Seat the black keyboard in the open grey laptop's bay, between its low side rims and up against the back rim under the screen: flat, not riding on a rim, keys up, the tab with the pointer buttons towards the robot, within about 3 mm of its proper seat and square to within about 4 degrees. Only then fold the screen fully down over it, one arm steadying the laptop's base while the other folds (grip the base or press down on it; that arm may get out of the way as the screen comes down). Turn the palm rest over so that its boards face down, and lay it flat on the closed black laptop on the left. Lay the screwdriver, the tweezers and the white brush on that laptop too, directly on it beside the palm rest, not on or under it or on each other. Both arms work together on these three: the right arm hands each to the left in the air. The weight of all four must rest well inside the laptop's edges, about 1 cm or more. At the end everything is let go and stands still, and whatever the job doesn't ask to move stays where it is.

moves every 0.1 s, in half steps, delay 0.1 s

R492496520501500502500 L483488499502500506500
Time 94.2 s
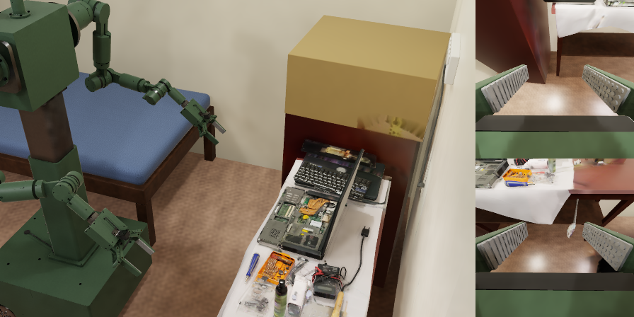C534 R431802547572566478469502405087e296757582 L482814753572567479471501404086e349760799 E500539

R485492538502500506500 L466478498504500511500
R477488564503500510500e496498493 L443462493504502518500
R469484586504500511500e496498493 L424448493506502523500
R461482599502498514500 L415438490509502527500
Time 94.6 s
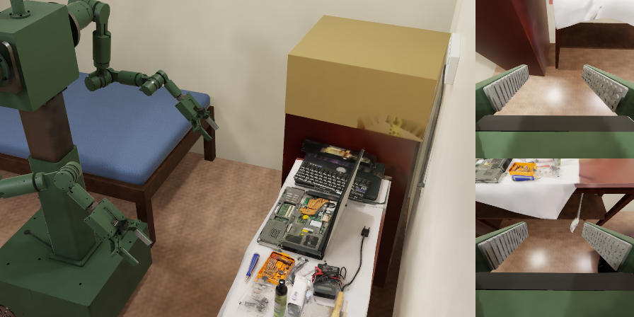C534 R425800561566572479469501405087e296757585 L469807753561577482471501404086e351760798 E500539

R458478610505498515500 L406432489507502529500
R459478614505500515500 L418436489506502525500
R459478614505500515500e525496538 L429444489505502522500
R460478616505500515500e529494539 L451458491502502514500
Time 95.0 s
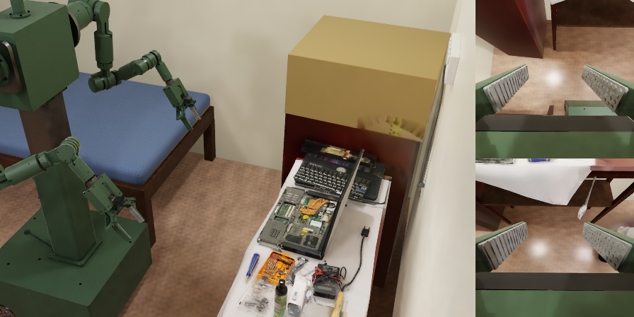C534 R415796586556581482469501405087e299757594 L449794751542590487470500405086e358759792 E500539

R461476612505500515500 L470472493503500510500
R460476616505498515500 L486486496
R460476616505498515500 L501496496
R466480602504500513500
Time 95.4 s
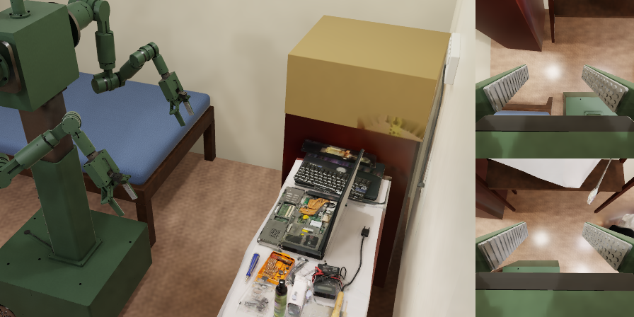C534 R405791611545588485469500405087e305755606 L445791750539591488469501405086e362759788 E500539

R470482588504500511500
R478486562502500508500
R488490542502500506500
R494496521
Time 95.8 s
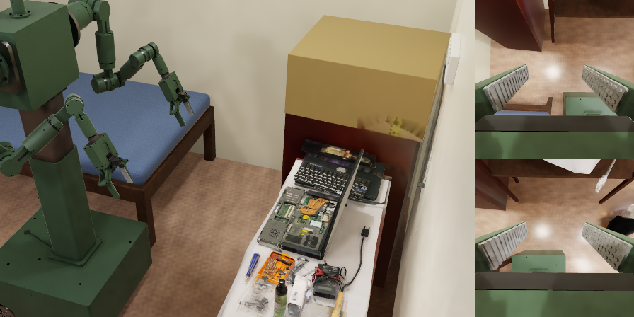C534 R400788625538591487469500405087e308752616 L445791750539592488470500405086e362759788 E500539

R499498504
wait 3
B505500499
B510500498
B515500499
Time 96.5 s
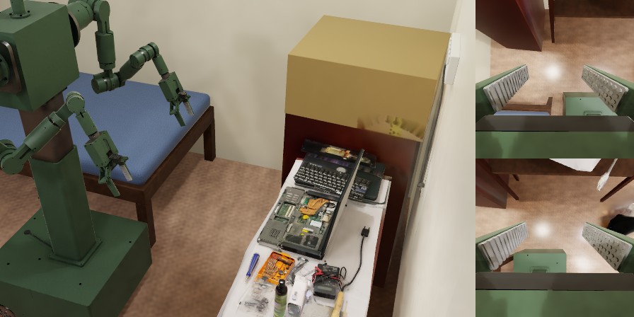C534 R400788626538591487469500405087e310751617 L446791750539592488470500405086e362759788 E500539

B518499499
B519499499
B519499499
B519499499
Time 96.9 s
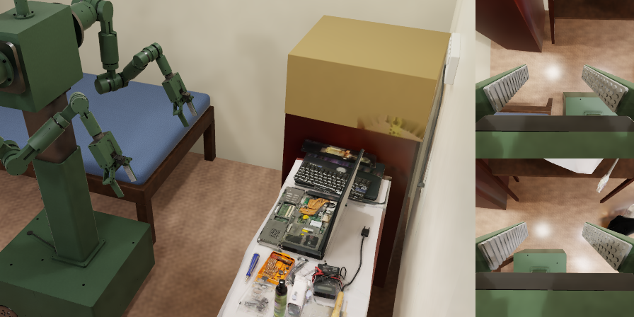C534 R404788624538591487469500405087e314751615 L450791748539592488470500405086e367759787 E500539

B519499499
B519498499
B519498499
B519498499
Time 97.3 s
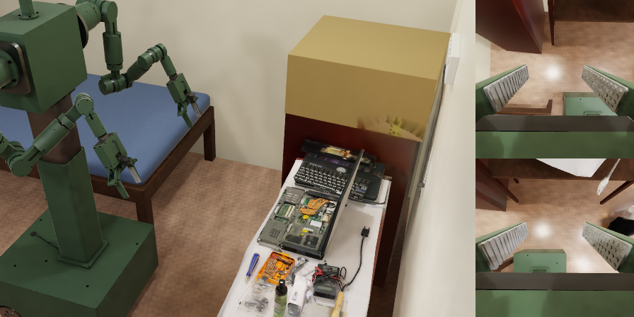C534 R409788622538591487469500405087e318751614 L455791747539592488469500405086e371759785 E500539

B519498498
B519498498
B519498499
B519498499
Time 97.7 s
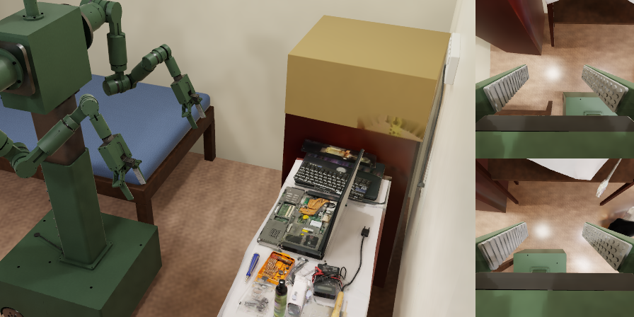C534 R413788620538591487468500405087e323751612 L460791744538592488469500405086e376759783 E500539

B519499499
B519499499
B519499498
B519498498
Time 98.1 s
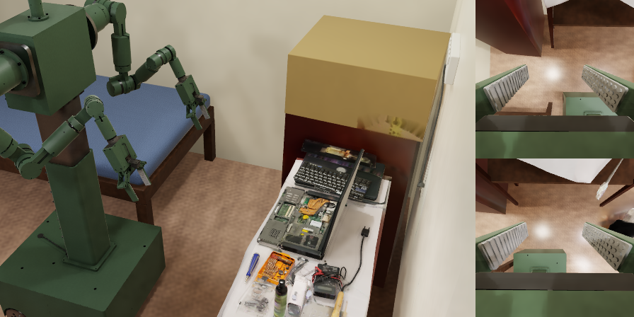C534 R418788618538591487468500405087e327751610 L465791742538592488469500405086e381759781 E500539

B519498499
B518498499
B518498499
B518498499
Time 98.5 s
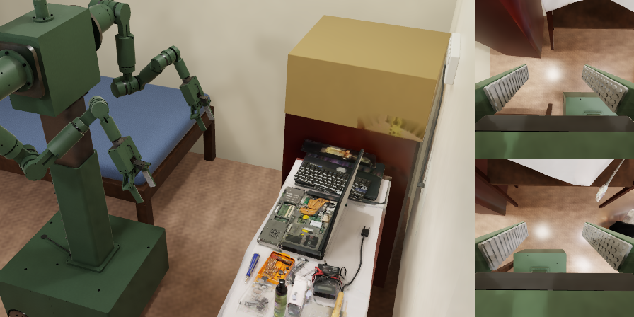C534 R422788616538591487468500405087e332751608 L469791740538592488469500405086e386759779 E500539

B519498498
B519498498
B519498499
B519498499
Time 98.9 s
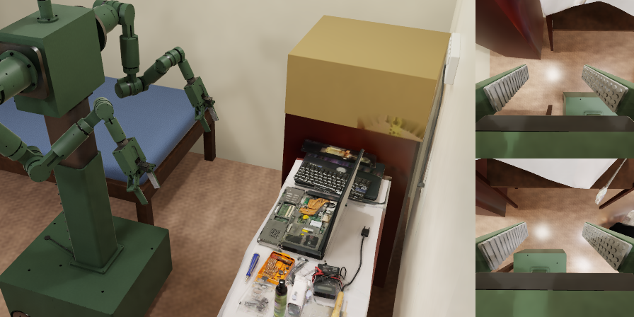C534 R427788614538591487468500405087e336751606 L474791738538592488469500405086e391759777 E500539

B519499499
B519499499
B519499498
B519498499
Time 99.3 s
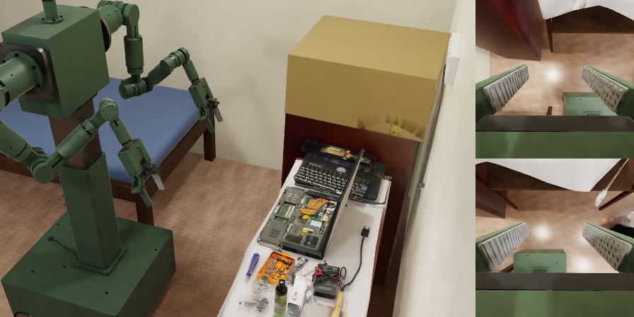C534 R431788612538591487468500405087e340751605 L479791736538592488468500405086e395759775 E500539

B519498499
B519498499
B519498498
B519498498
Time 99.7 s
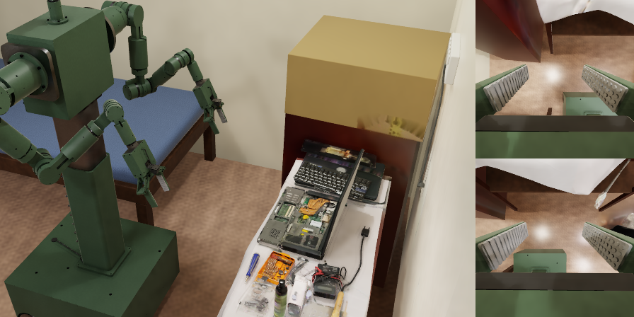C534 R436788610538591487467500405087e345751603 L483791734538592488468500405086e400759773 E500539

B519498499
B519498499
B519498499
B519498499
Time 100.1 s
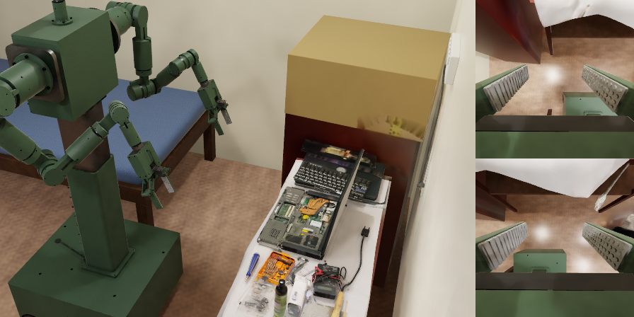C534 R440788608538591487467500406087e349751601 L488791732538592487468500405086e405759771 E500539

B519498498
B519499498
B519499499
B519499499
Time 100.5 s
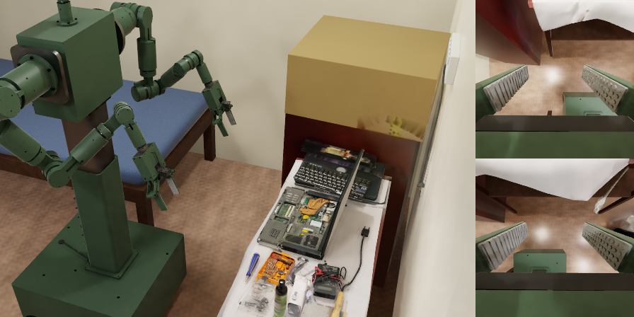C534 R445788606538591486467500406087e354751599 L493791729538592487468500405086e410759769 E500539

B519498499
B519498499
B519498498
B519498498
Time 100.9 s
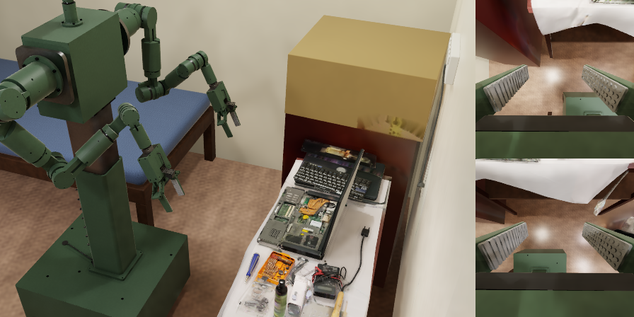C534 R449788604538591486467500406087e358751597 L498791727538592487468500405086e415759767 E500539

B519498499
B519498499
B519498499
B519498499
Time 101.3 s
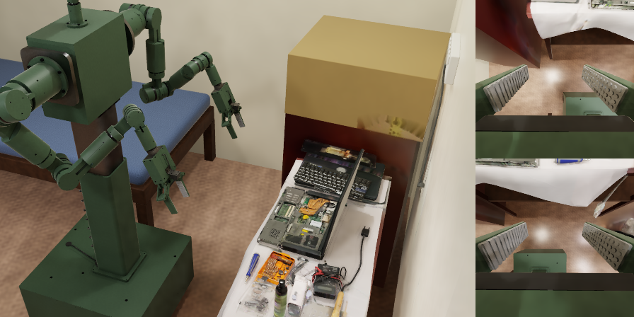C534 R454788602538591486467500406087e363751595 L502791725538592487467500405086e420759765 E500539

B518499499
B518499498
B518499498
B519498499
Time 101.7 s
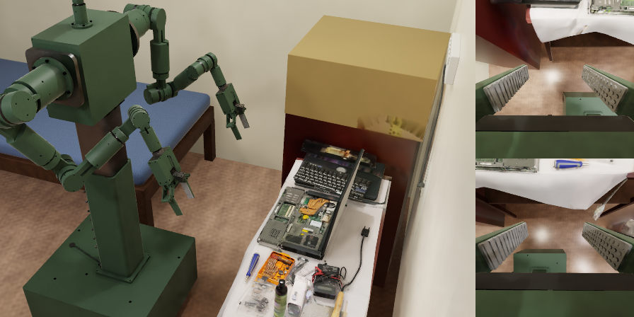C534 R458788600538591486466500406087e367751593 L507791723538592487467500406086e424759763 E500539

B519498499
B519498499
B519498499
B519498498
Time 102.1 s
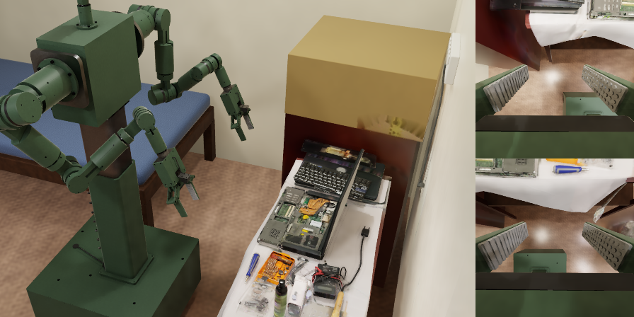C534 R462788598538591486466500406087e371751592 L512791721538592487467500406086e429759761 E500539

B519498498
B519498498
B519498499
B519498499
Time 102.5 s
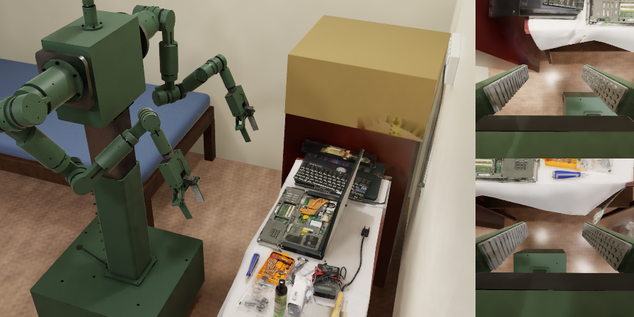C534 R467788596538591486466500406087e376751590 L516791718538592487467500406086e434759759 E500539

B519499499
B519499499
B519499499
B519498499
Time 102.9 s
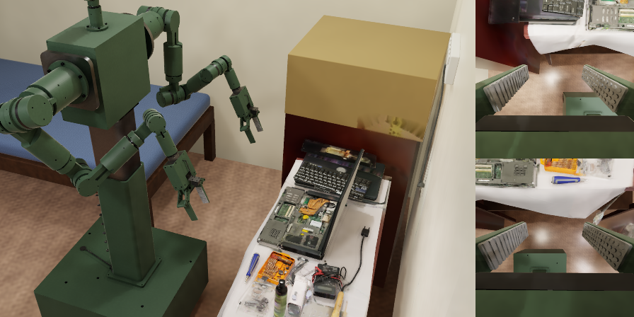C534 R471788594538591486466500406087e380751588 L521791717538592487467500406086e439759757 E500539

B519498498
B519498498
B519498498
B519498499
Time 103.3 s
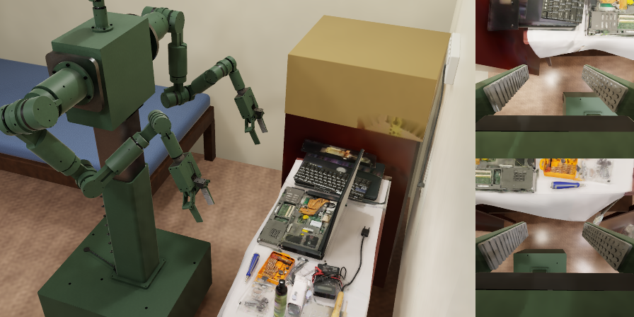C534 R476788591538591486465500406087e385751586 L526791714538592487466500406086e443759755 E500539

B519498499
B519498499
B519498499
B519498499
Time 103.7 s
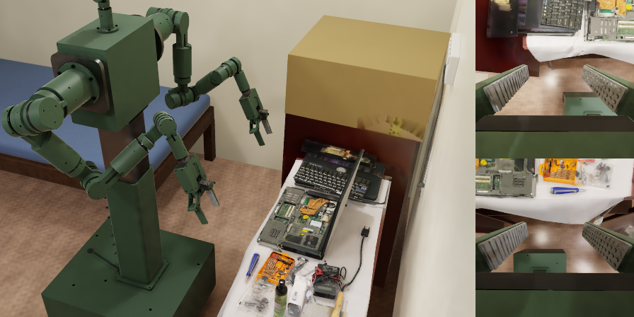C534 R480788589538591486465500406087e389751584 L530791712538592487466500406086e448759753 E500539

B519499499
B519499499
B519499499
B519498498
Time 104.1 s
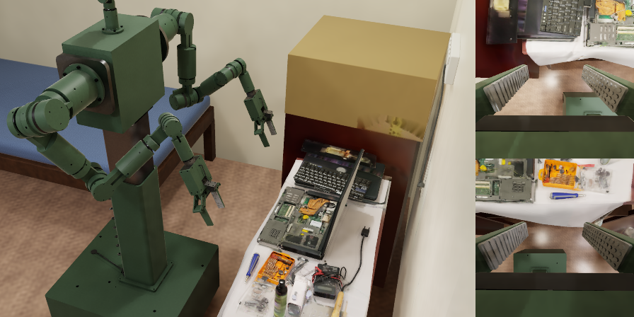C534 R485788587538591486465500406087e393751582 L535791710538592487466500406086e453759751 E500539

B519498498
B519498498
B519498499
B519498499
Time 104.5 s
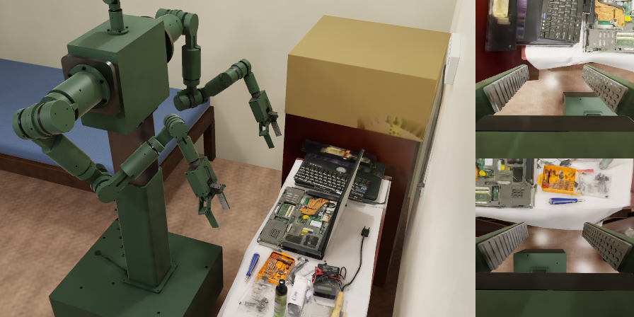C534 R489788585538591486465500406087e398751580 L540791707538592487466500406086e458759749 E500539

B519498499
B518498499
B518498499
B518499499
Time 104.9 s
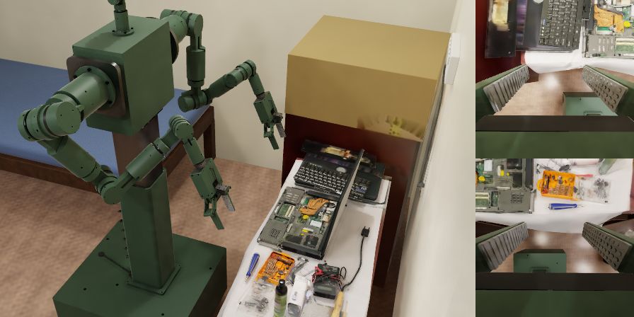C534 R493788583538591486465500406087e402751578 L544791705538592486466500406086e463759747 E500539

B519499498
B519499498
B519498499
B519498499
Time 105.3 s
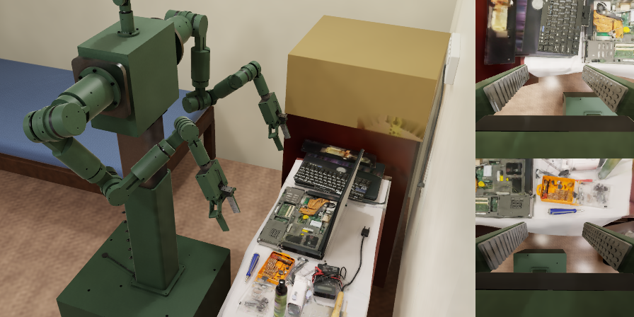C534 R498788581538591485464500407087e407751576 L549791703538592486465500406086e467759745 E500539

B519498499
B519498498
B519498499
B519498499
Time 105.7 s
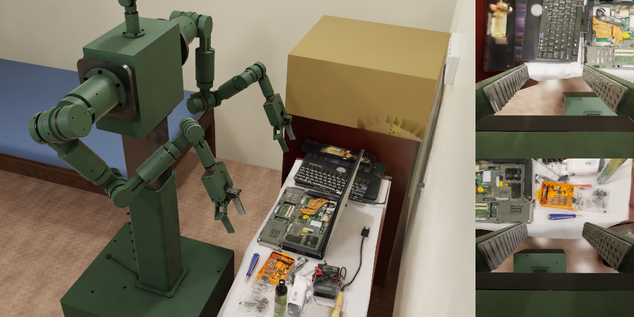C534 R502788579538591485464500407087e411751574 L554791701538592486465500406086e472759743 E500539

B519498499
B519498498
B519498498
B519499499
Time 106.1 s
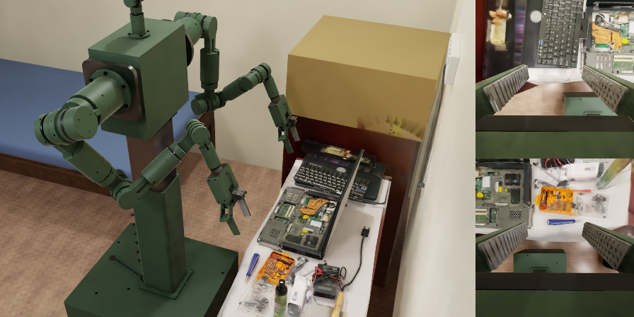C534 R506788576538591485464500407087e415751572 L558791698538592486465500406086e477759741 E500539

B519499499
B519499499
B519498499
B519498499
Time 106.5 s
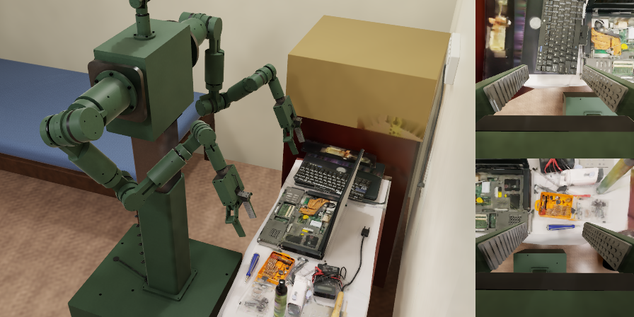C534 R511788574538591485464500407087e420751570 L563791696538592486465500406086e481759739 E500539

B519498498
B519498498
B519498499
B519498499
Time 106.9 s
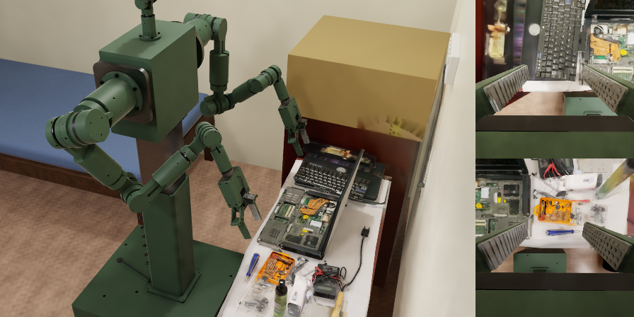C534 R515788572538591485464500407087e424751568 L568791694538592486464500407086e486759736 E500539

B519498499
B519498498
B519499498
B519499499
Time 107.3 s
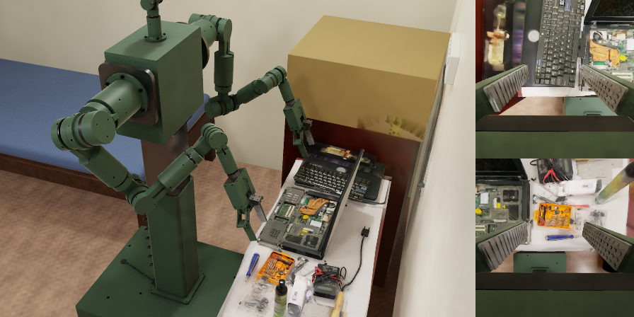C534 R520788570538591485463500407087e428751566 L572791691538592486464500407086e491759734 E500539

B519499499
B519498499
B519498499
B519498499
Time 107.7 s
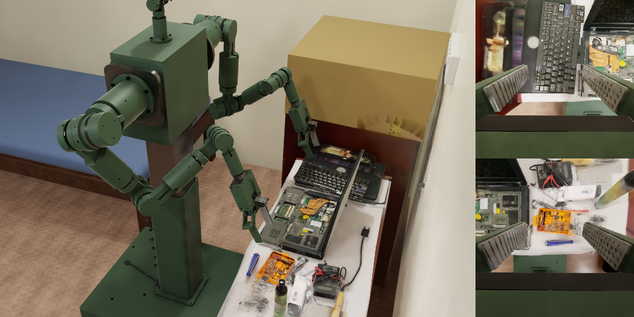C534 R524788568537591485463500407087e433751564 L577791689538592486464500407086e496759732 E500539

B519498498
B519498498
B518498499
B513499499
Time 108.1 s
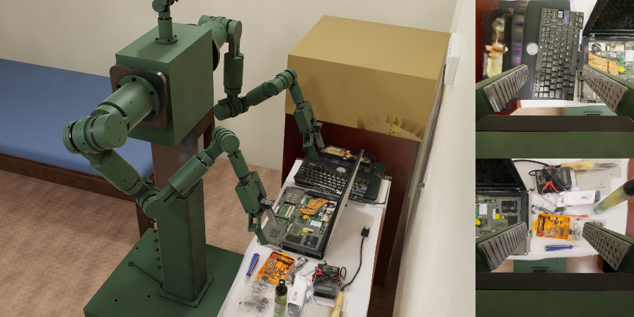C534 R528788565537591485463500407087e437751562 L582791687538592486464500407086e500759730 E500539

B508499499
hold
hold
hold
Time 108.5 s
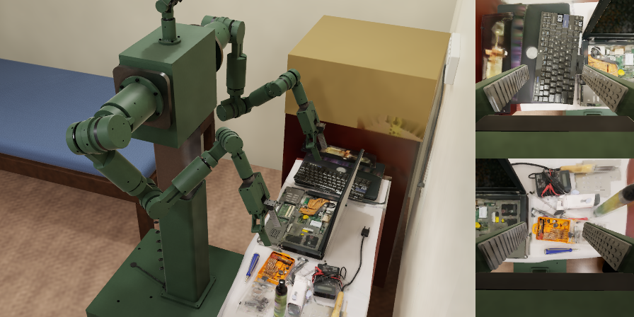C534 R530788564537591485463500407087e439751561 L583791686538592486464500407086e503758726 E500539

hold
L500506489495478509490
L500514478491458516490
L499516466491444521492
L499518460491434525500
L500518457489434526500
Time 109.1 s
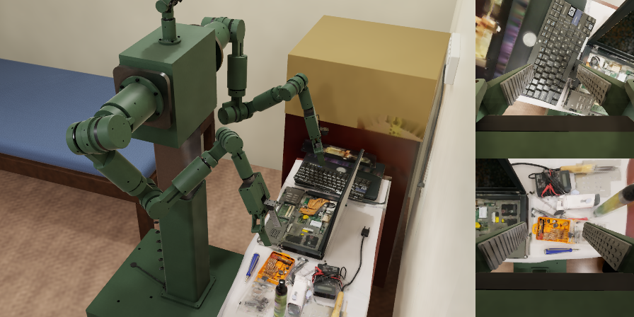C534 R530788564537591485463500407087e439751561 L583795679526596494507491401074e505755711 E500539

L499520460489432526500
L499520460491432525500
L498518458491434525500
L498518458489434526500
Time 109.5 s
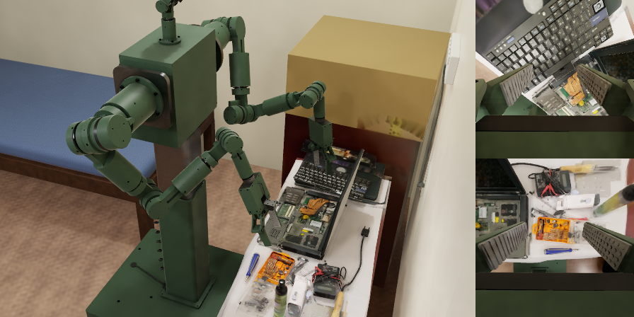C534 R530788564537591485463500407087e439751561 L582800671509600496560491420074e510746694 E500539

L501518459488434524500
L501514465491446521500e531476486
L500510474493458516500e528486500
L503506490497480508500
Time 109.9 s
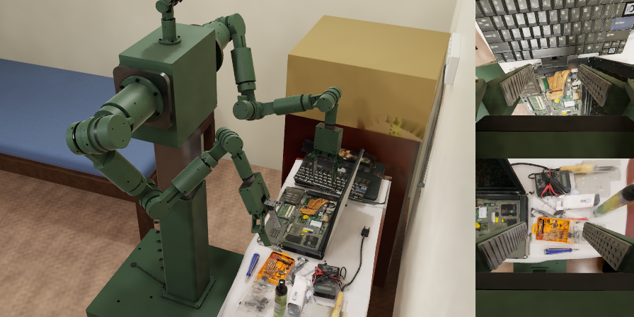C534 R530788564537591485463500407087e439751561 L582804663496599490589499454074e516740687 E500539

hold
hold
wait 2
L496520501502500499500
L494540502503498501500
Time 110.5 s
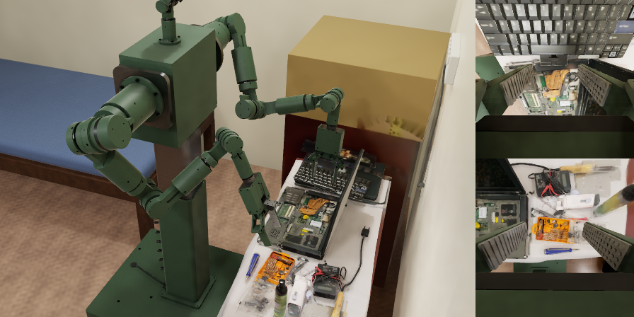C534 R530788564537591485463500407087e439751561 L582806663496599489589499454074e517740688 E500539

L494540502
L499534503
L498528501e504514522
L498526501e504514522
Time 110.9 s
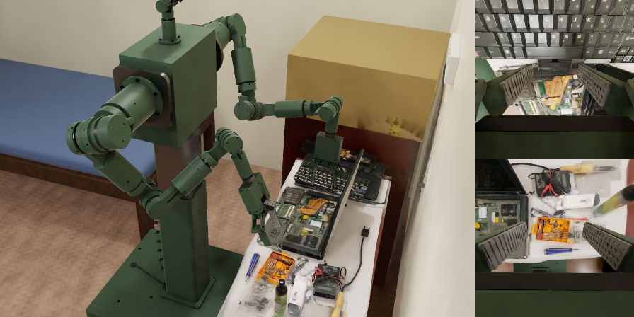C534 R530788564537591485463500407087e439751561 L582813663495599490589500455074e515741690 E500539

L500516504
hold
L500500500500500500460
L500500500500500500460
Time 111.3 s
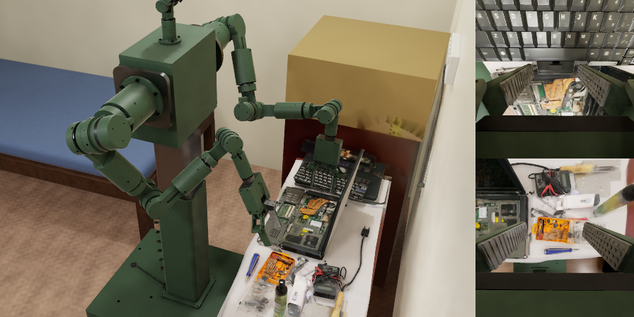C534 R530788564537591485463500407087e439751561 L582815663495599490589500455064e516743692 E500539

L500500500500500500460
L500500500500500500460
L500500500500500500460
L500500500500500500460
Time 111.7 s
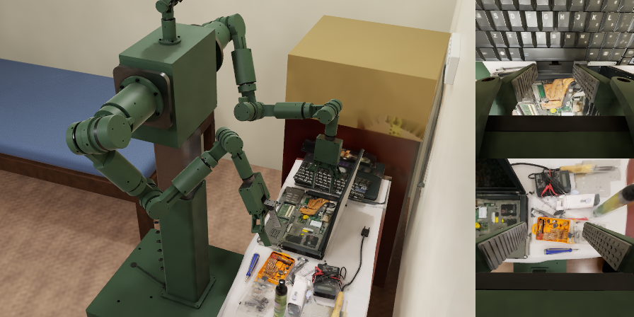C534 R530788564537591485463500407087e439751561 L582815663495599490589500455062e516743692 E500539

L500482500
L500464500
L501460497
L501462497
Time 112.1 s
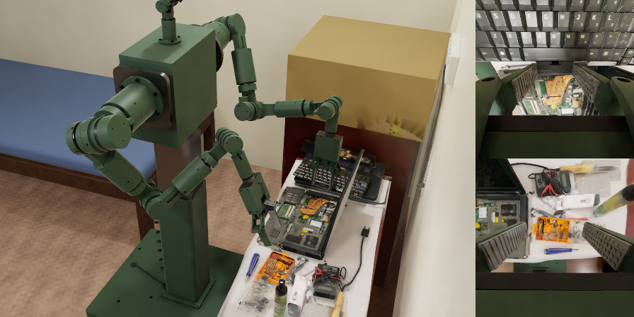C534 R530788564537591485463500407087e439751561 L581810664494599490589501455062e516742691 E500539

L502480499
L502496499e507502508
Le508502510
hold
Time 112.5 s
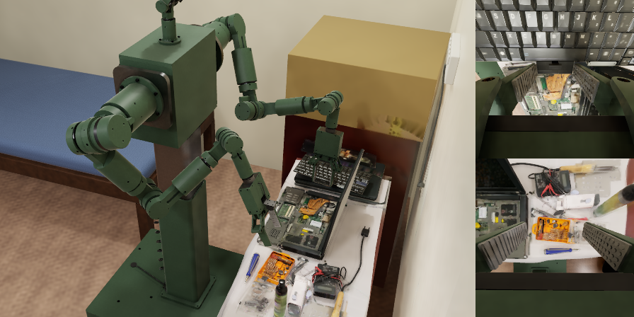C534 R530788564537591485463500407087e439751561 L582807663495599490589500455062e517742691 E500539

hold
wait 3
L484500513
L467500524
L445502535501504502490
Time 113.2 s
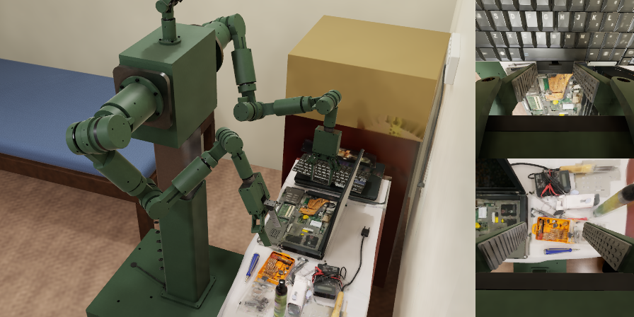C534 R530788564537591485463500407087e439751561 L578807666495599490589500455062e513744692 E500539

L427502544501506502490
L417502535500512500490
L412502527500518500490e434536535
L416504505500532500490e450532537
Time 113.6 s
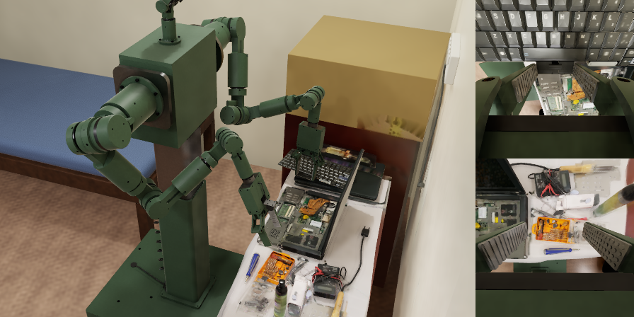C534 R530788564537591485463500407087e439751561 L561806674493599491584501447062e501750695 E500539

L423506485500544500490
L441506472501546502490
L457506463501548502490
L470506456500548500490
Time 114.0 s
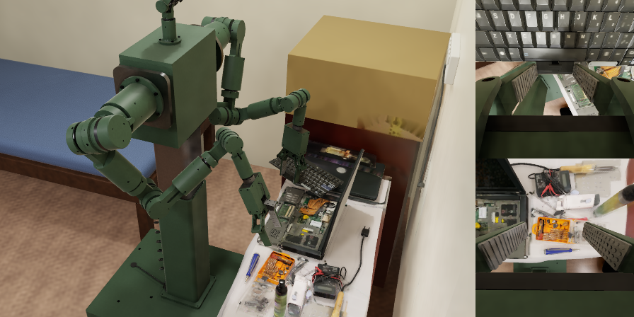C534 R530788564537591485463500407087e439751561 L547808668490599494560501420062e495754700 E500539

L477506453500548500490
L485506452498550501490e530498505
L491506450498550501490e538496502
L495506450500548500490
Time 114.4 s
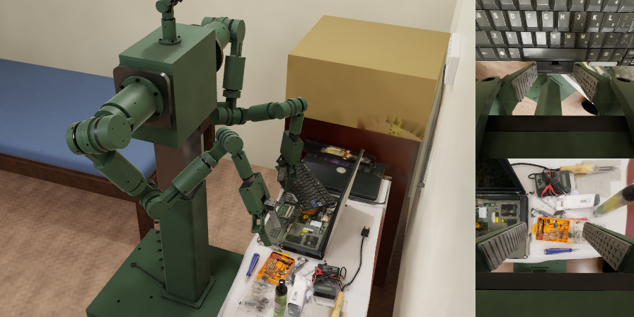C534 R530788564537591485463500407087e439751561 L543809657488599497525500403062e500753700 E500539

L499508449500548500490
L506510446500548500490
L510510444500548500490
L521514444500546500490
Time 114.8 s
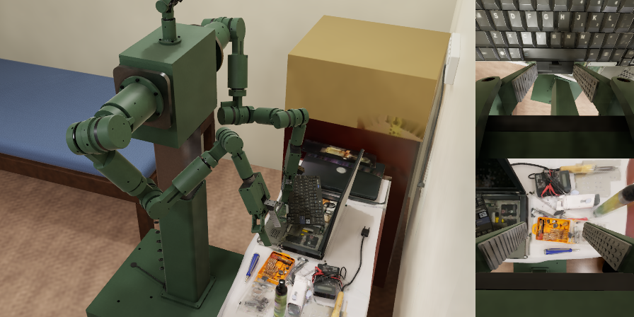C534 R530788564537591485463500407087e439751561 L544812645487599502486500401062e509749696 E500539

L531520443500544500490
L531518458502530499490
L528514474502514499490
L516506487
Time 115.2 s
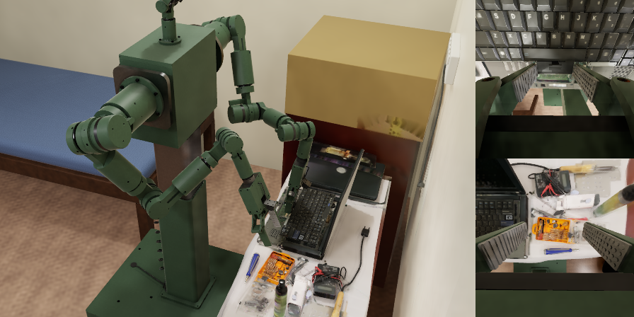C534 R530788564537591485463500407087e439751561 L550816635488599505464500407062e517743691 E500539

L504500499
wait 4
L500502500
L500504500
L498504501
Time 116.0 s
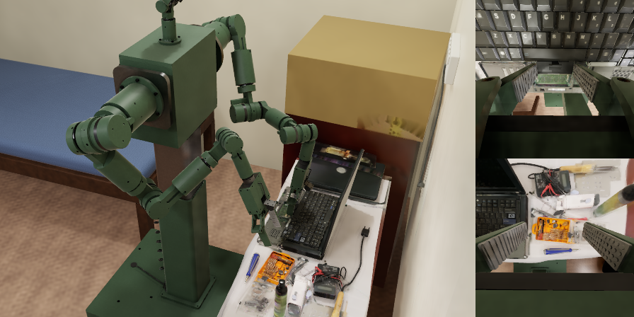C534 R530788564537591485463500407087e439751561 L551816635488599505463501407062e518742690 E500539

L498504501
L500504500
L501504502
L500504500500498500490
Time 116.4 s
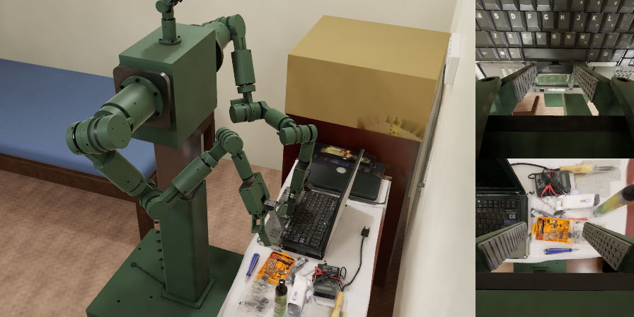C534 R530788564537591485463500407087e439751561 L550817635488599505463501407062e518742691 E500539

L499504498
L499504498e507502508
L499502496e507500508
L499500498
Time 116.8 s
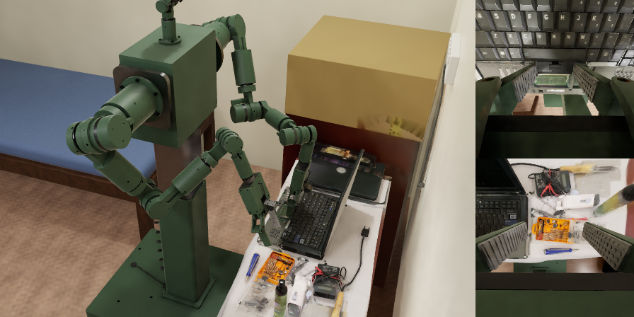C534 R530788564537591485463500407087e439751561 L550818634488599505464501407062e519742691 E500539

L499500496
L499500496
L499500496
L499500496
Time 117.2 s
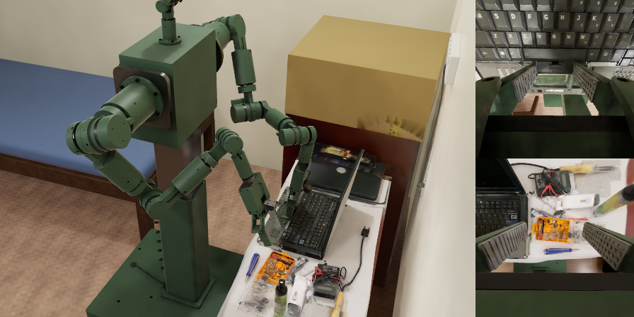C534 R530788564537591485463500407087e439751561 L549818634488599505464500407062e519742691 E500539

L500500496
L500500496
L500500500
hold
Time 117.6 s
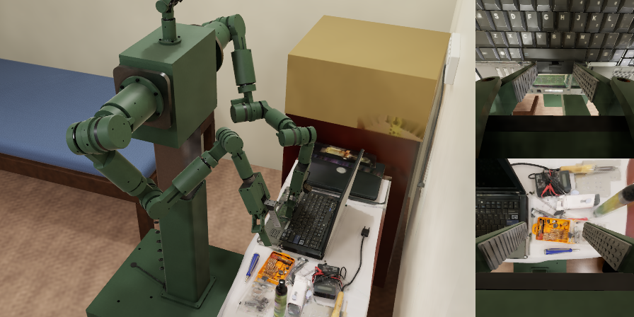C534 R530788564537591485463500407087e439751561 L549818633488599505464501407062e519741690 E500539

hold
hold
L500502500
L501504502498500501490
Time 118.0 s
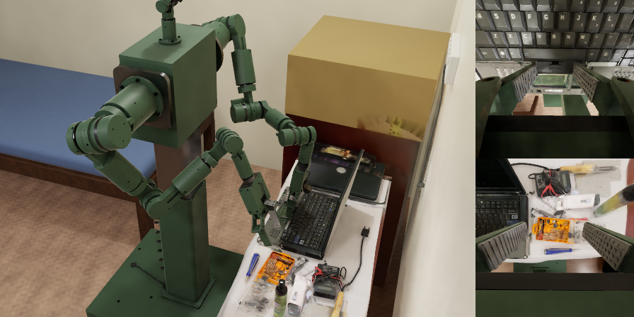C534 R530788564537591485463500407087e439751561 L549818633488599505464500407062e519742691 E500539

hold
L502502499
L502504499496500501490
hold
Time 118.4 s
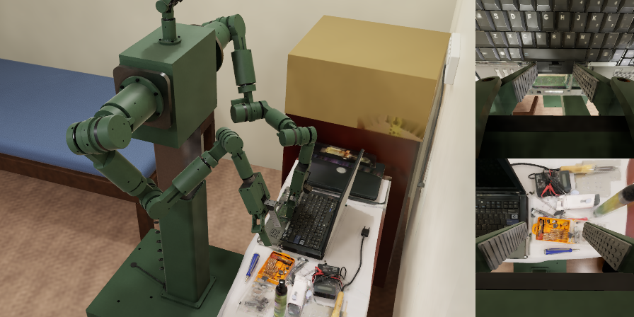C534 R530788564537591485463500407087e439751561 L550819633487599503464498407062e519742691 E500539

L502502499
L504500499
L504500499
L504500499
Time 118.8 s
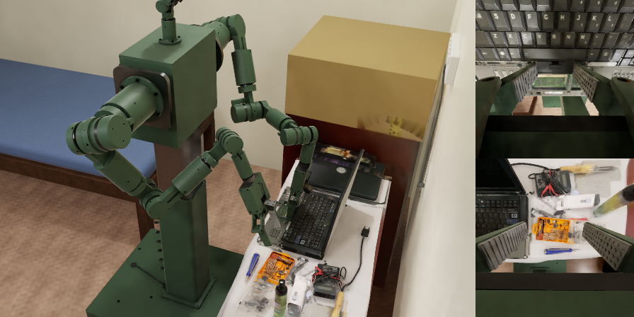C534 R530788564537591485463500407087e439751561 L550819633487599503464498407062e519742692 E500539

L504500499
L504500499
L506500498
L506500498
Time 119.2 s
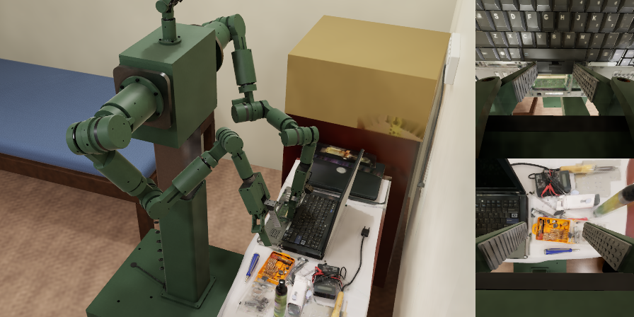C534 R530788564537591485463500407087e439751561 L551819633487599503464498407062e520742691 E500539

L500500500
hold
hold
hold
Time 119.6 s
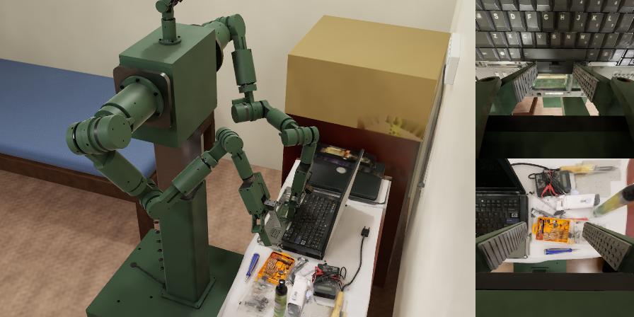C534 R530788564537591485463500407087e439751561 L551819633487599503464498407062e520741691 E500539

hold
R516490502516514502484 L502500499500500500514
R529482503531528507484 L502500499500500500512
R540472503541536512489 L502500499500500500511
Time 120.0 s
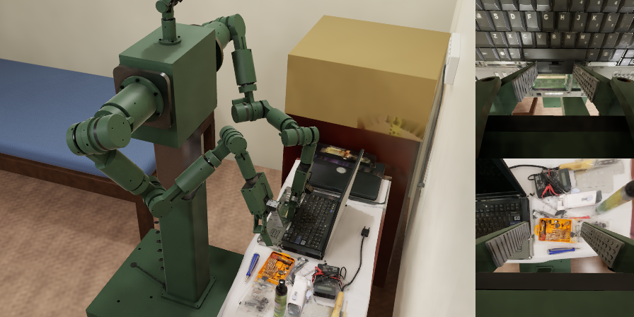C534 R533787564533594492453509412067e445748561 L551819633487599503464498407068e520742691 E500539

R547466505548542511500e582458485 L500500500500500500505
R550464506549544511500e574462471 L500484504498500494460
R548466501548544513500 L499468509496500491460
R549466504548544513500 L500480532485500463460
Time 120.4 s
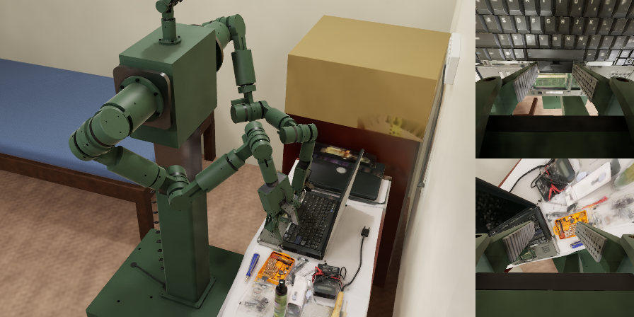C534 R543780565525595519424531443069e460740559 L551815634491600501464498407041e515747699 E500539

R549464504548544511500 L504494554476500434460
R549464504548542511500e537476459 L491504568474500429478
R549466504548542513500e529482454 L490502571473502427495
R547468498546544514500 L489502574475502426500
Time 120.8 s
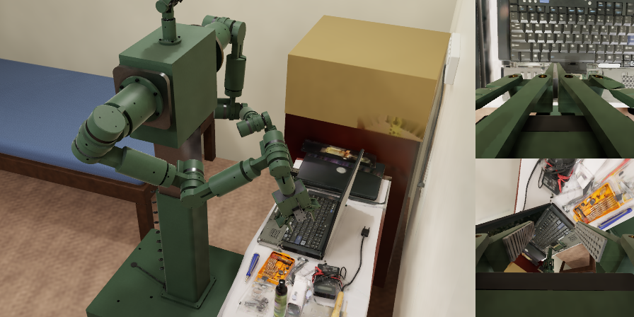C534 R554772566527585545408537486069e469734553 L554812645547586480464498407000e495758729 E500539

R548466500548544513500 L489502574475502426500e364478677
R546466503548544513500 L488504572475502428500e373462635
R546466503548542513500 L485506575475500428500e437464590
R548466502548542511500e495510487 L486516551485504446500e479482539
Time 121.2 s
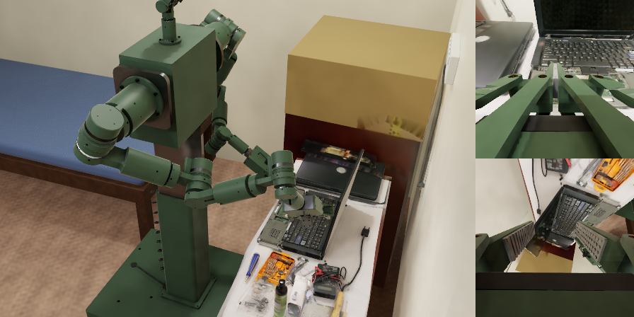C534 R565765567538567563408524530069e471733550 L554811661585542468466498406000e476756758 E500539

R548468500548544513500e487516494 L488526530490504465500
R536478499539536511500 L497522514497500486500
R529480502529528508500 L500518500
R514488503517514504500 L500514500e482500492
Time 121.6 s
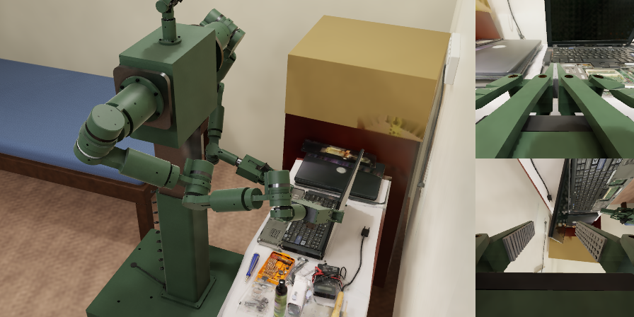C534 R574759567553551568420502560069e470735549 L553816664589528465464499407000e474755761 E500539

Re495508487 L498510501e476498494
Re494506485 L497506503
R499504498 L500504500
L500504500
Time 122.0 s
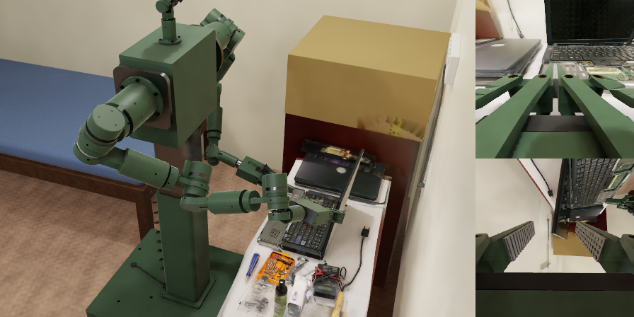C534 R574758567553549569421501561069e469736549 L553816664590528465464500407000e472755760 E500539

hold
hold
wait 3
R510510515
R521522531499498503500
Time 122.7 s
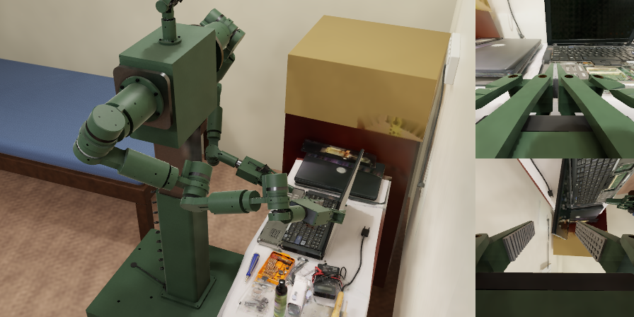C534 R575759569553549569421501561069e469735550 L553816664590528465464499407000e472755760 E500539

R525530542
R529532547
R482518546490490487472
R435504541479480474472e443546531
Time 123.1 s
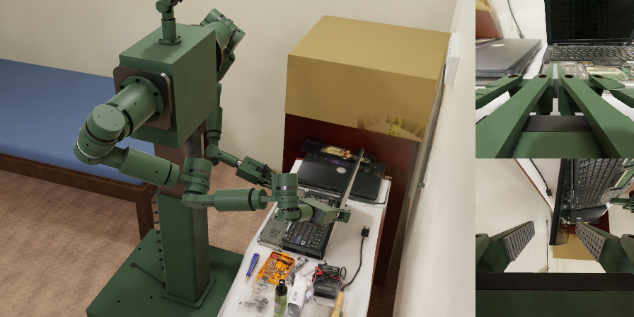C534 R577765578552550569418507557060e466737553 L553816664590528465464499407000e472755760 E500539

R420508538478480472481e429552526
R413516536478478472500
R415524536478478472505
R417530535478478472500
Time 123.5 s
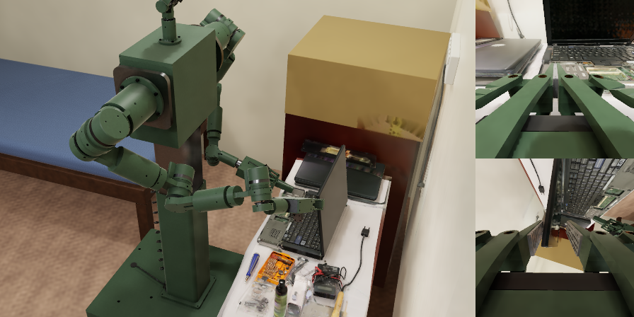C534 R559768586552551569415535539040e451747560 L553816664590528465464499407000e472755760 E500539

R421540534478478472500e409540510
R424548532480480471500e401540500
R424562526478478472500
R430566525476478473500
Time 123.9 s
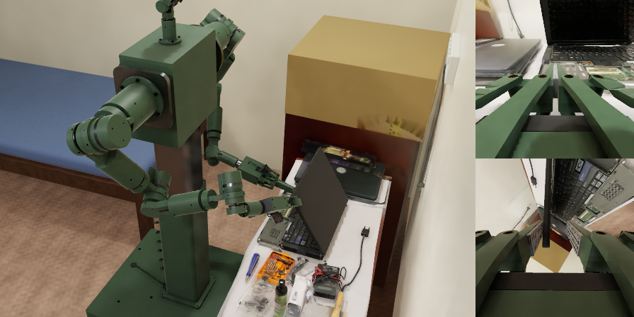C534 R542778593552550569422560516040e432754564 L553816664590528465464499407000e472755760 E500539

R440568522478480472500
R445570519478478472500
R460558514484484481500e443510486
R473542508490490487500e460506486
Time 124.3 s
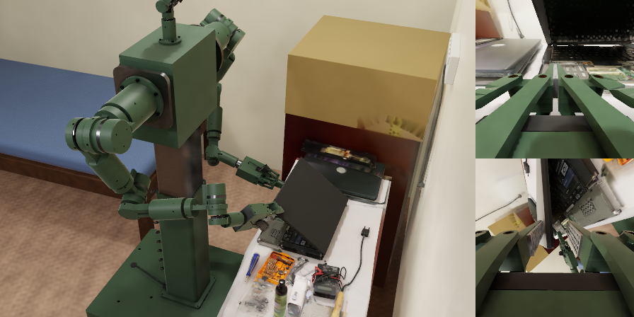C534 R532791597553550569435576495040e418756565 L553816664590528465464499407000e472755760 E500539

R484522504493494494500
R496504501
hold
hold
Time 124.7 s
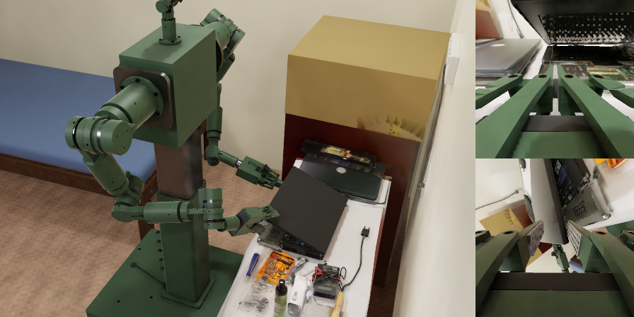C534 R530794597552551569437577491040e414757563 L553816664590528465464499407000e471755760 E500539

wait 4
L481488507
L467472513
R494516502495496493500 L472468548516504492536
R490532506492492486500 L482470580532508483536
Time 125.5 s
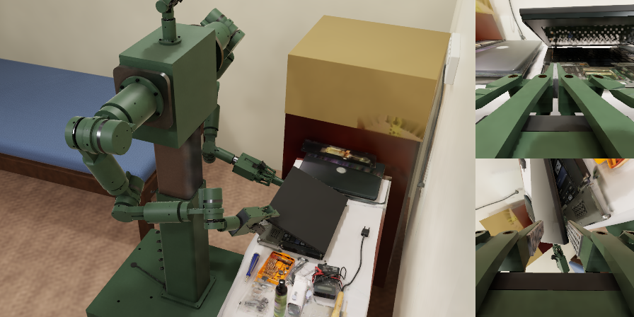C534 R530795597553550568439579489040e413757563 L548811670590527466463506407006e469752766 E500539

R486540508490490487500 L501482601544510480529e495458575
R485542506490490487500 L517490614551512476509e509454576
R486542503492492490500 L521492617552514475500
R486542503493494494500 L522494616554514474500
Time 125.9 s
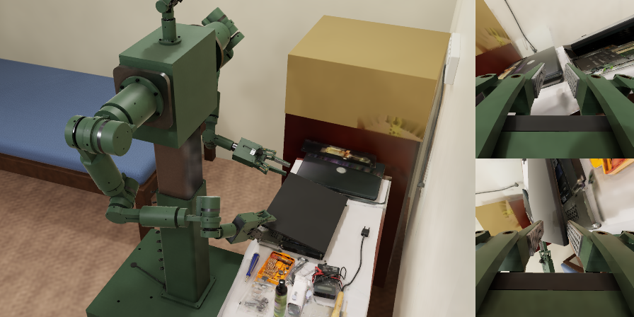C534 R527804599553550569448583479040e409757562 L551808694592523467460546421034e471742781 E500539

R487534499495496493500 L522494616554512472500
R486526493496498495500 L522492616554512474500
R486516486e484504470 L522492616552512475500
R487508484e485506463 L522494616554512474500
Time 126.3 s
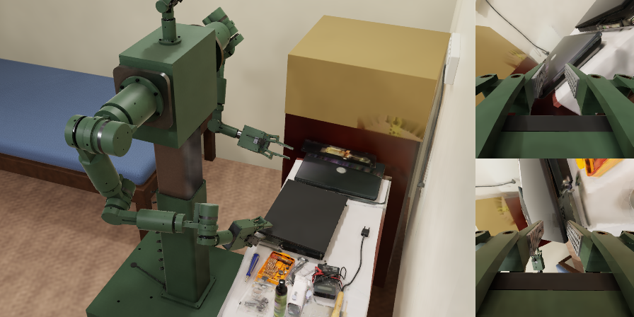C534 R525809597554549568452585476040e406758559 L556806720593517467468581451034e477732794 E500539

R486504480 L521494612554512474500
R488498481 L521492612551514476500
R487484473 L522512582544510474500
R484472465e484502465 L523532551536506471500
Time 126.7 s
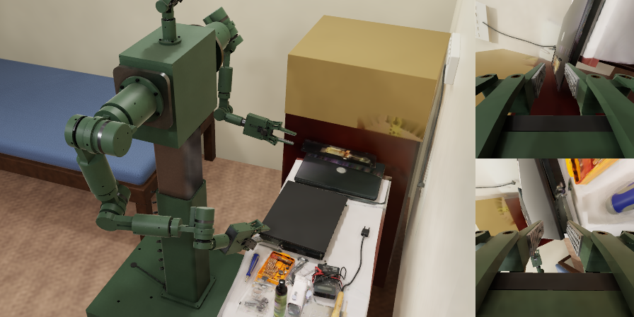C534 R522808593553550568452584476040e403759554 L561806743593511464483598488034e482727797 E500539

R479468448499508513494e484502470 L522538523523502476500
R473470433498518529494 L518540502514502481500
R477488432498532548500 L512520497506500489500
R479506431497542564500 L506502498
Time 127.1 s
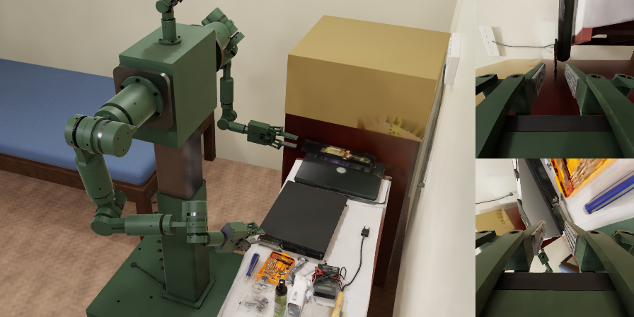C534 R516803579549563560429569485033e405759551 L564813745593502463498600500034e482736790 E500539

R482504434497544564500
R482506434498544565500
R485524437497542564500
R486540439496540560500
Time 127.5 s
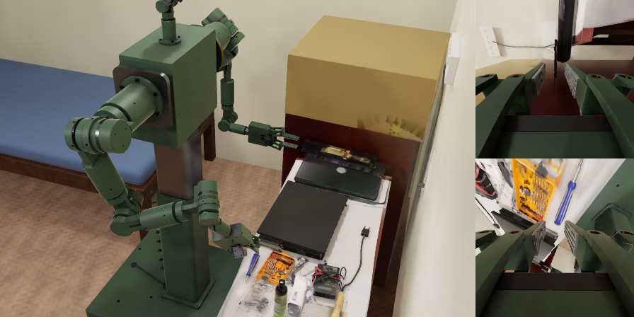C534 R511807564528585545404524515033e419759550 L564813745593502463498600500034e482737789 E500539

R490536454498528544500
R495528472499518529500
R497514486499510513500
hold
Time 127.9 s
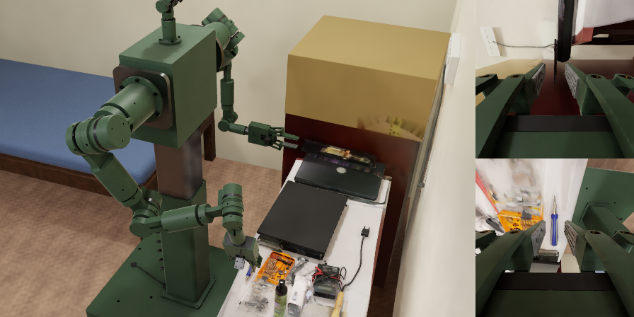C534 R509813557513591540405501530033e431757547 L564813745593502463498600501034e482737789 E500539

hold
hold
L517500495
L532500489
L537500485
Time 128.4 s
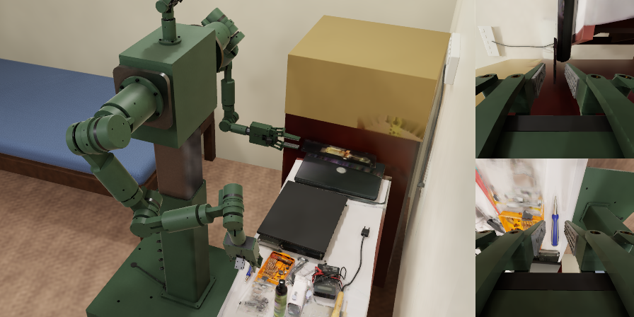C534 R509813557513591540405501530033e431757547 L568813744593502464498600501034e484738788 E500539

L539500484
L537498485
L533498487
L517500493
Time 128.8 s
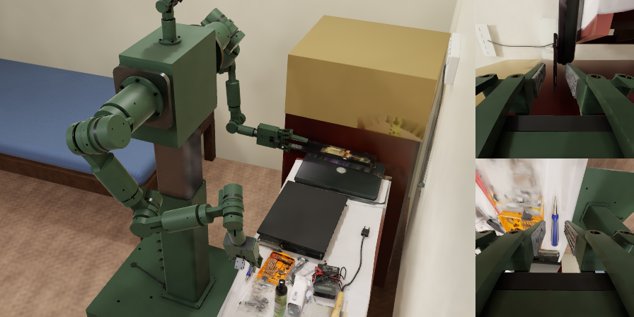C534 R509813557513591540405501530033e431757547 L576813741593502464498600501034e487738788 E500539

hold
L499500498498502501465
L499498498498502501465
L500498500500500500478
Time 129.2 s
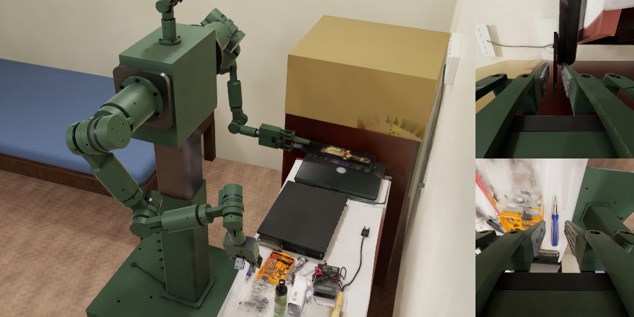C534 R509813557513591540405501530033e431757547 L576813741593502463498600500003e488739787 E500539

hold
hold
hold
hold
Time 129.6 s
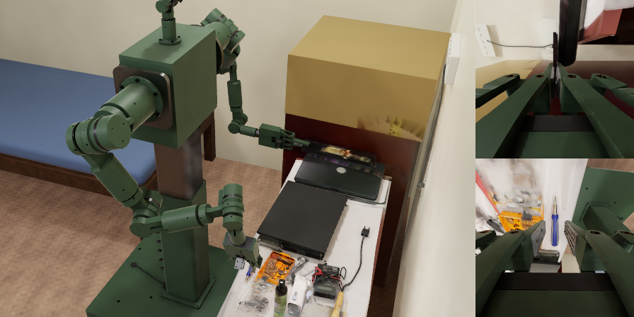C534 R509813557513591540405501530033e431757547 L576813741593502463498600500002e488738788 E500539

L499484498
L497468499
L494466500
L494470500500500500495
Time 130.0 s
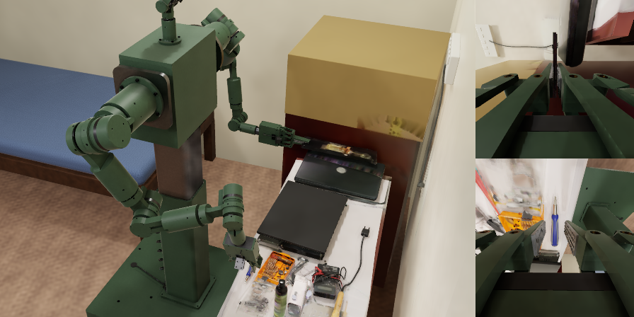C534 R509813557513591540405501530033e431757547 L576808740593502463498600500005e488735791 E500539

L498484501500500500495
hold
hold
hold
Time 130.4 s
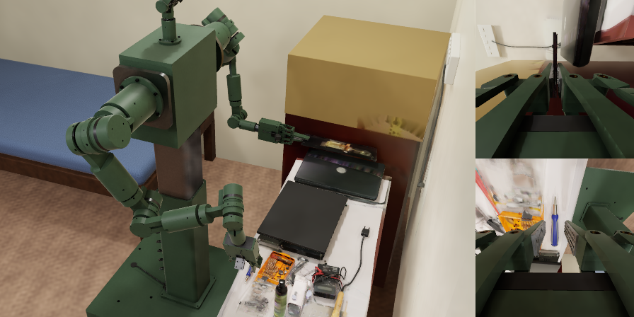C534 R509813557513591540405501530033e431757547 L575806740593502463498600500005e487732793 E500539

L499492498522500491495
L498486494544500480495
L494480491562500471495
L496474489578502464495
L496478489581502465495
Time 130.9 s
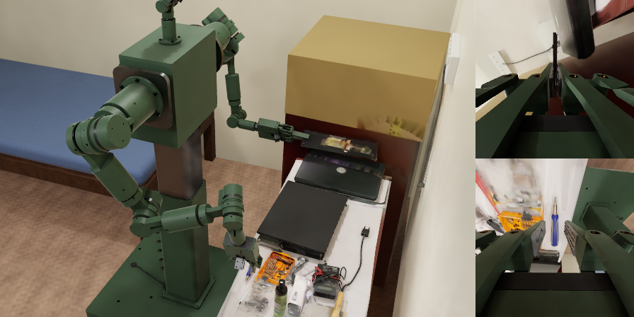C534 R509813557513591540405501530033e431757547 L575801738593500463519586548005e484732794 E500539

L496484489581500465495
L496488489581500465495
L496490489581500465495
L496494489581498465495
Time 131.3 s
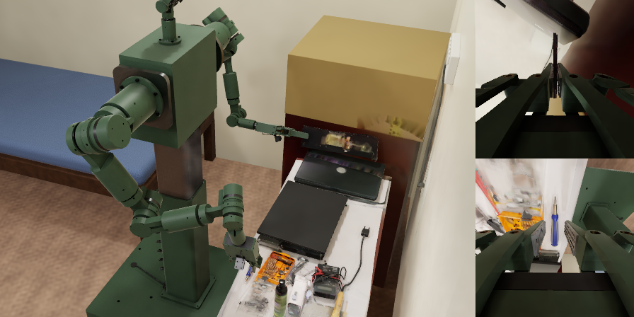C534 R509813557513591540405501530033e431757547 L574798736592499462537530588005e481731794 E500539

L496496489582498467495
L494504490582500467495e490504496
L494512490582500467495e491510488
L497516486584500467495
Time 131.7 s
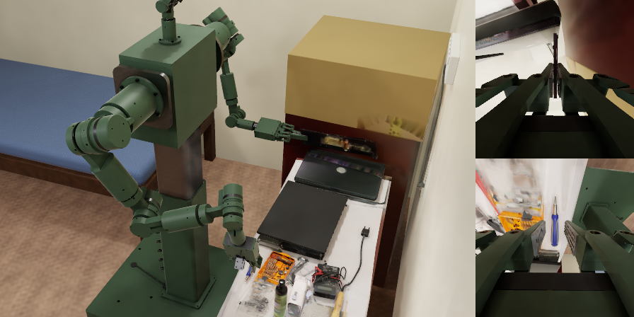C534 R509813557513591540405501530033e431757547 L573799733592499461535460585005e477732792 E500539

L497516486584500467495
L496522489582500467495
L496528491582500467495
L498532490577500471495
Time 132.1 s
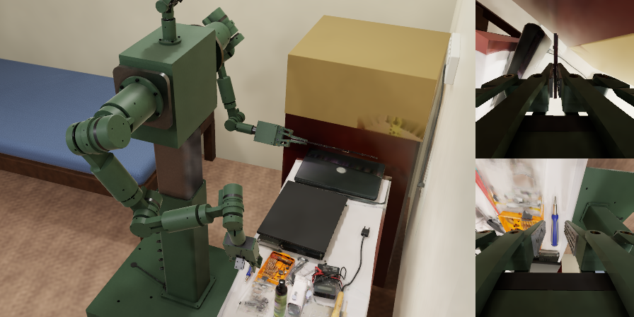C534 R509813557513591540405501530033e431757547 L572805731592501461517409538005e472736788 E500539

L499532492571500474495
L499526496547500483495
L499520498522500491495e517510493
L501516497511500496495e524510495
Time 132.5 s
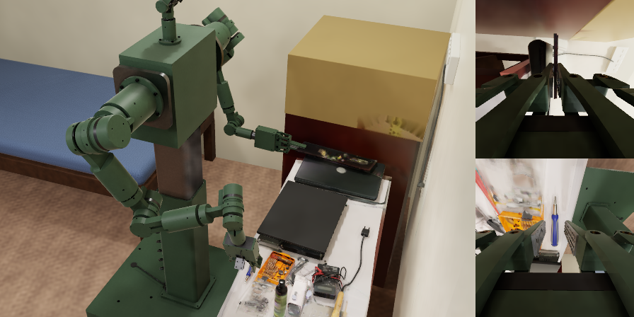C534 R509813557513591540405501530033e431757547 L571811730592503462503400500005e471740784 E500539

L503516497
L500510500
hold
L500502500498500501514
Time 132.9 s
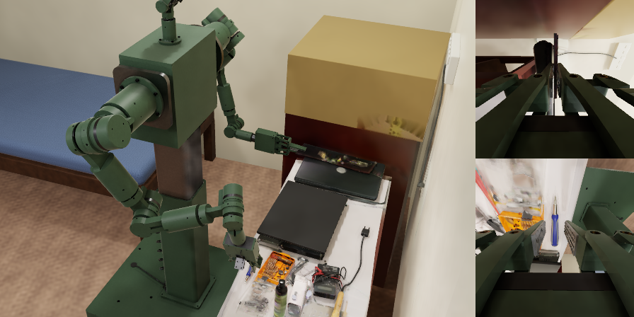C534 R509813557513591540405501530033e431757547 L571813729592503462503400499005e473741783 E500539

L500506500498500501513
L500504500500500500511
hold
hold
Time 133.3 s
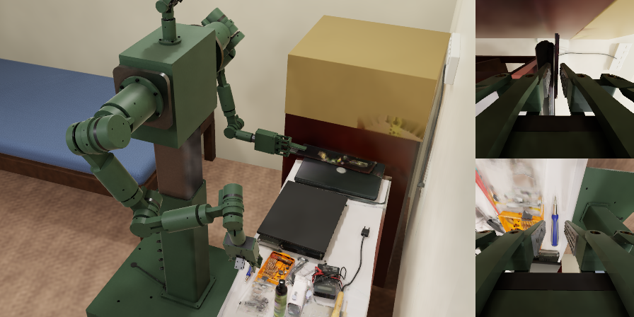C534 R509813557513591540405501530033e431757547 L571814729592503462503400499016e474741782 E500539

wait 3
R501510504500500500492
R504518509501502502492
R502518510501502502494
R502516510
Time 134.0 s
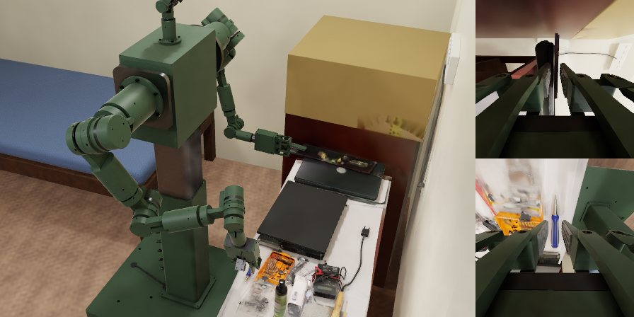C534 R510816559513591540405500531023e431757548 L571814729592503462503400499016e474742782 E500539

R500508506
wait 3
R500502500
R501504502
R501504502
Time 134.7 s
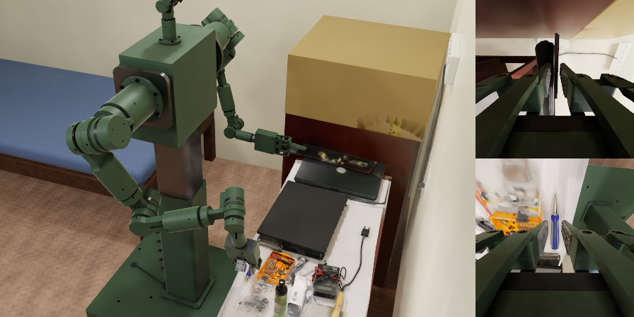C534 R510818559513591540405500531023e430757548 L571814729592503462503400499016e474742782 E500539

hold
R501504502498502501500
R501504502
R499504503
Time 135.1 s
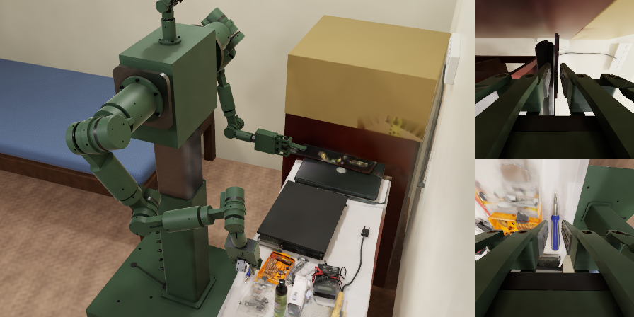C534 R510819560513591540405500532023e430757549 L571814729592503462503400499016e474742782 E500539

hold
R501504502
R501504502
R501504502
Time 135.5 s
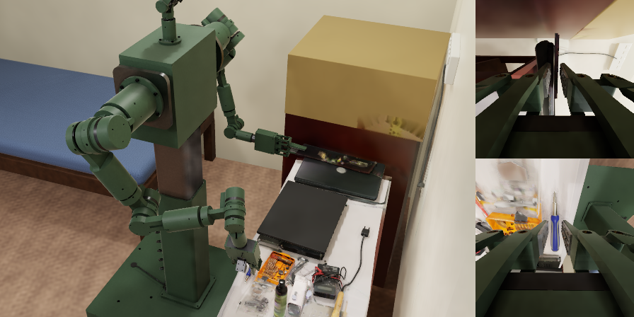C534 R510819560513591540405500532023e430757549 L571814729592503462503400499016e474742782 E500539

hold
R501502502
R501504502
R501504502
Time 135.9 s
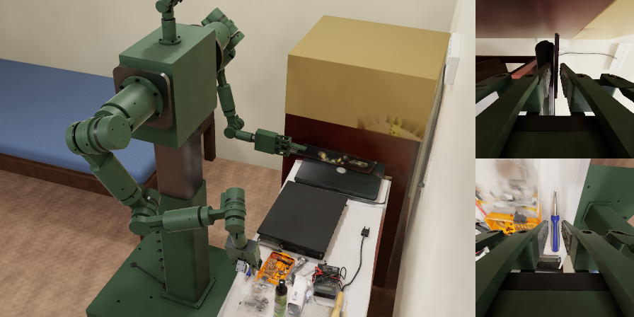C534 R510820560513591540405500532023e430757549 L571814729592503462503400499016e474742782 E500539

hold
hold
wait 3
R501504502 L480500508
R501506504 L457500517
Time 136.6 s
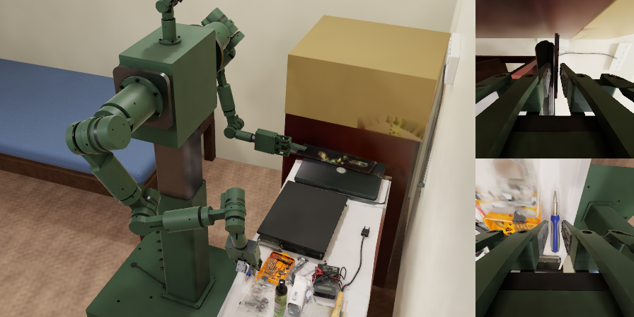C534 R511821561513591539405500532023e430757549 L570813730592503462503400500016e472740783 E500539

L444496512487500510525
L437490504473500519525
R500500500500500500478 L447480476448500536517e489452548
R500500500500500500478 L460470449424498552500e508444557
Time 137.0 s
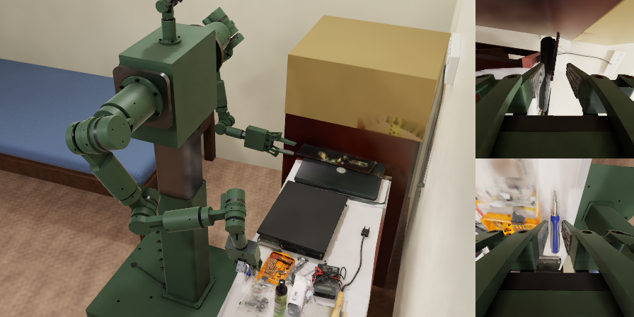C534 R511821561513591540405500532018e430757549 L558811729592508461519405525040e469734789 E500539

R500500500500500500484 L462466442421498555500
R500500500500500500484 L463466444421498555500
R500500500500500500484 L467468438424494558500
L472470429428490561500
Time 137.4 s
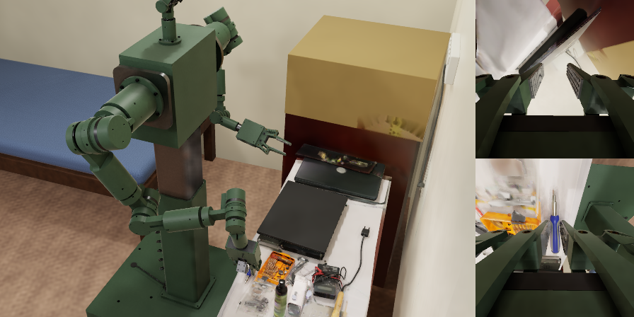C534 R511821561513591540405500532018e430757549 L550803716586522454551454573040e473724798 E500539

R500476500 L475472422431484564500
R500452500 L479474414435480569500
R510436509502500499490 L480472413436478571500
R516426519504498499490 L480472413438478570500
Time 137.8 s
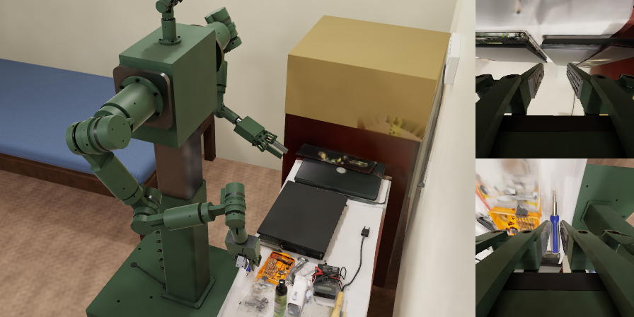C534 R511812562513591540405499532018e434756550 L545797697576541450543526587040e476721801 E500539

R541432548505496496490 L482474406444474570500
R562442574505494496490 L485474398449470572500
R570464588506490498490 L491476392464462572500
R577482594508490499490 L493480386480460573500
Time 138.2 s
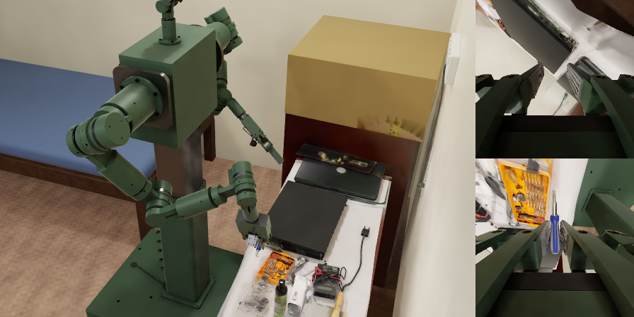C534 R523800577513589544404500527018e444751554 L542794676560562450493566574040e473733787 E500539

R570486588508492499490 L490476373480460573500
R566488584507492497490 L493472369483460569500e510632218
R549490562506494498490 L501470366483462565500e527574210
R531490539 L504472369485464564500
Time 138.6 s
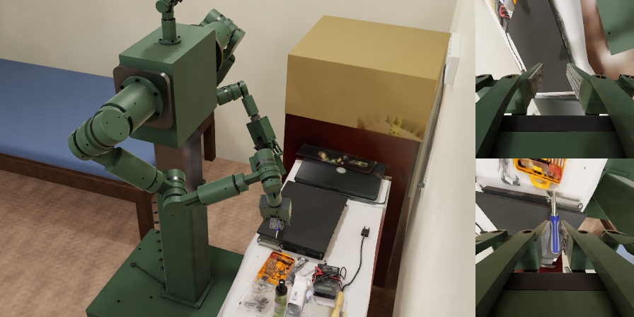C534 R537798594511586550402500521018e455745557 L539791650533584457436553555040e474757739 E500539

R514494518e514492486 L508476374488466561500
R501498504e504500477 L513480375489466558500
L511482386490468556500
L508484396490472551500
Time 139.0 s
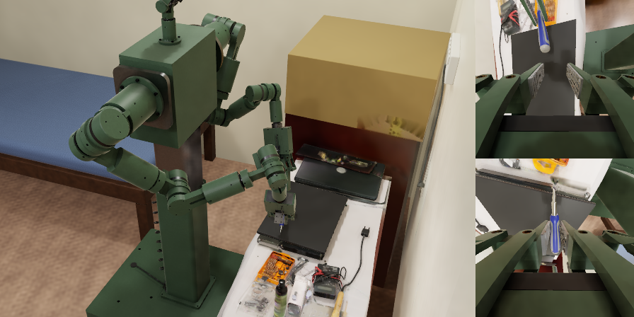C534 R538797597511586550402500521018e457743556 L540788624503589455407518531040e486754698 E500539

L506488422492480535500e561472459
L505490448494486524500e559494498
Re503500486 L507498480498494512500
Re503500486 L503498497
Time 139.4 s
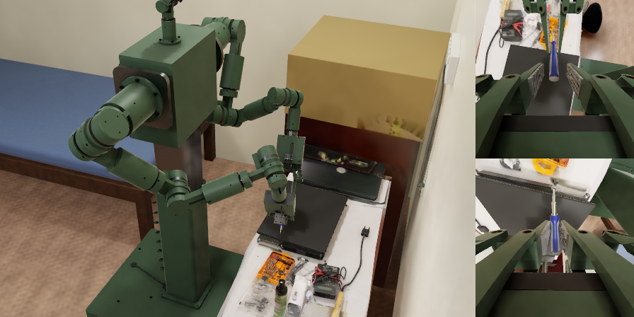C534 R538797597511586550402500521018e457743555 L541786611490586451402499520040e494748688 E500539

hold
hold
hold
hold
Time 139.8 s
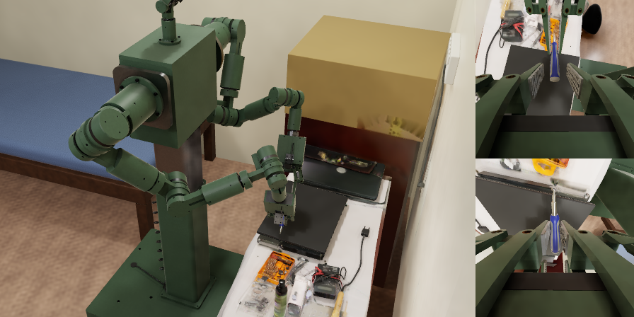C534 R538797596511586550402500521018e457744554 L541786611490586451402499520040e495748688 E500539

hold
hold
hold
L499514492501500497500
L498526484
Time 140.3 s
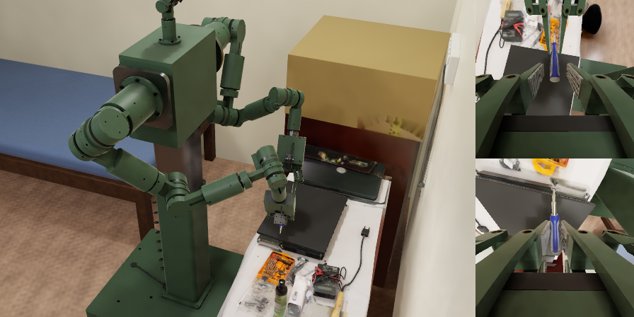C534 R538797596511586550402500521018e457744554 L541788610491587451402501520040e495749689 E500539

L495532483e515516533
L497536482e522518539
L499534487
L497526488
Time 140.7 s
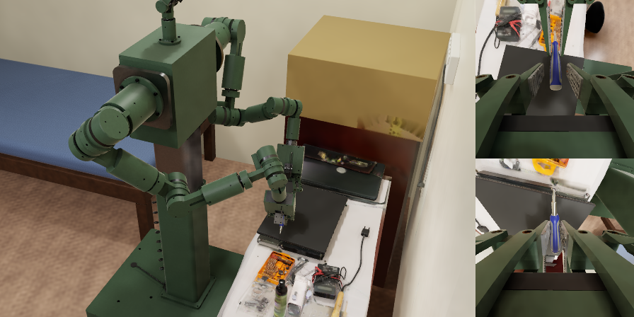C534 R538797596511586550402500521018e457744554 L540795606491587451402501520040e497751693 E500539

L498512494e506506515
Le508506514
L503500501499498498460
L500500500499498498460
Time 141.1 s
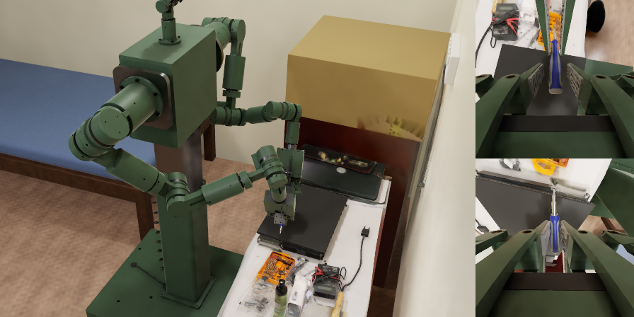C534 R538797596511586550402500521017e457744554 L540796605491587451402501519028e498751694 E500539

L498502501500500500472
L500500500500500500479
L500500500500500500479
L500500500500500500479
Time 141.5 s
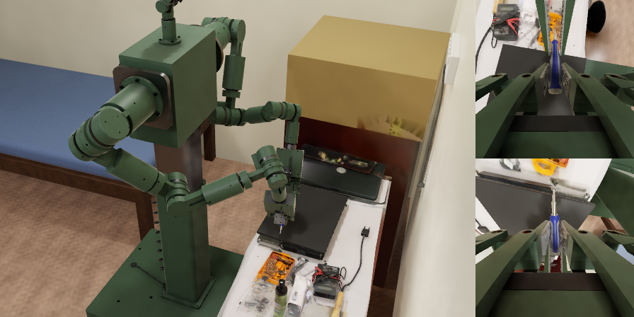C534 R538797596511586550402500521017e457744554 L540796605491587451402501519021e498751695 E500539

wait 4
R500500500500498500514
R500500500500498500508
R500500500500500500507
hold
hold
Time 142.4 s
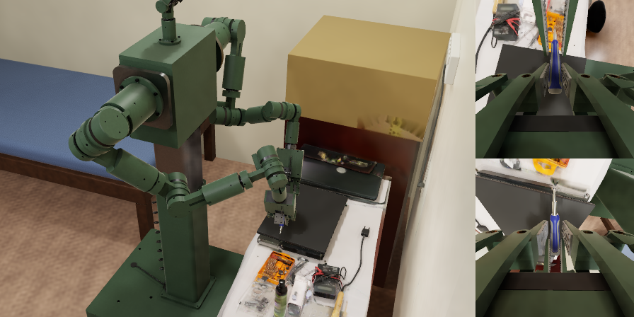C534 R538797596511586550402500520024e457743554 L540796605491587451402501519021e497752696 E500539

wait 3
R498482490 L510500520500490500490
R496464480 L518500540499482498490
R514484460491514504489 L529504568497470499490
R529508443484526509489 L538504590497462499490e463528562
R543538440477536512494 L544504609497454499490e454526568
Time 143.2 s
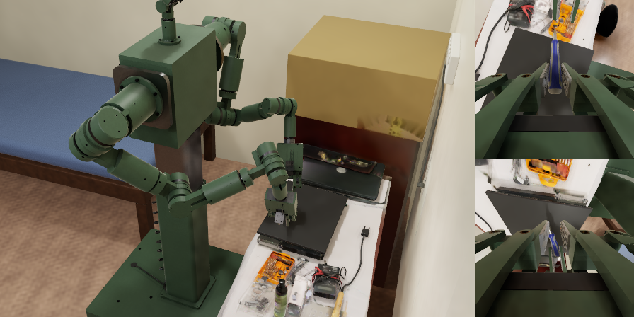C534 R541794588512589543405498531010e460741552 L547796620503586449400502497021e490755703 E500539

R556564436469544515500 L552504624497448499490
R548566448471538514500e537466496 L551506626498448501490
R542562455475534512500 L550506624497448499490
R529546465482524509500 L552504624497448499490
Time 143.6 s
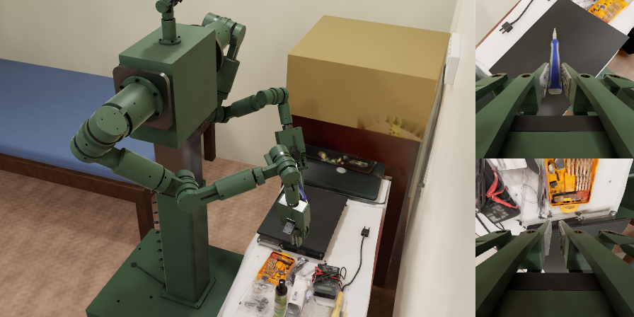C534 R552809575512598518420499560012e466736552 L559797647525584453410503457021e478758714 E500539

R518530480490514506500 L550504624496448500490
R509516490494506502500 L550504624496448500490
L549506627497448499490
L548514614497452499490e472494516
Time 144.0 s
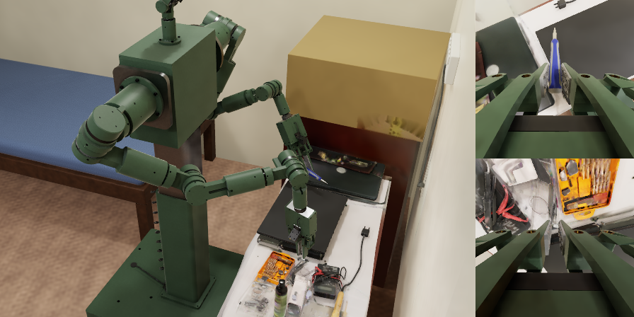C534 R554813573511599513423500564012e470731553 L571797676544583465434503425021e467758718 E500539

L542526604497458499490e483496516
Re501500487 L536534591499466498490
Re500500485 L529542579498470501490
R500500496 L523532558498478501490
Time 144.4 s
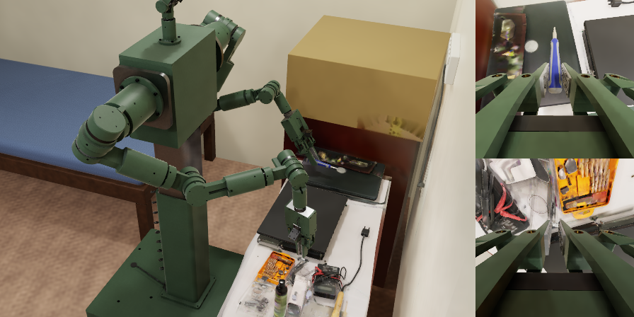C534 R554813573511599513423500564012e471731552 L580805696553582477458501409021e463757720 E500539

L515522537500486500490
L507510519500494500490
L500502504
hold
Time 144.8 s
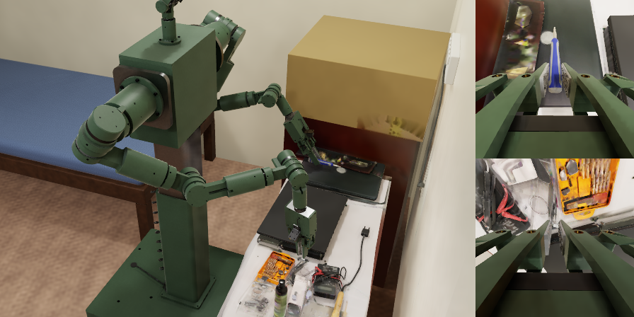C534 R554813573511599513423500564012e471731552 L582808701554582480464501407021e463756721 E500539

hold
hold
hold
R499506496
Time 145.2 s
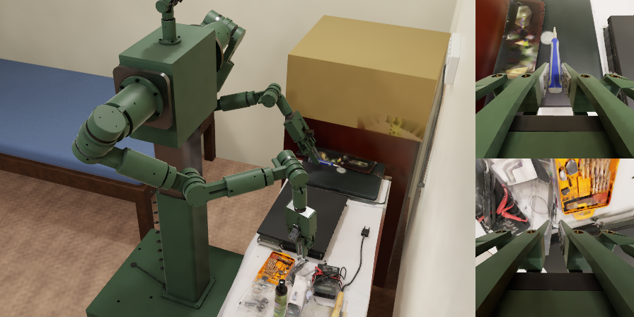C534 R554813573511599513423500564012e470732551 L582807701554582480464501407021e463756721 E500539

R497514493
R495516493502502499500
R495514493
R499508496
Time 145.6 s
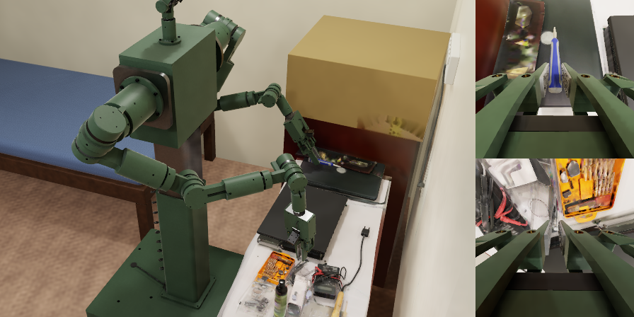C534 R554816572512598514424500565012e469733550 L582807701554582480464501407021e463756721 E500539

hold
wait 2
R500502500
R500504500
R498504501
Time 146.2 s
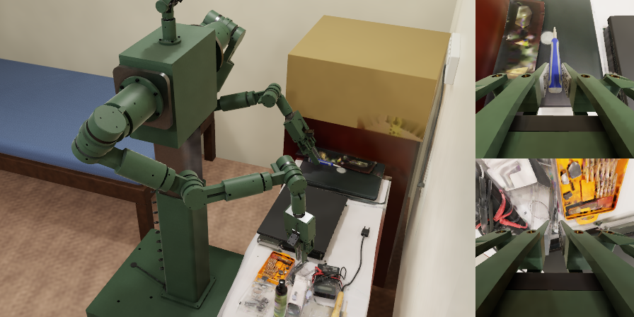C534 R554817571511598514424500565012e469733550 L582807701554582480464501407021e463756721 E500539

hold
R500504500
R502506499
R500504500
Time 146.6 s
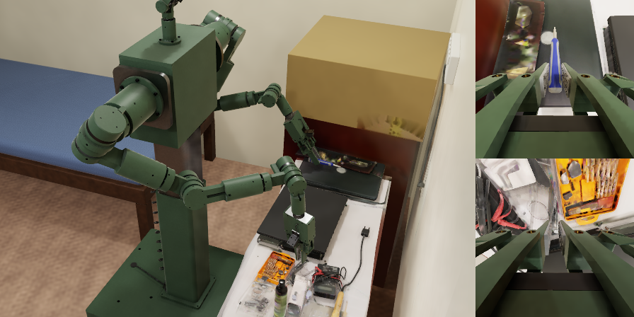C534 R554818571511598514424500565012e469733550 L582807701554582480464501407021e463756721 E500539

hold
R500504500
R500506500e505494491
R500504500498500501500e505494491
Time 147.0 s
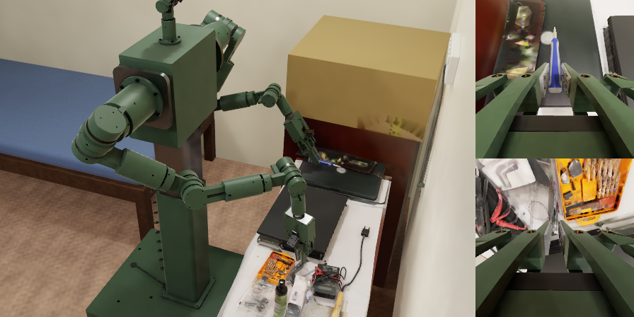C534 R554818572511598514424499565012e469733550 L582807701554582480464501407021e463756721 E500539

R500502496
R500500500
hold
hold
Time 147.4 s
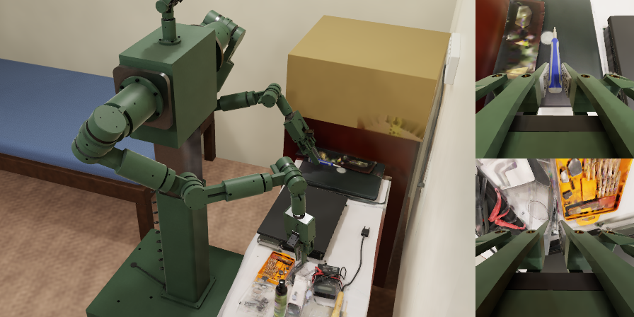C534 R554818572511598513424500565013e470732549 L582807701554582480464501407021e463756721 E500539

hold
R501492497
R502484495
R503488497
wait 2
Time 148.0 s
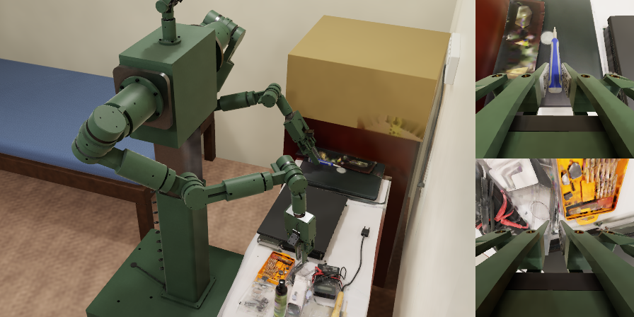C534 R554816571511599513424500565013e470732549 L582807701554582480464501407021e463756721 E500539

hold
R500502500
R500504500
R501504502
hold
R500502500
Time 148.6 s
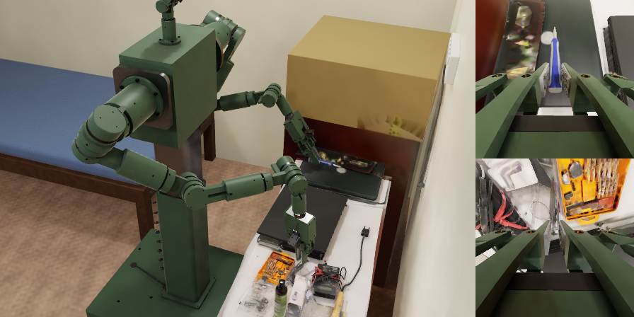C534 R554817571511599513424500565013e470732549 L582807701554582480464501407021e463756721 E500539

R500504500
R498506501
hold
R501502502
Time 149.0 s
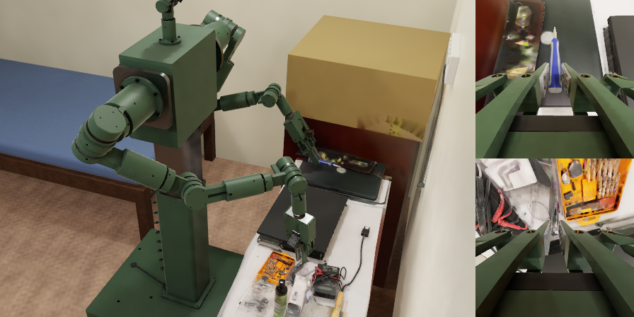C534 R554818571511599513424500565013e470732549 L582807701554582480464501407021e463756721 E500539

R501504502
R500504500
Re500500489
R500504500e500500489
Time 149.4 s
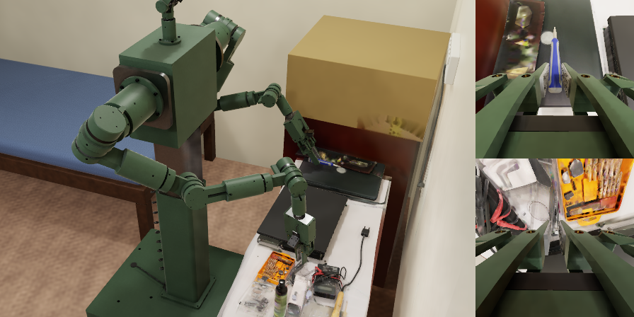C534 R554819572511598513424500565013e470732549 L582807701554582480464501407021e463756721 E500539

R501504497
R500504500
hold
hold
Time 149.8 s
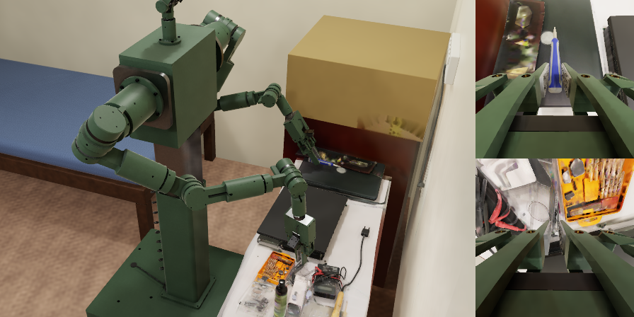C534 R554819571511599513424500565013e470732548 L582807701554582480464501407021e463756721 E500539

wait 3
R500504500 L502510499
R500508500 L501518497
R500510500 L499518498
R500510500 L500518500
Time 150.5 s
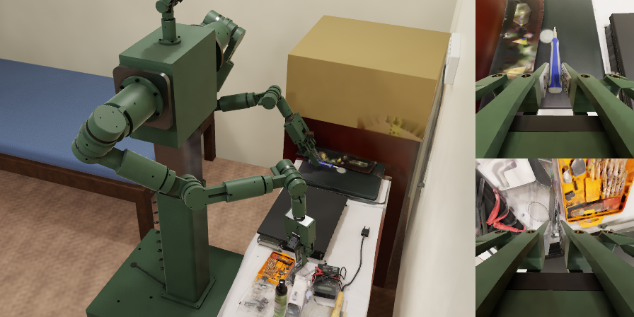C534 R554821571511599513424500565013e470732548 L582810701554582480464501407021e462756721 E500539

R500504500 L498510501
hold
R498502501500500500488 L500500500500500500516
R498502501500500500488 L500500500500500500516
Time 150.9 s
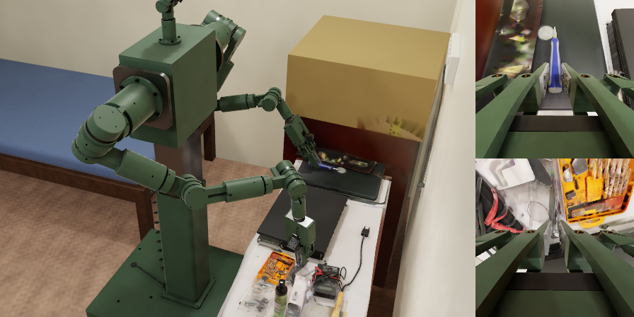C534 R554821571511598513424500565006e470732548 L582812701554582480464501407022e462756721 E500539

R499500498500500500495 L500500500500500500514
L500500500500500500505
hold
hold
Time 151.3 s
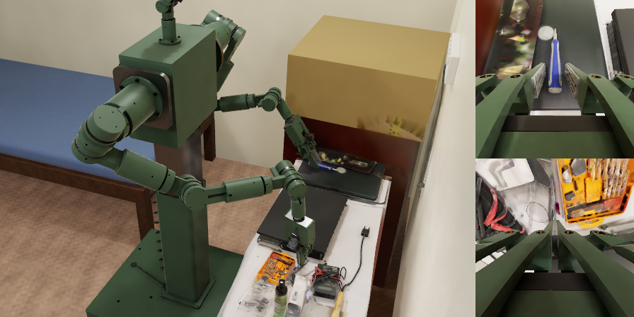C534 R554821571511598513424500565000e470732548 L582812701554582480464501407035e462756721 E500539

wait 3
R500494500 L494478502
R500486500 L491458504
R500484500 L493458503
R500486500 L493460503
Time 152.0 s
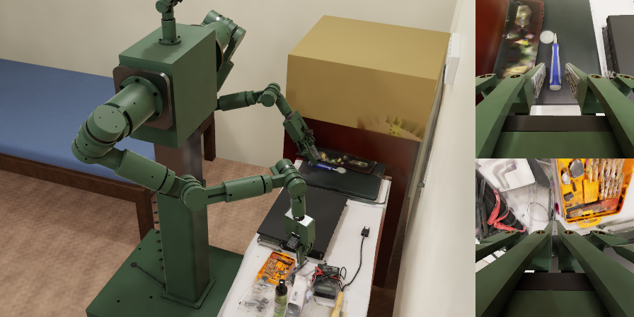C534 R554819571511598513424500565000e470732548 L581805701554582480464501407035e462756721 E500539

R500492500 L496478501
R503498501 L500494500
hold
hold
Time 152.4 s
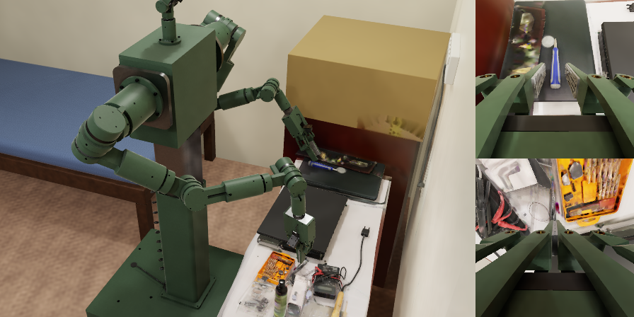C534 R554818571511599513424500565000e470732548 L580802701554582480464501407035e463756720 E500539

hold
R500502500500502500514
R499504498500502500513
R499502498500500500512
hold
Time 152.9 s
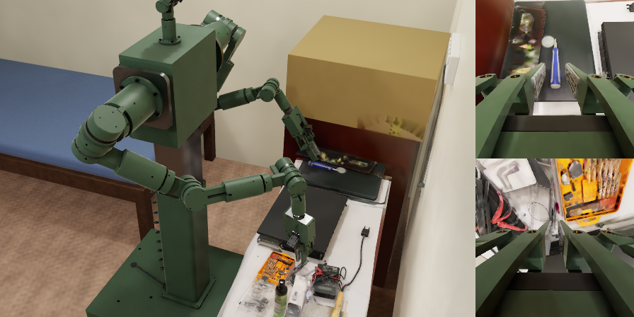C534 R554818571511598513424500566013e470732548 L580802701554582480464501407035e463756720 E500539

R500506500
R500512500
R500514500
R500514500
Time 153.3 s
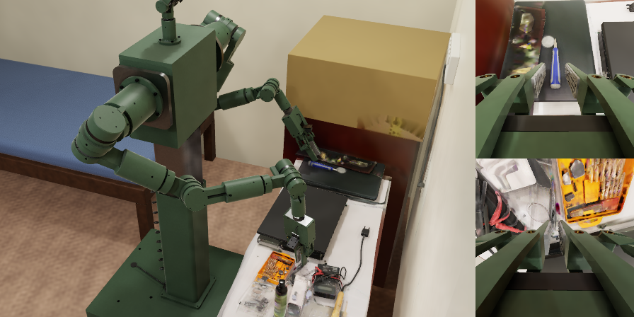C534 R554820571511598513424500566013e470732548 L580802701554582480464501407035e463756720 E500539

R500508500
hold
R500500500500500500488
R500500500500500500488
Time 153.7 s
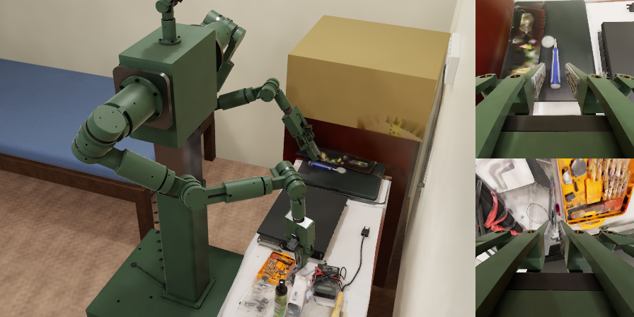C534 R554821571511598513424500566004e470732548 L580802701554582480464501407035e463756720 E500539

hold
hold
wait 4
R500492500
R500486500
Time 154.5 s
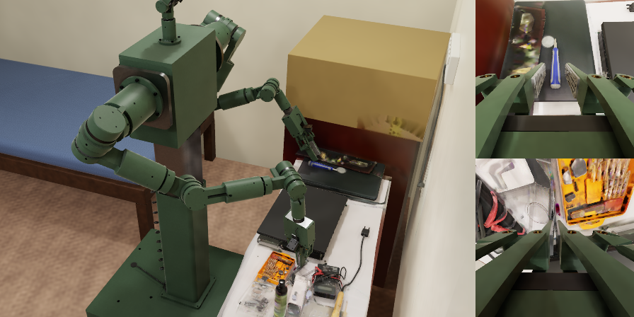C534 R554821571511599513424500565003e470732548 L580802701554582480464501407035e463756720 E500539

R502486499
R502486499
R500492500
hold
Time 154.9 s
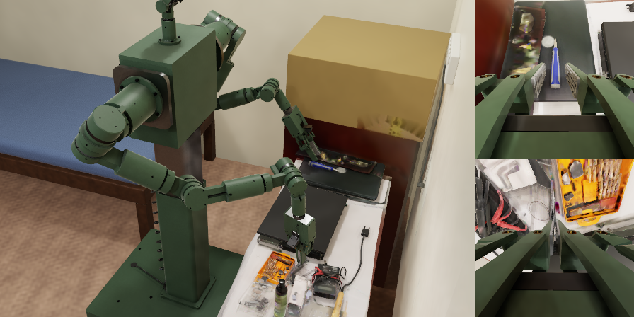C534 R554818571511598513424500565003e470732548 L580802701554582480464501407035e463756720 E500539

hold
hold
R499480498 L493496477494500507490
R499458498 L483494453490500513490
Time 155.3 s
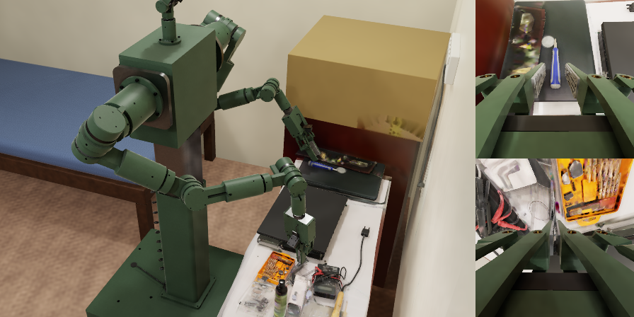C534 R554816571511599513424500565003e470732547 L579802700551583479463499407033e465756718 E500539

R502442510509518505498 L475486422482502520493
R503434523517536510498 L465482396476504527500
R505444535523550514498 L465476380475502529500
R504456542526562517498 L459478372472502533500
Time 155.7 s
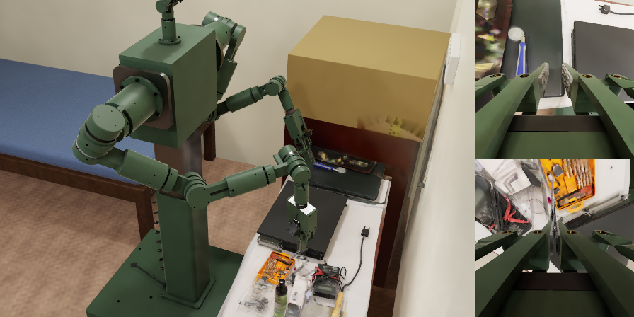C534 R554804575508597522445486582003e472730547 L570799678533587464465476409023e474756709 E500539

R500470543529562519498 L461480369471504531500e549492465
R501484545529562519498 L460482372472502533500e542494477
R503492544529562519498 L457484375472502533500
R501496545529562519498 L457484371472504533500
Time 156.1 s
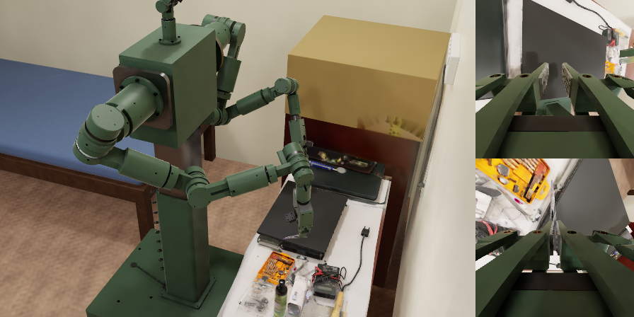C534 R554799585509591540494461592003e471731549 L560795649510582444473449419023e484754700 E500539

R500494543529562519498 L455484371473504535500e532492483
R500492543529562519498 L458482373473502535500e531498496
R499494535521548515498 L460486389475504529500
R498494527515534511498 L463484396476504527500
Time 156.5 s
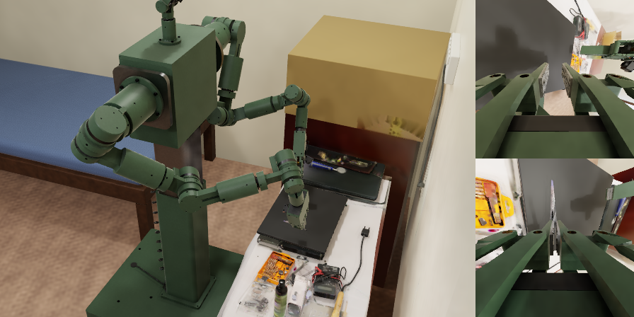C534 R554798594518584551540446574003e465737552 L550792621488569428486427433023e489752695 E500539

R499496513509518505498e483516496 L474488424483502522500e519502505
Re494508485 L483492453491500514500e519512525
R499502496 L492500480496500506500
hold
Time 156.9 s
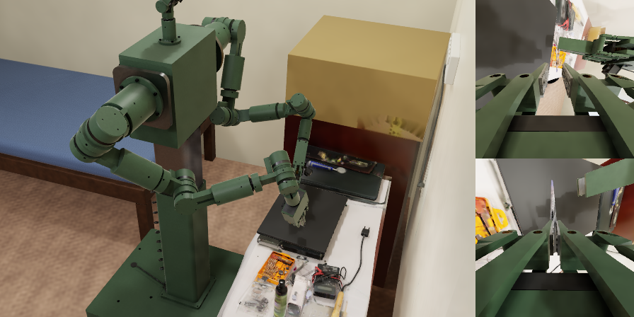C534 R554797595520583553546444569003e463739552 L546790609480560422495420440024e492751695 E500539

hold
hold
L497508488
L495516476503500501500
L491520473e509508516
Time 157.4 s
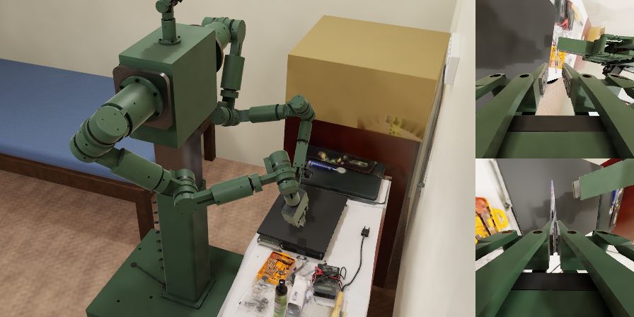C534 R554797595520583553547444569003e463739552 L546792607480561423495421439024e492752695 E500539

L492522469e510512524
L491524478
L493518481
L496508489
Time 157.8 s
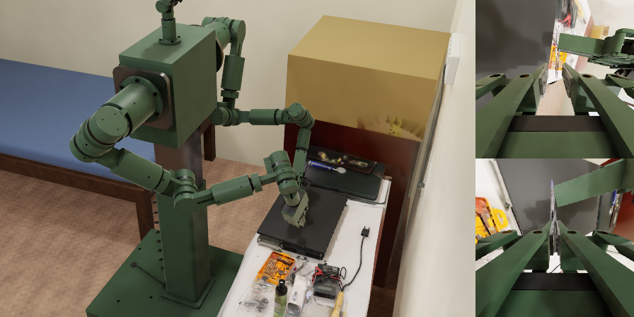C534 R554797595520583553547444569003e463739552 L544797601480561423495421439024e493753697 E500539

Le506504510
L500500500500502500476e507504512
L501502502500502500476
L502500499500500500487
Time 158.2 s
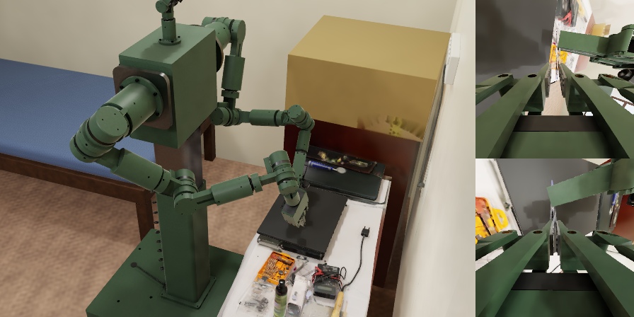C534 R554797595520582553547444569003e463739552 L544796600479560423494421440004e494753698 E500539

hold
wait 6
R500500500500500500516
R500500500500500500516
R500500500500500500513
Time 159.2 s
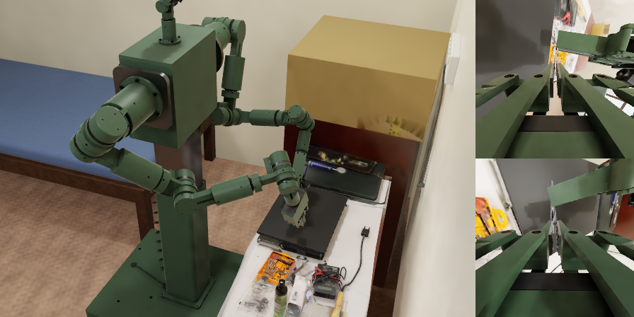C534 R554797595520583553547444569015e463739552 L544797601479561423494421439004e494753698 E500539

hold
hold
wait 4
R496482489 L508500520505500496496
R491464478 L517500543511500491496
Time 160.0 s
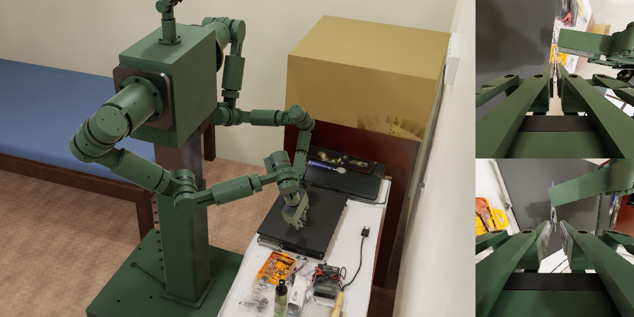C534 R553796594520583553547445569017e464739550 L545797603480562424494422438004e495753699 E500539

R491472452493480494539 L527502573519500484496
R489484429486458491539 L538504599525502477496e515516542
R492506415480442489528 L544504616531502475496e522516549
R494526410476428484508 L550506629536502472496
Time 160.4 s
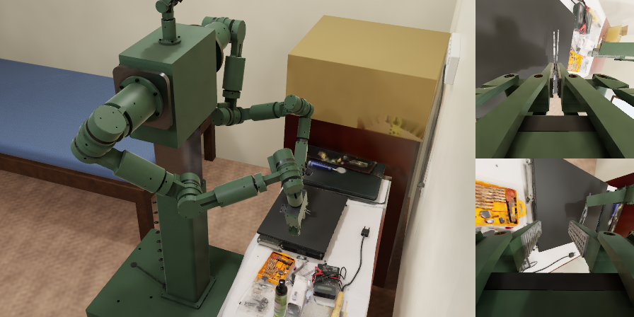C534 R551793581510586549519450584056e469733543 L553798624491578439482438424004e497756706 E500539

R493530408474426484500 L552504630536502471496
R493530408473428487500 L551502628534502471496
R495528407472428485500 L550504629534502473496
R494528410474426484500 L550504631536502471496
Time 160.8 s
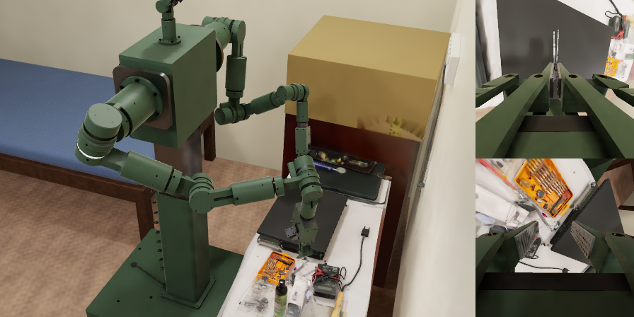C534 R549800560497595532460470587056e477723536 L564799653509592463470467410004e501758718 E500539

R492530411475426486500 L547514621531504475496
R494532410475428486500 L540524611528504478496
R494534414475430486500 L535534598523502482496
R493536419477432486500 L530542585518500486496
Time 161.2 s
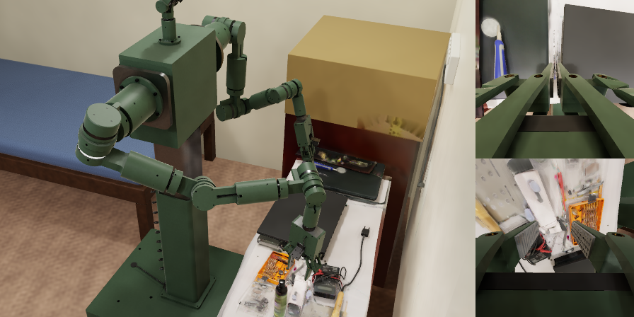C534 R548807540496599510416491553056e477722533 L574803678526595482465492407004e501759731 E500539

R493528440483452490500 L521534563513500490496
R494520457487468494500 L511526543509502494496
R498510479495484498500 L506512521
R499502496 L500502504
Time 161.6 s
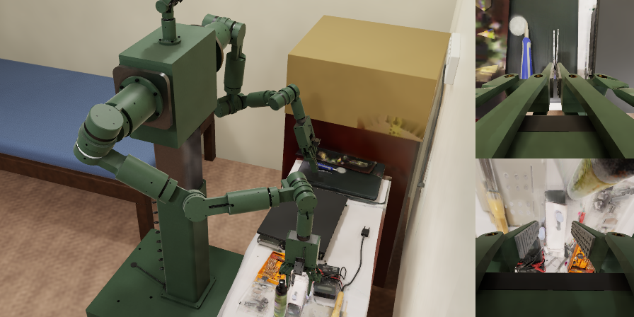C534 R547812531500600500404500529056e472727530 L578809688531595489464501407004e498759739 E500539

hold
hold
R500516500 L502508499
R500532500500498500500 L503516497
R498530501 L501518497
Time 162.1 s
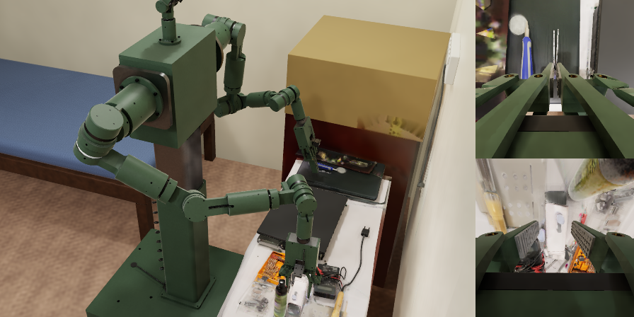C534 R547815531500600500404500528056e472728530 L578811687531594489464501407004e498759739 E500539

R498522501 L502516499
R500520500 L500508500
R500520500
R499510503 L500500500500500500516
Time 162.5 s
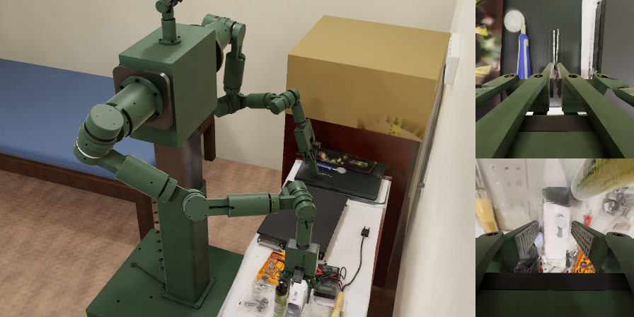C534 R547820531500600500404500528056e472728531 L578813687531595489464501407004e497759739 E500539

L500500500500500500516
L500500500500500500513
hold
hold
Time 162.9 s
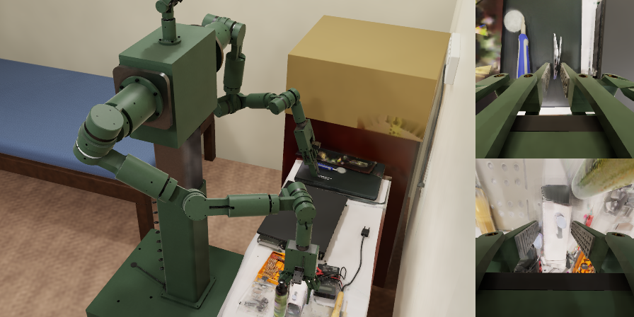C534 R547820531500600500404500528056e472728531 L578813687531595489464501407018e497759739 E500539

hold
hold
R500500500500498500460
R500500500500500500460
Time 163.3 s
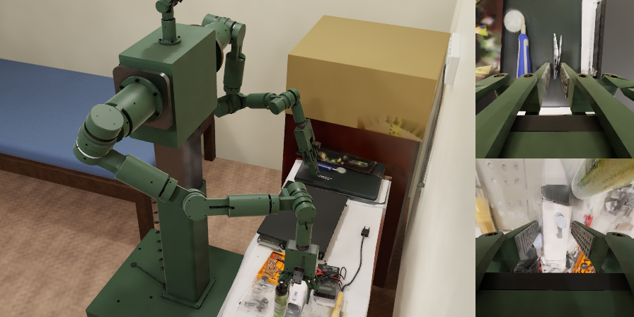C534 R547820531500600500404500527044e472728531 L578813687531595489464501407018e497759739 E500539

R500500500500500500460
R500500500500500500460
R500500500500500500460
R500500500500500500460
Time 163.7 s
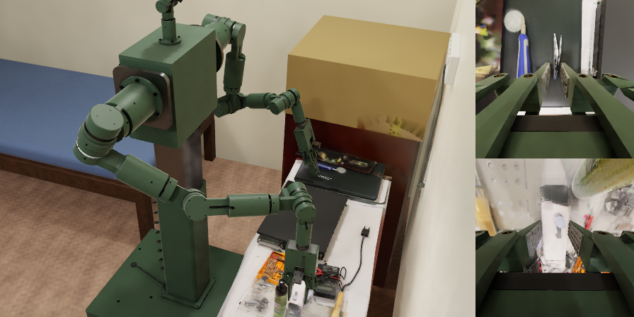C534 R547820531500600500404500528041e472728531 L578813687531595489464501407018e498759739 E500539

L494476502
L489452504
L477446470500516500540
L466446436497534499540
R500478500 L458454407497548499531
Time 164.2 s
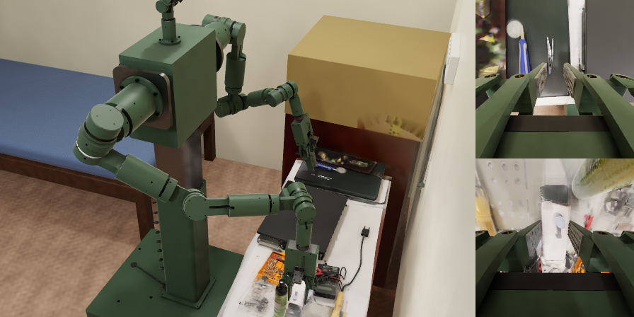C534 R547820531500600500404500528041e472728531 L573802681529595485452500412049e502759736 E500539

R500456500 L450464386497560499512
R502442506 L450464380495562498500
R501432513502500499490 L450464380497562497500
R494440550509498496490 L450462380497562499500
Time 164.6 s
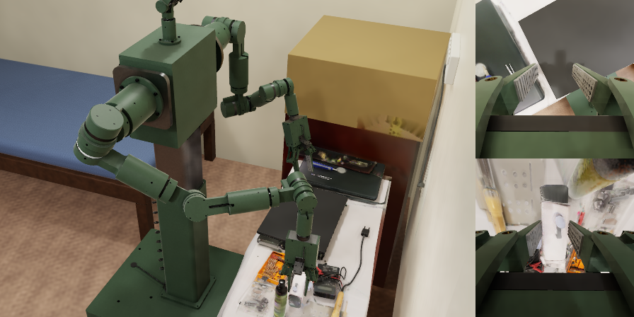C534 R547808533500600501404499527041e472728530 L561794655519594471417499445060e511757729 E500539

R491452585515496494490 L450462380496560500500
R486466600517496495490 L450462380495560498500
R485472607517496495490e487524542 L448462381497562497500
R485484609517496495490e484526547 L454464391497556499500
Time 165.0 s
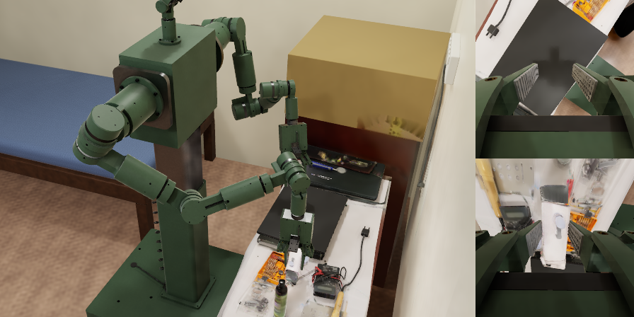C534 R544799554503599513403500524041e469732534 L548786628503593463400499490060e522751716 E500539

R485496614520496496490 L461468402497550499500
R483496613520496496490 L471476428497536499500
R483494613517496495490 L481482454497522499500
R485494603516496496490 L491492478499512498500
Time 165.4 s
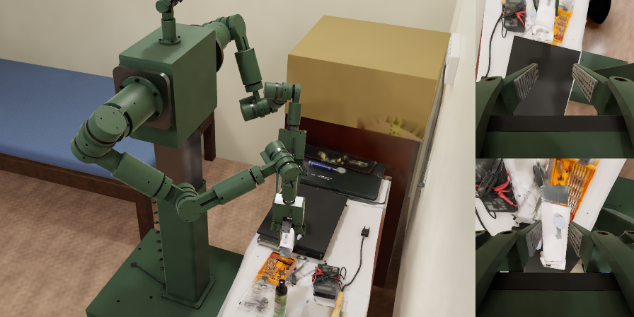C534 R540798579506596527402500522041e465737543 L541781612492592462402500519060e529744704 E500539

R486492594516496498490 L500498496
R489492569512498497490
R494496545507500497490
R498498522 Le491504495
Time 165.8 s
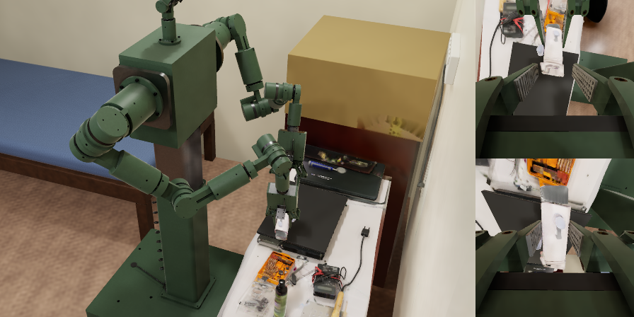C534 R538797594508593536402500520041e462739549 L541781611492592462402500520060e529743703 E500539

R500500504 Le491504495
R500500500
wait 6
L498514494500498500500
L497526488
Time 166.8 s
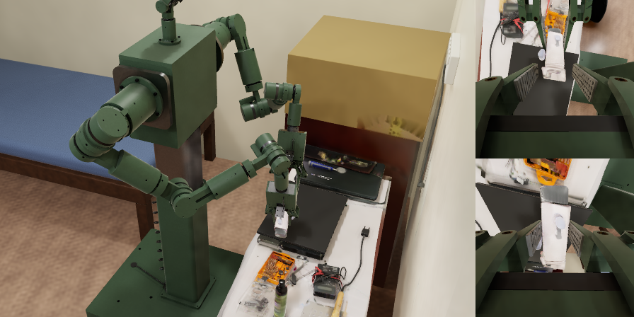C534 R538797595508593537402500520041e462740549 L541782610493592462402500520060e528743702 E500539

L497532486
L497536486
L496532489
L496526491
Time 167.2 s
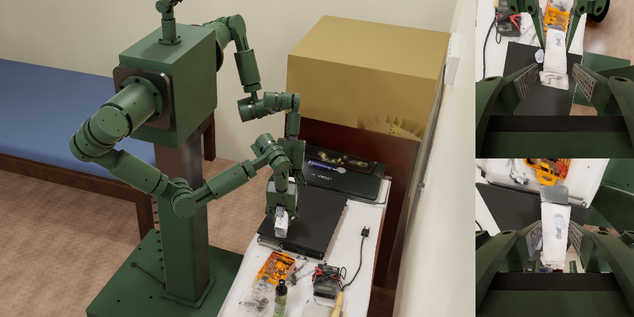C534 R538797595508593537402500520041e462740549 L541789607493592462402500519060e526745702 E500539

L499514496e484508498
Le488506498
L499500498498498501460
L500498500500498500460
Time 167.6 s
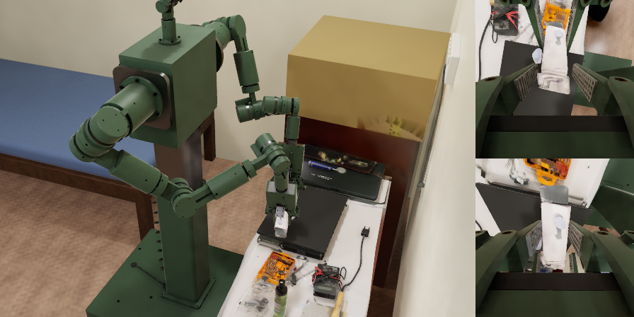C534 R538797595508593537402500520041e462740549 L541791607493592462402500519049e524746702 E500539

L500500500500500500460
L499500498500500500460
L500500500500500500460
L500498500500500500460
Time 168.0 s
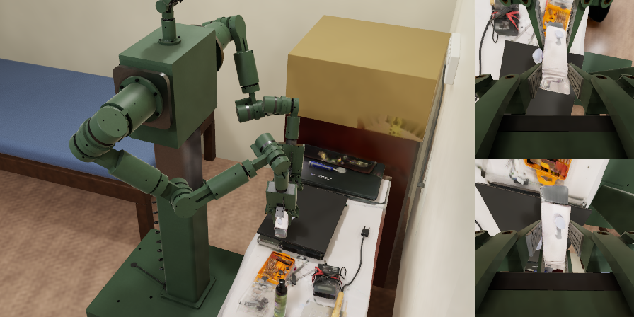C534 R538797595508593537402500520041e462740549 L541791607493592462402500519041e524746702 E500539

hold
hold
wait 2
R500500500500500500516
R500500500500500500516
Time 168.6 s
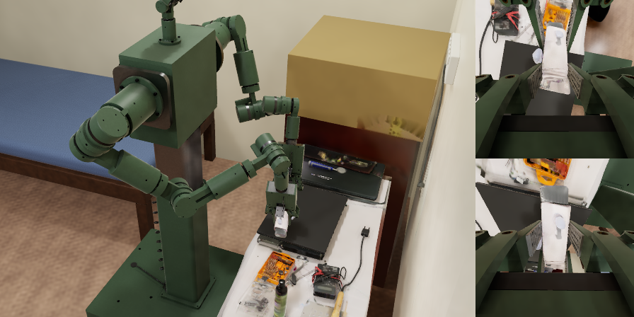C534 R538797595508593537402500520041e462740549 L541791607493592462402500519041e524746702 E500539

R500500500500500500515
R500500500500498500508
hold
hold
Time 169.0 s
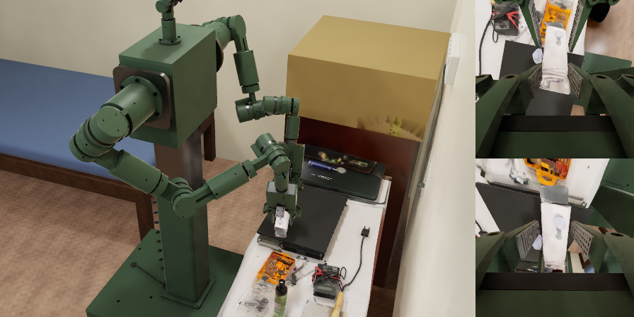C534 R538797595508593537402500520055e462739549 L540791607493592462402500519041e524746703 E500539

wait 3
R497480493 L517502515497490499490
R496458484 L532504530495482498490
R498458484 L552510555492468497490
R498462484 L570510573491458493490
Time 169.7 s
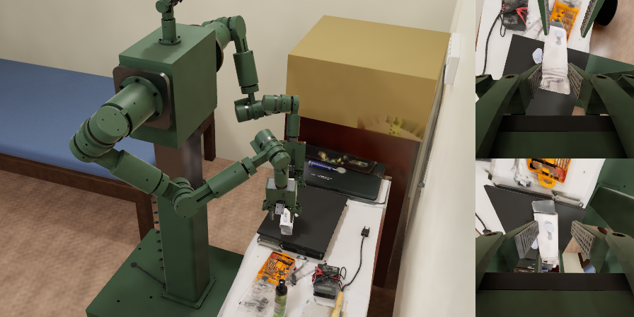C534 R537790592508593537402500519056e463739548 L548791613501590457400503504041e521750710 E500539

R501478491 L579512585489452494490
R502496499 L587514594486446493490
L590516600486444493490
L589516598487444494490
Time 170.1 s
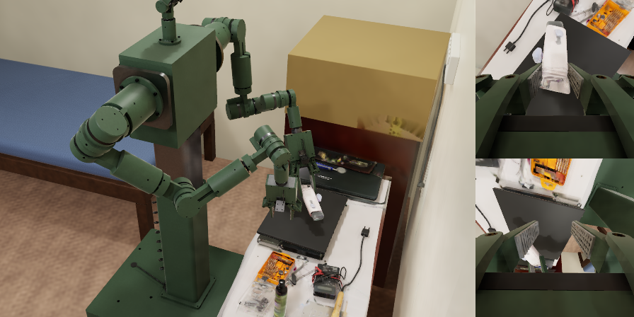C534 R537787591508593537402501519056e464738547 L568793633525585453407507463041e510757726 E500539

L589514598487444494490
L589514598486446493490
L589518598488446492490
L586520597489448494490
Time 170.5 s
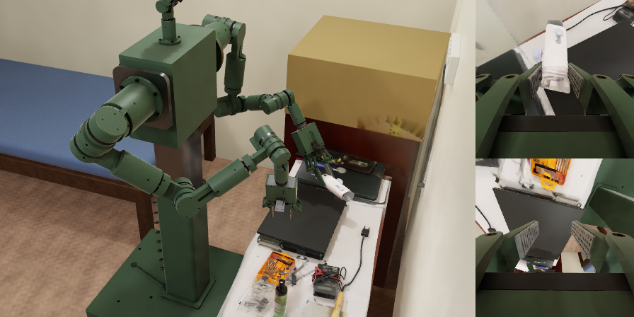C534 R537787591508593537402500519056e464738547 L589796655550577461432506427041e497760735 E500539

Re504498488 L577528583490456496490
Re504498488 L568536574490464497490
L558538565492472497490
L551540557494476496490
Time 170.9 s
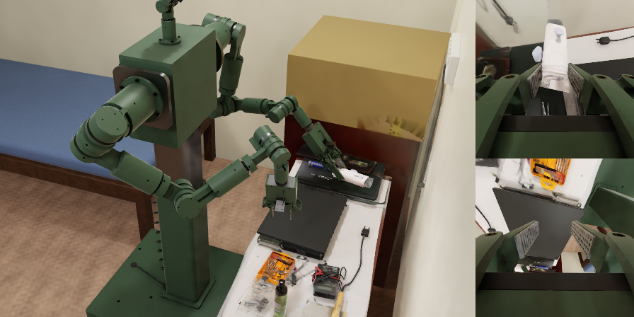C534 R538787591508593537402501520056e464738546 L605803671562573471456502410041e490760735 E500539

L532534537497484499490
L516526519500492500490
L510524509
L501524504
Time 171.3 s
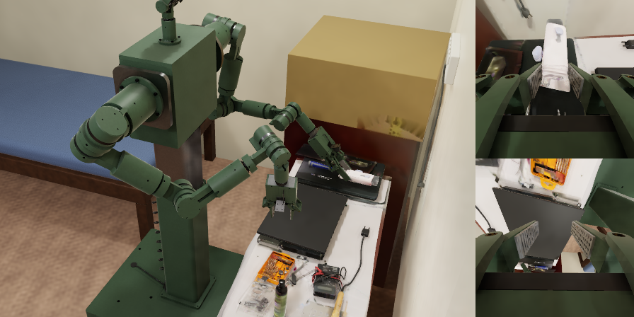C534 R537787592508593537402500519056e464738546 L611809677565572475463501407041e489760734 E500539

L499512503
hold
hold
hold
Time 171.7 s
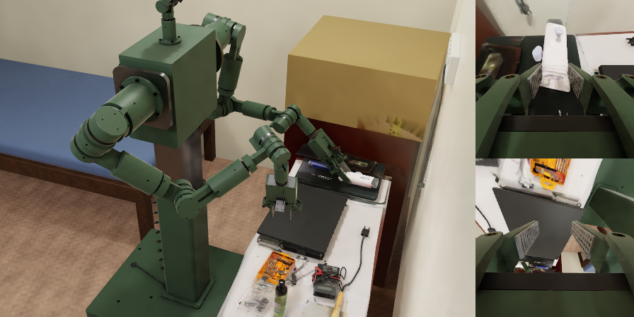C534 R537787592508593537402500519056e464738546 L610811677565572475464501407041e488760734 E500539

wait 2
L500500500500500500517
L500500500500500500517
L500500500500500500516
L500500500500500500507
hold
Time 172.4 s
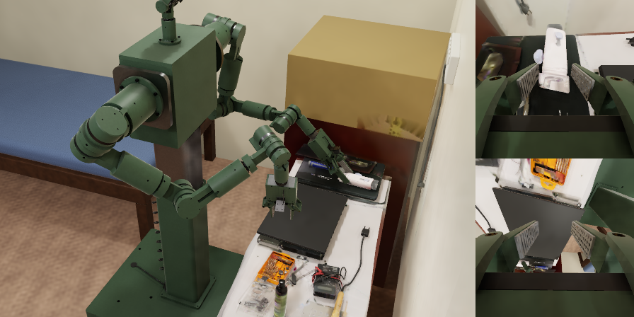C534 R537787592508593537402500519056e464738546 L610811677565572475464501407056e488760735 E500539

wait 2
L493486503
L487470505
L481456507
L478446509
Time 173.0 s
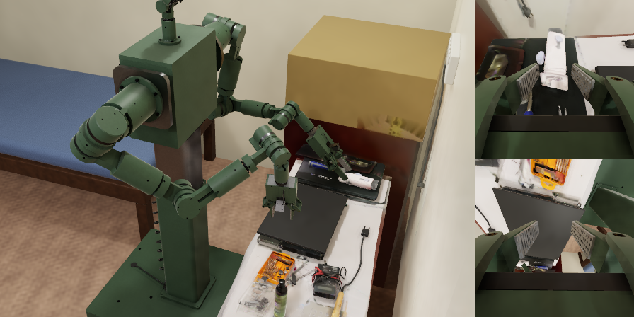C534 R537787592508593537402500519056e464738546 L608805678565572476464501407056e487760735 E500539

L483456505
L488468503
L494484502
hold
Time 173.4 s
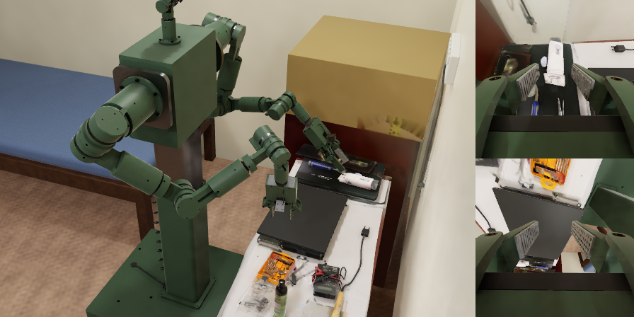C534 R537787592508593537402500519056e464738546 L605797679565572475464501407056e486760735 E500539

hold
hold
hold
hold
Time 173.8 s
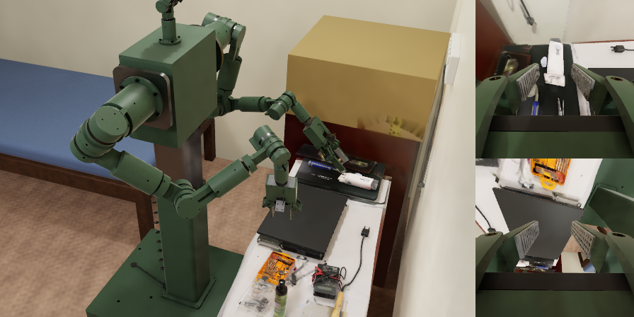C534 R537787592508593537402500519056e464738546 L605797679565572475464501407056e486760735 E500539

hold
hold
hold
hold
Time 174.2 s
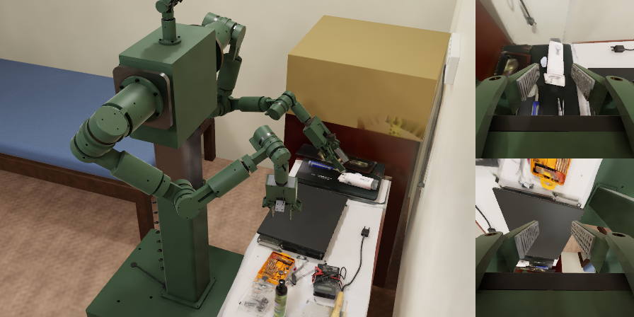C534 R537787592508593537402500519056e464738546 L605797679565572475464501407056e486760735 E500539

hold
hold
hold
hold
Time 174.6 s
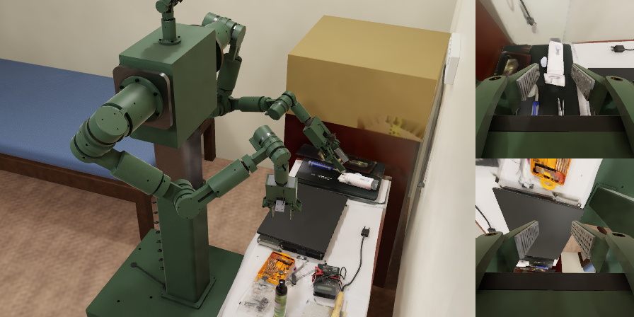C534 R537787592508593537402500519056e464738546 L605797679565572475464501407056e486760735 E500539

done
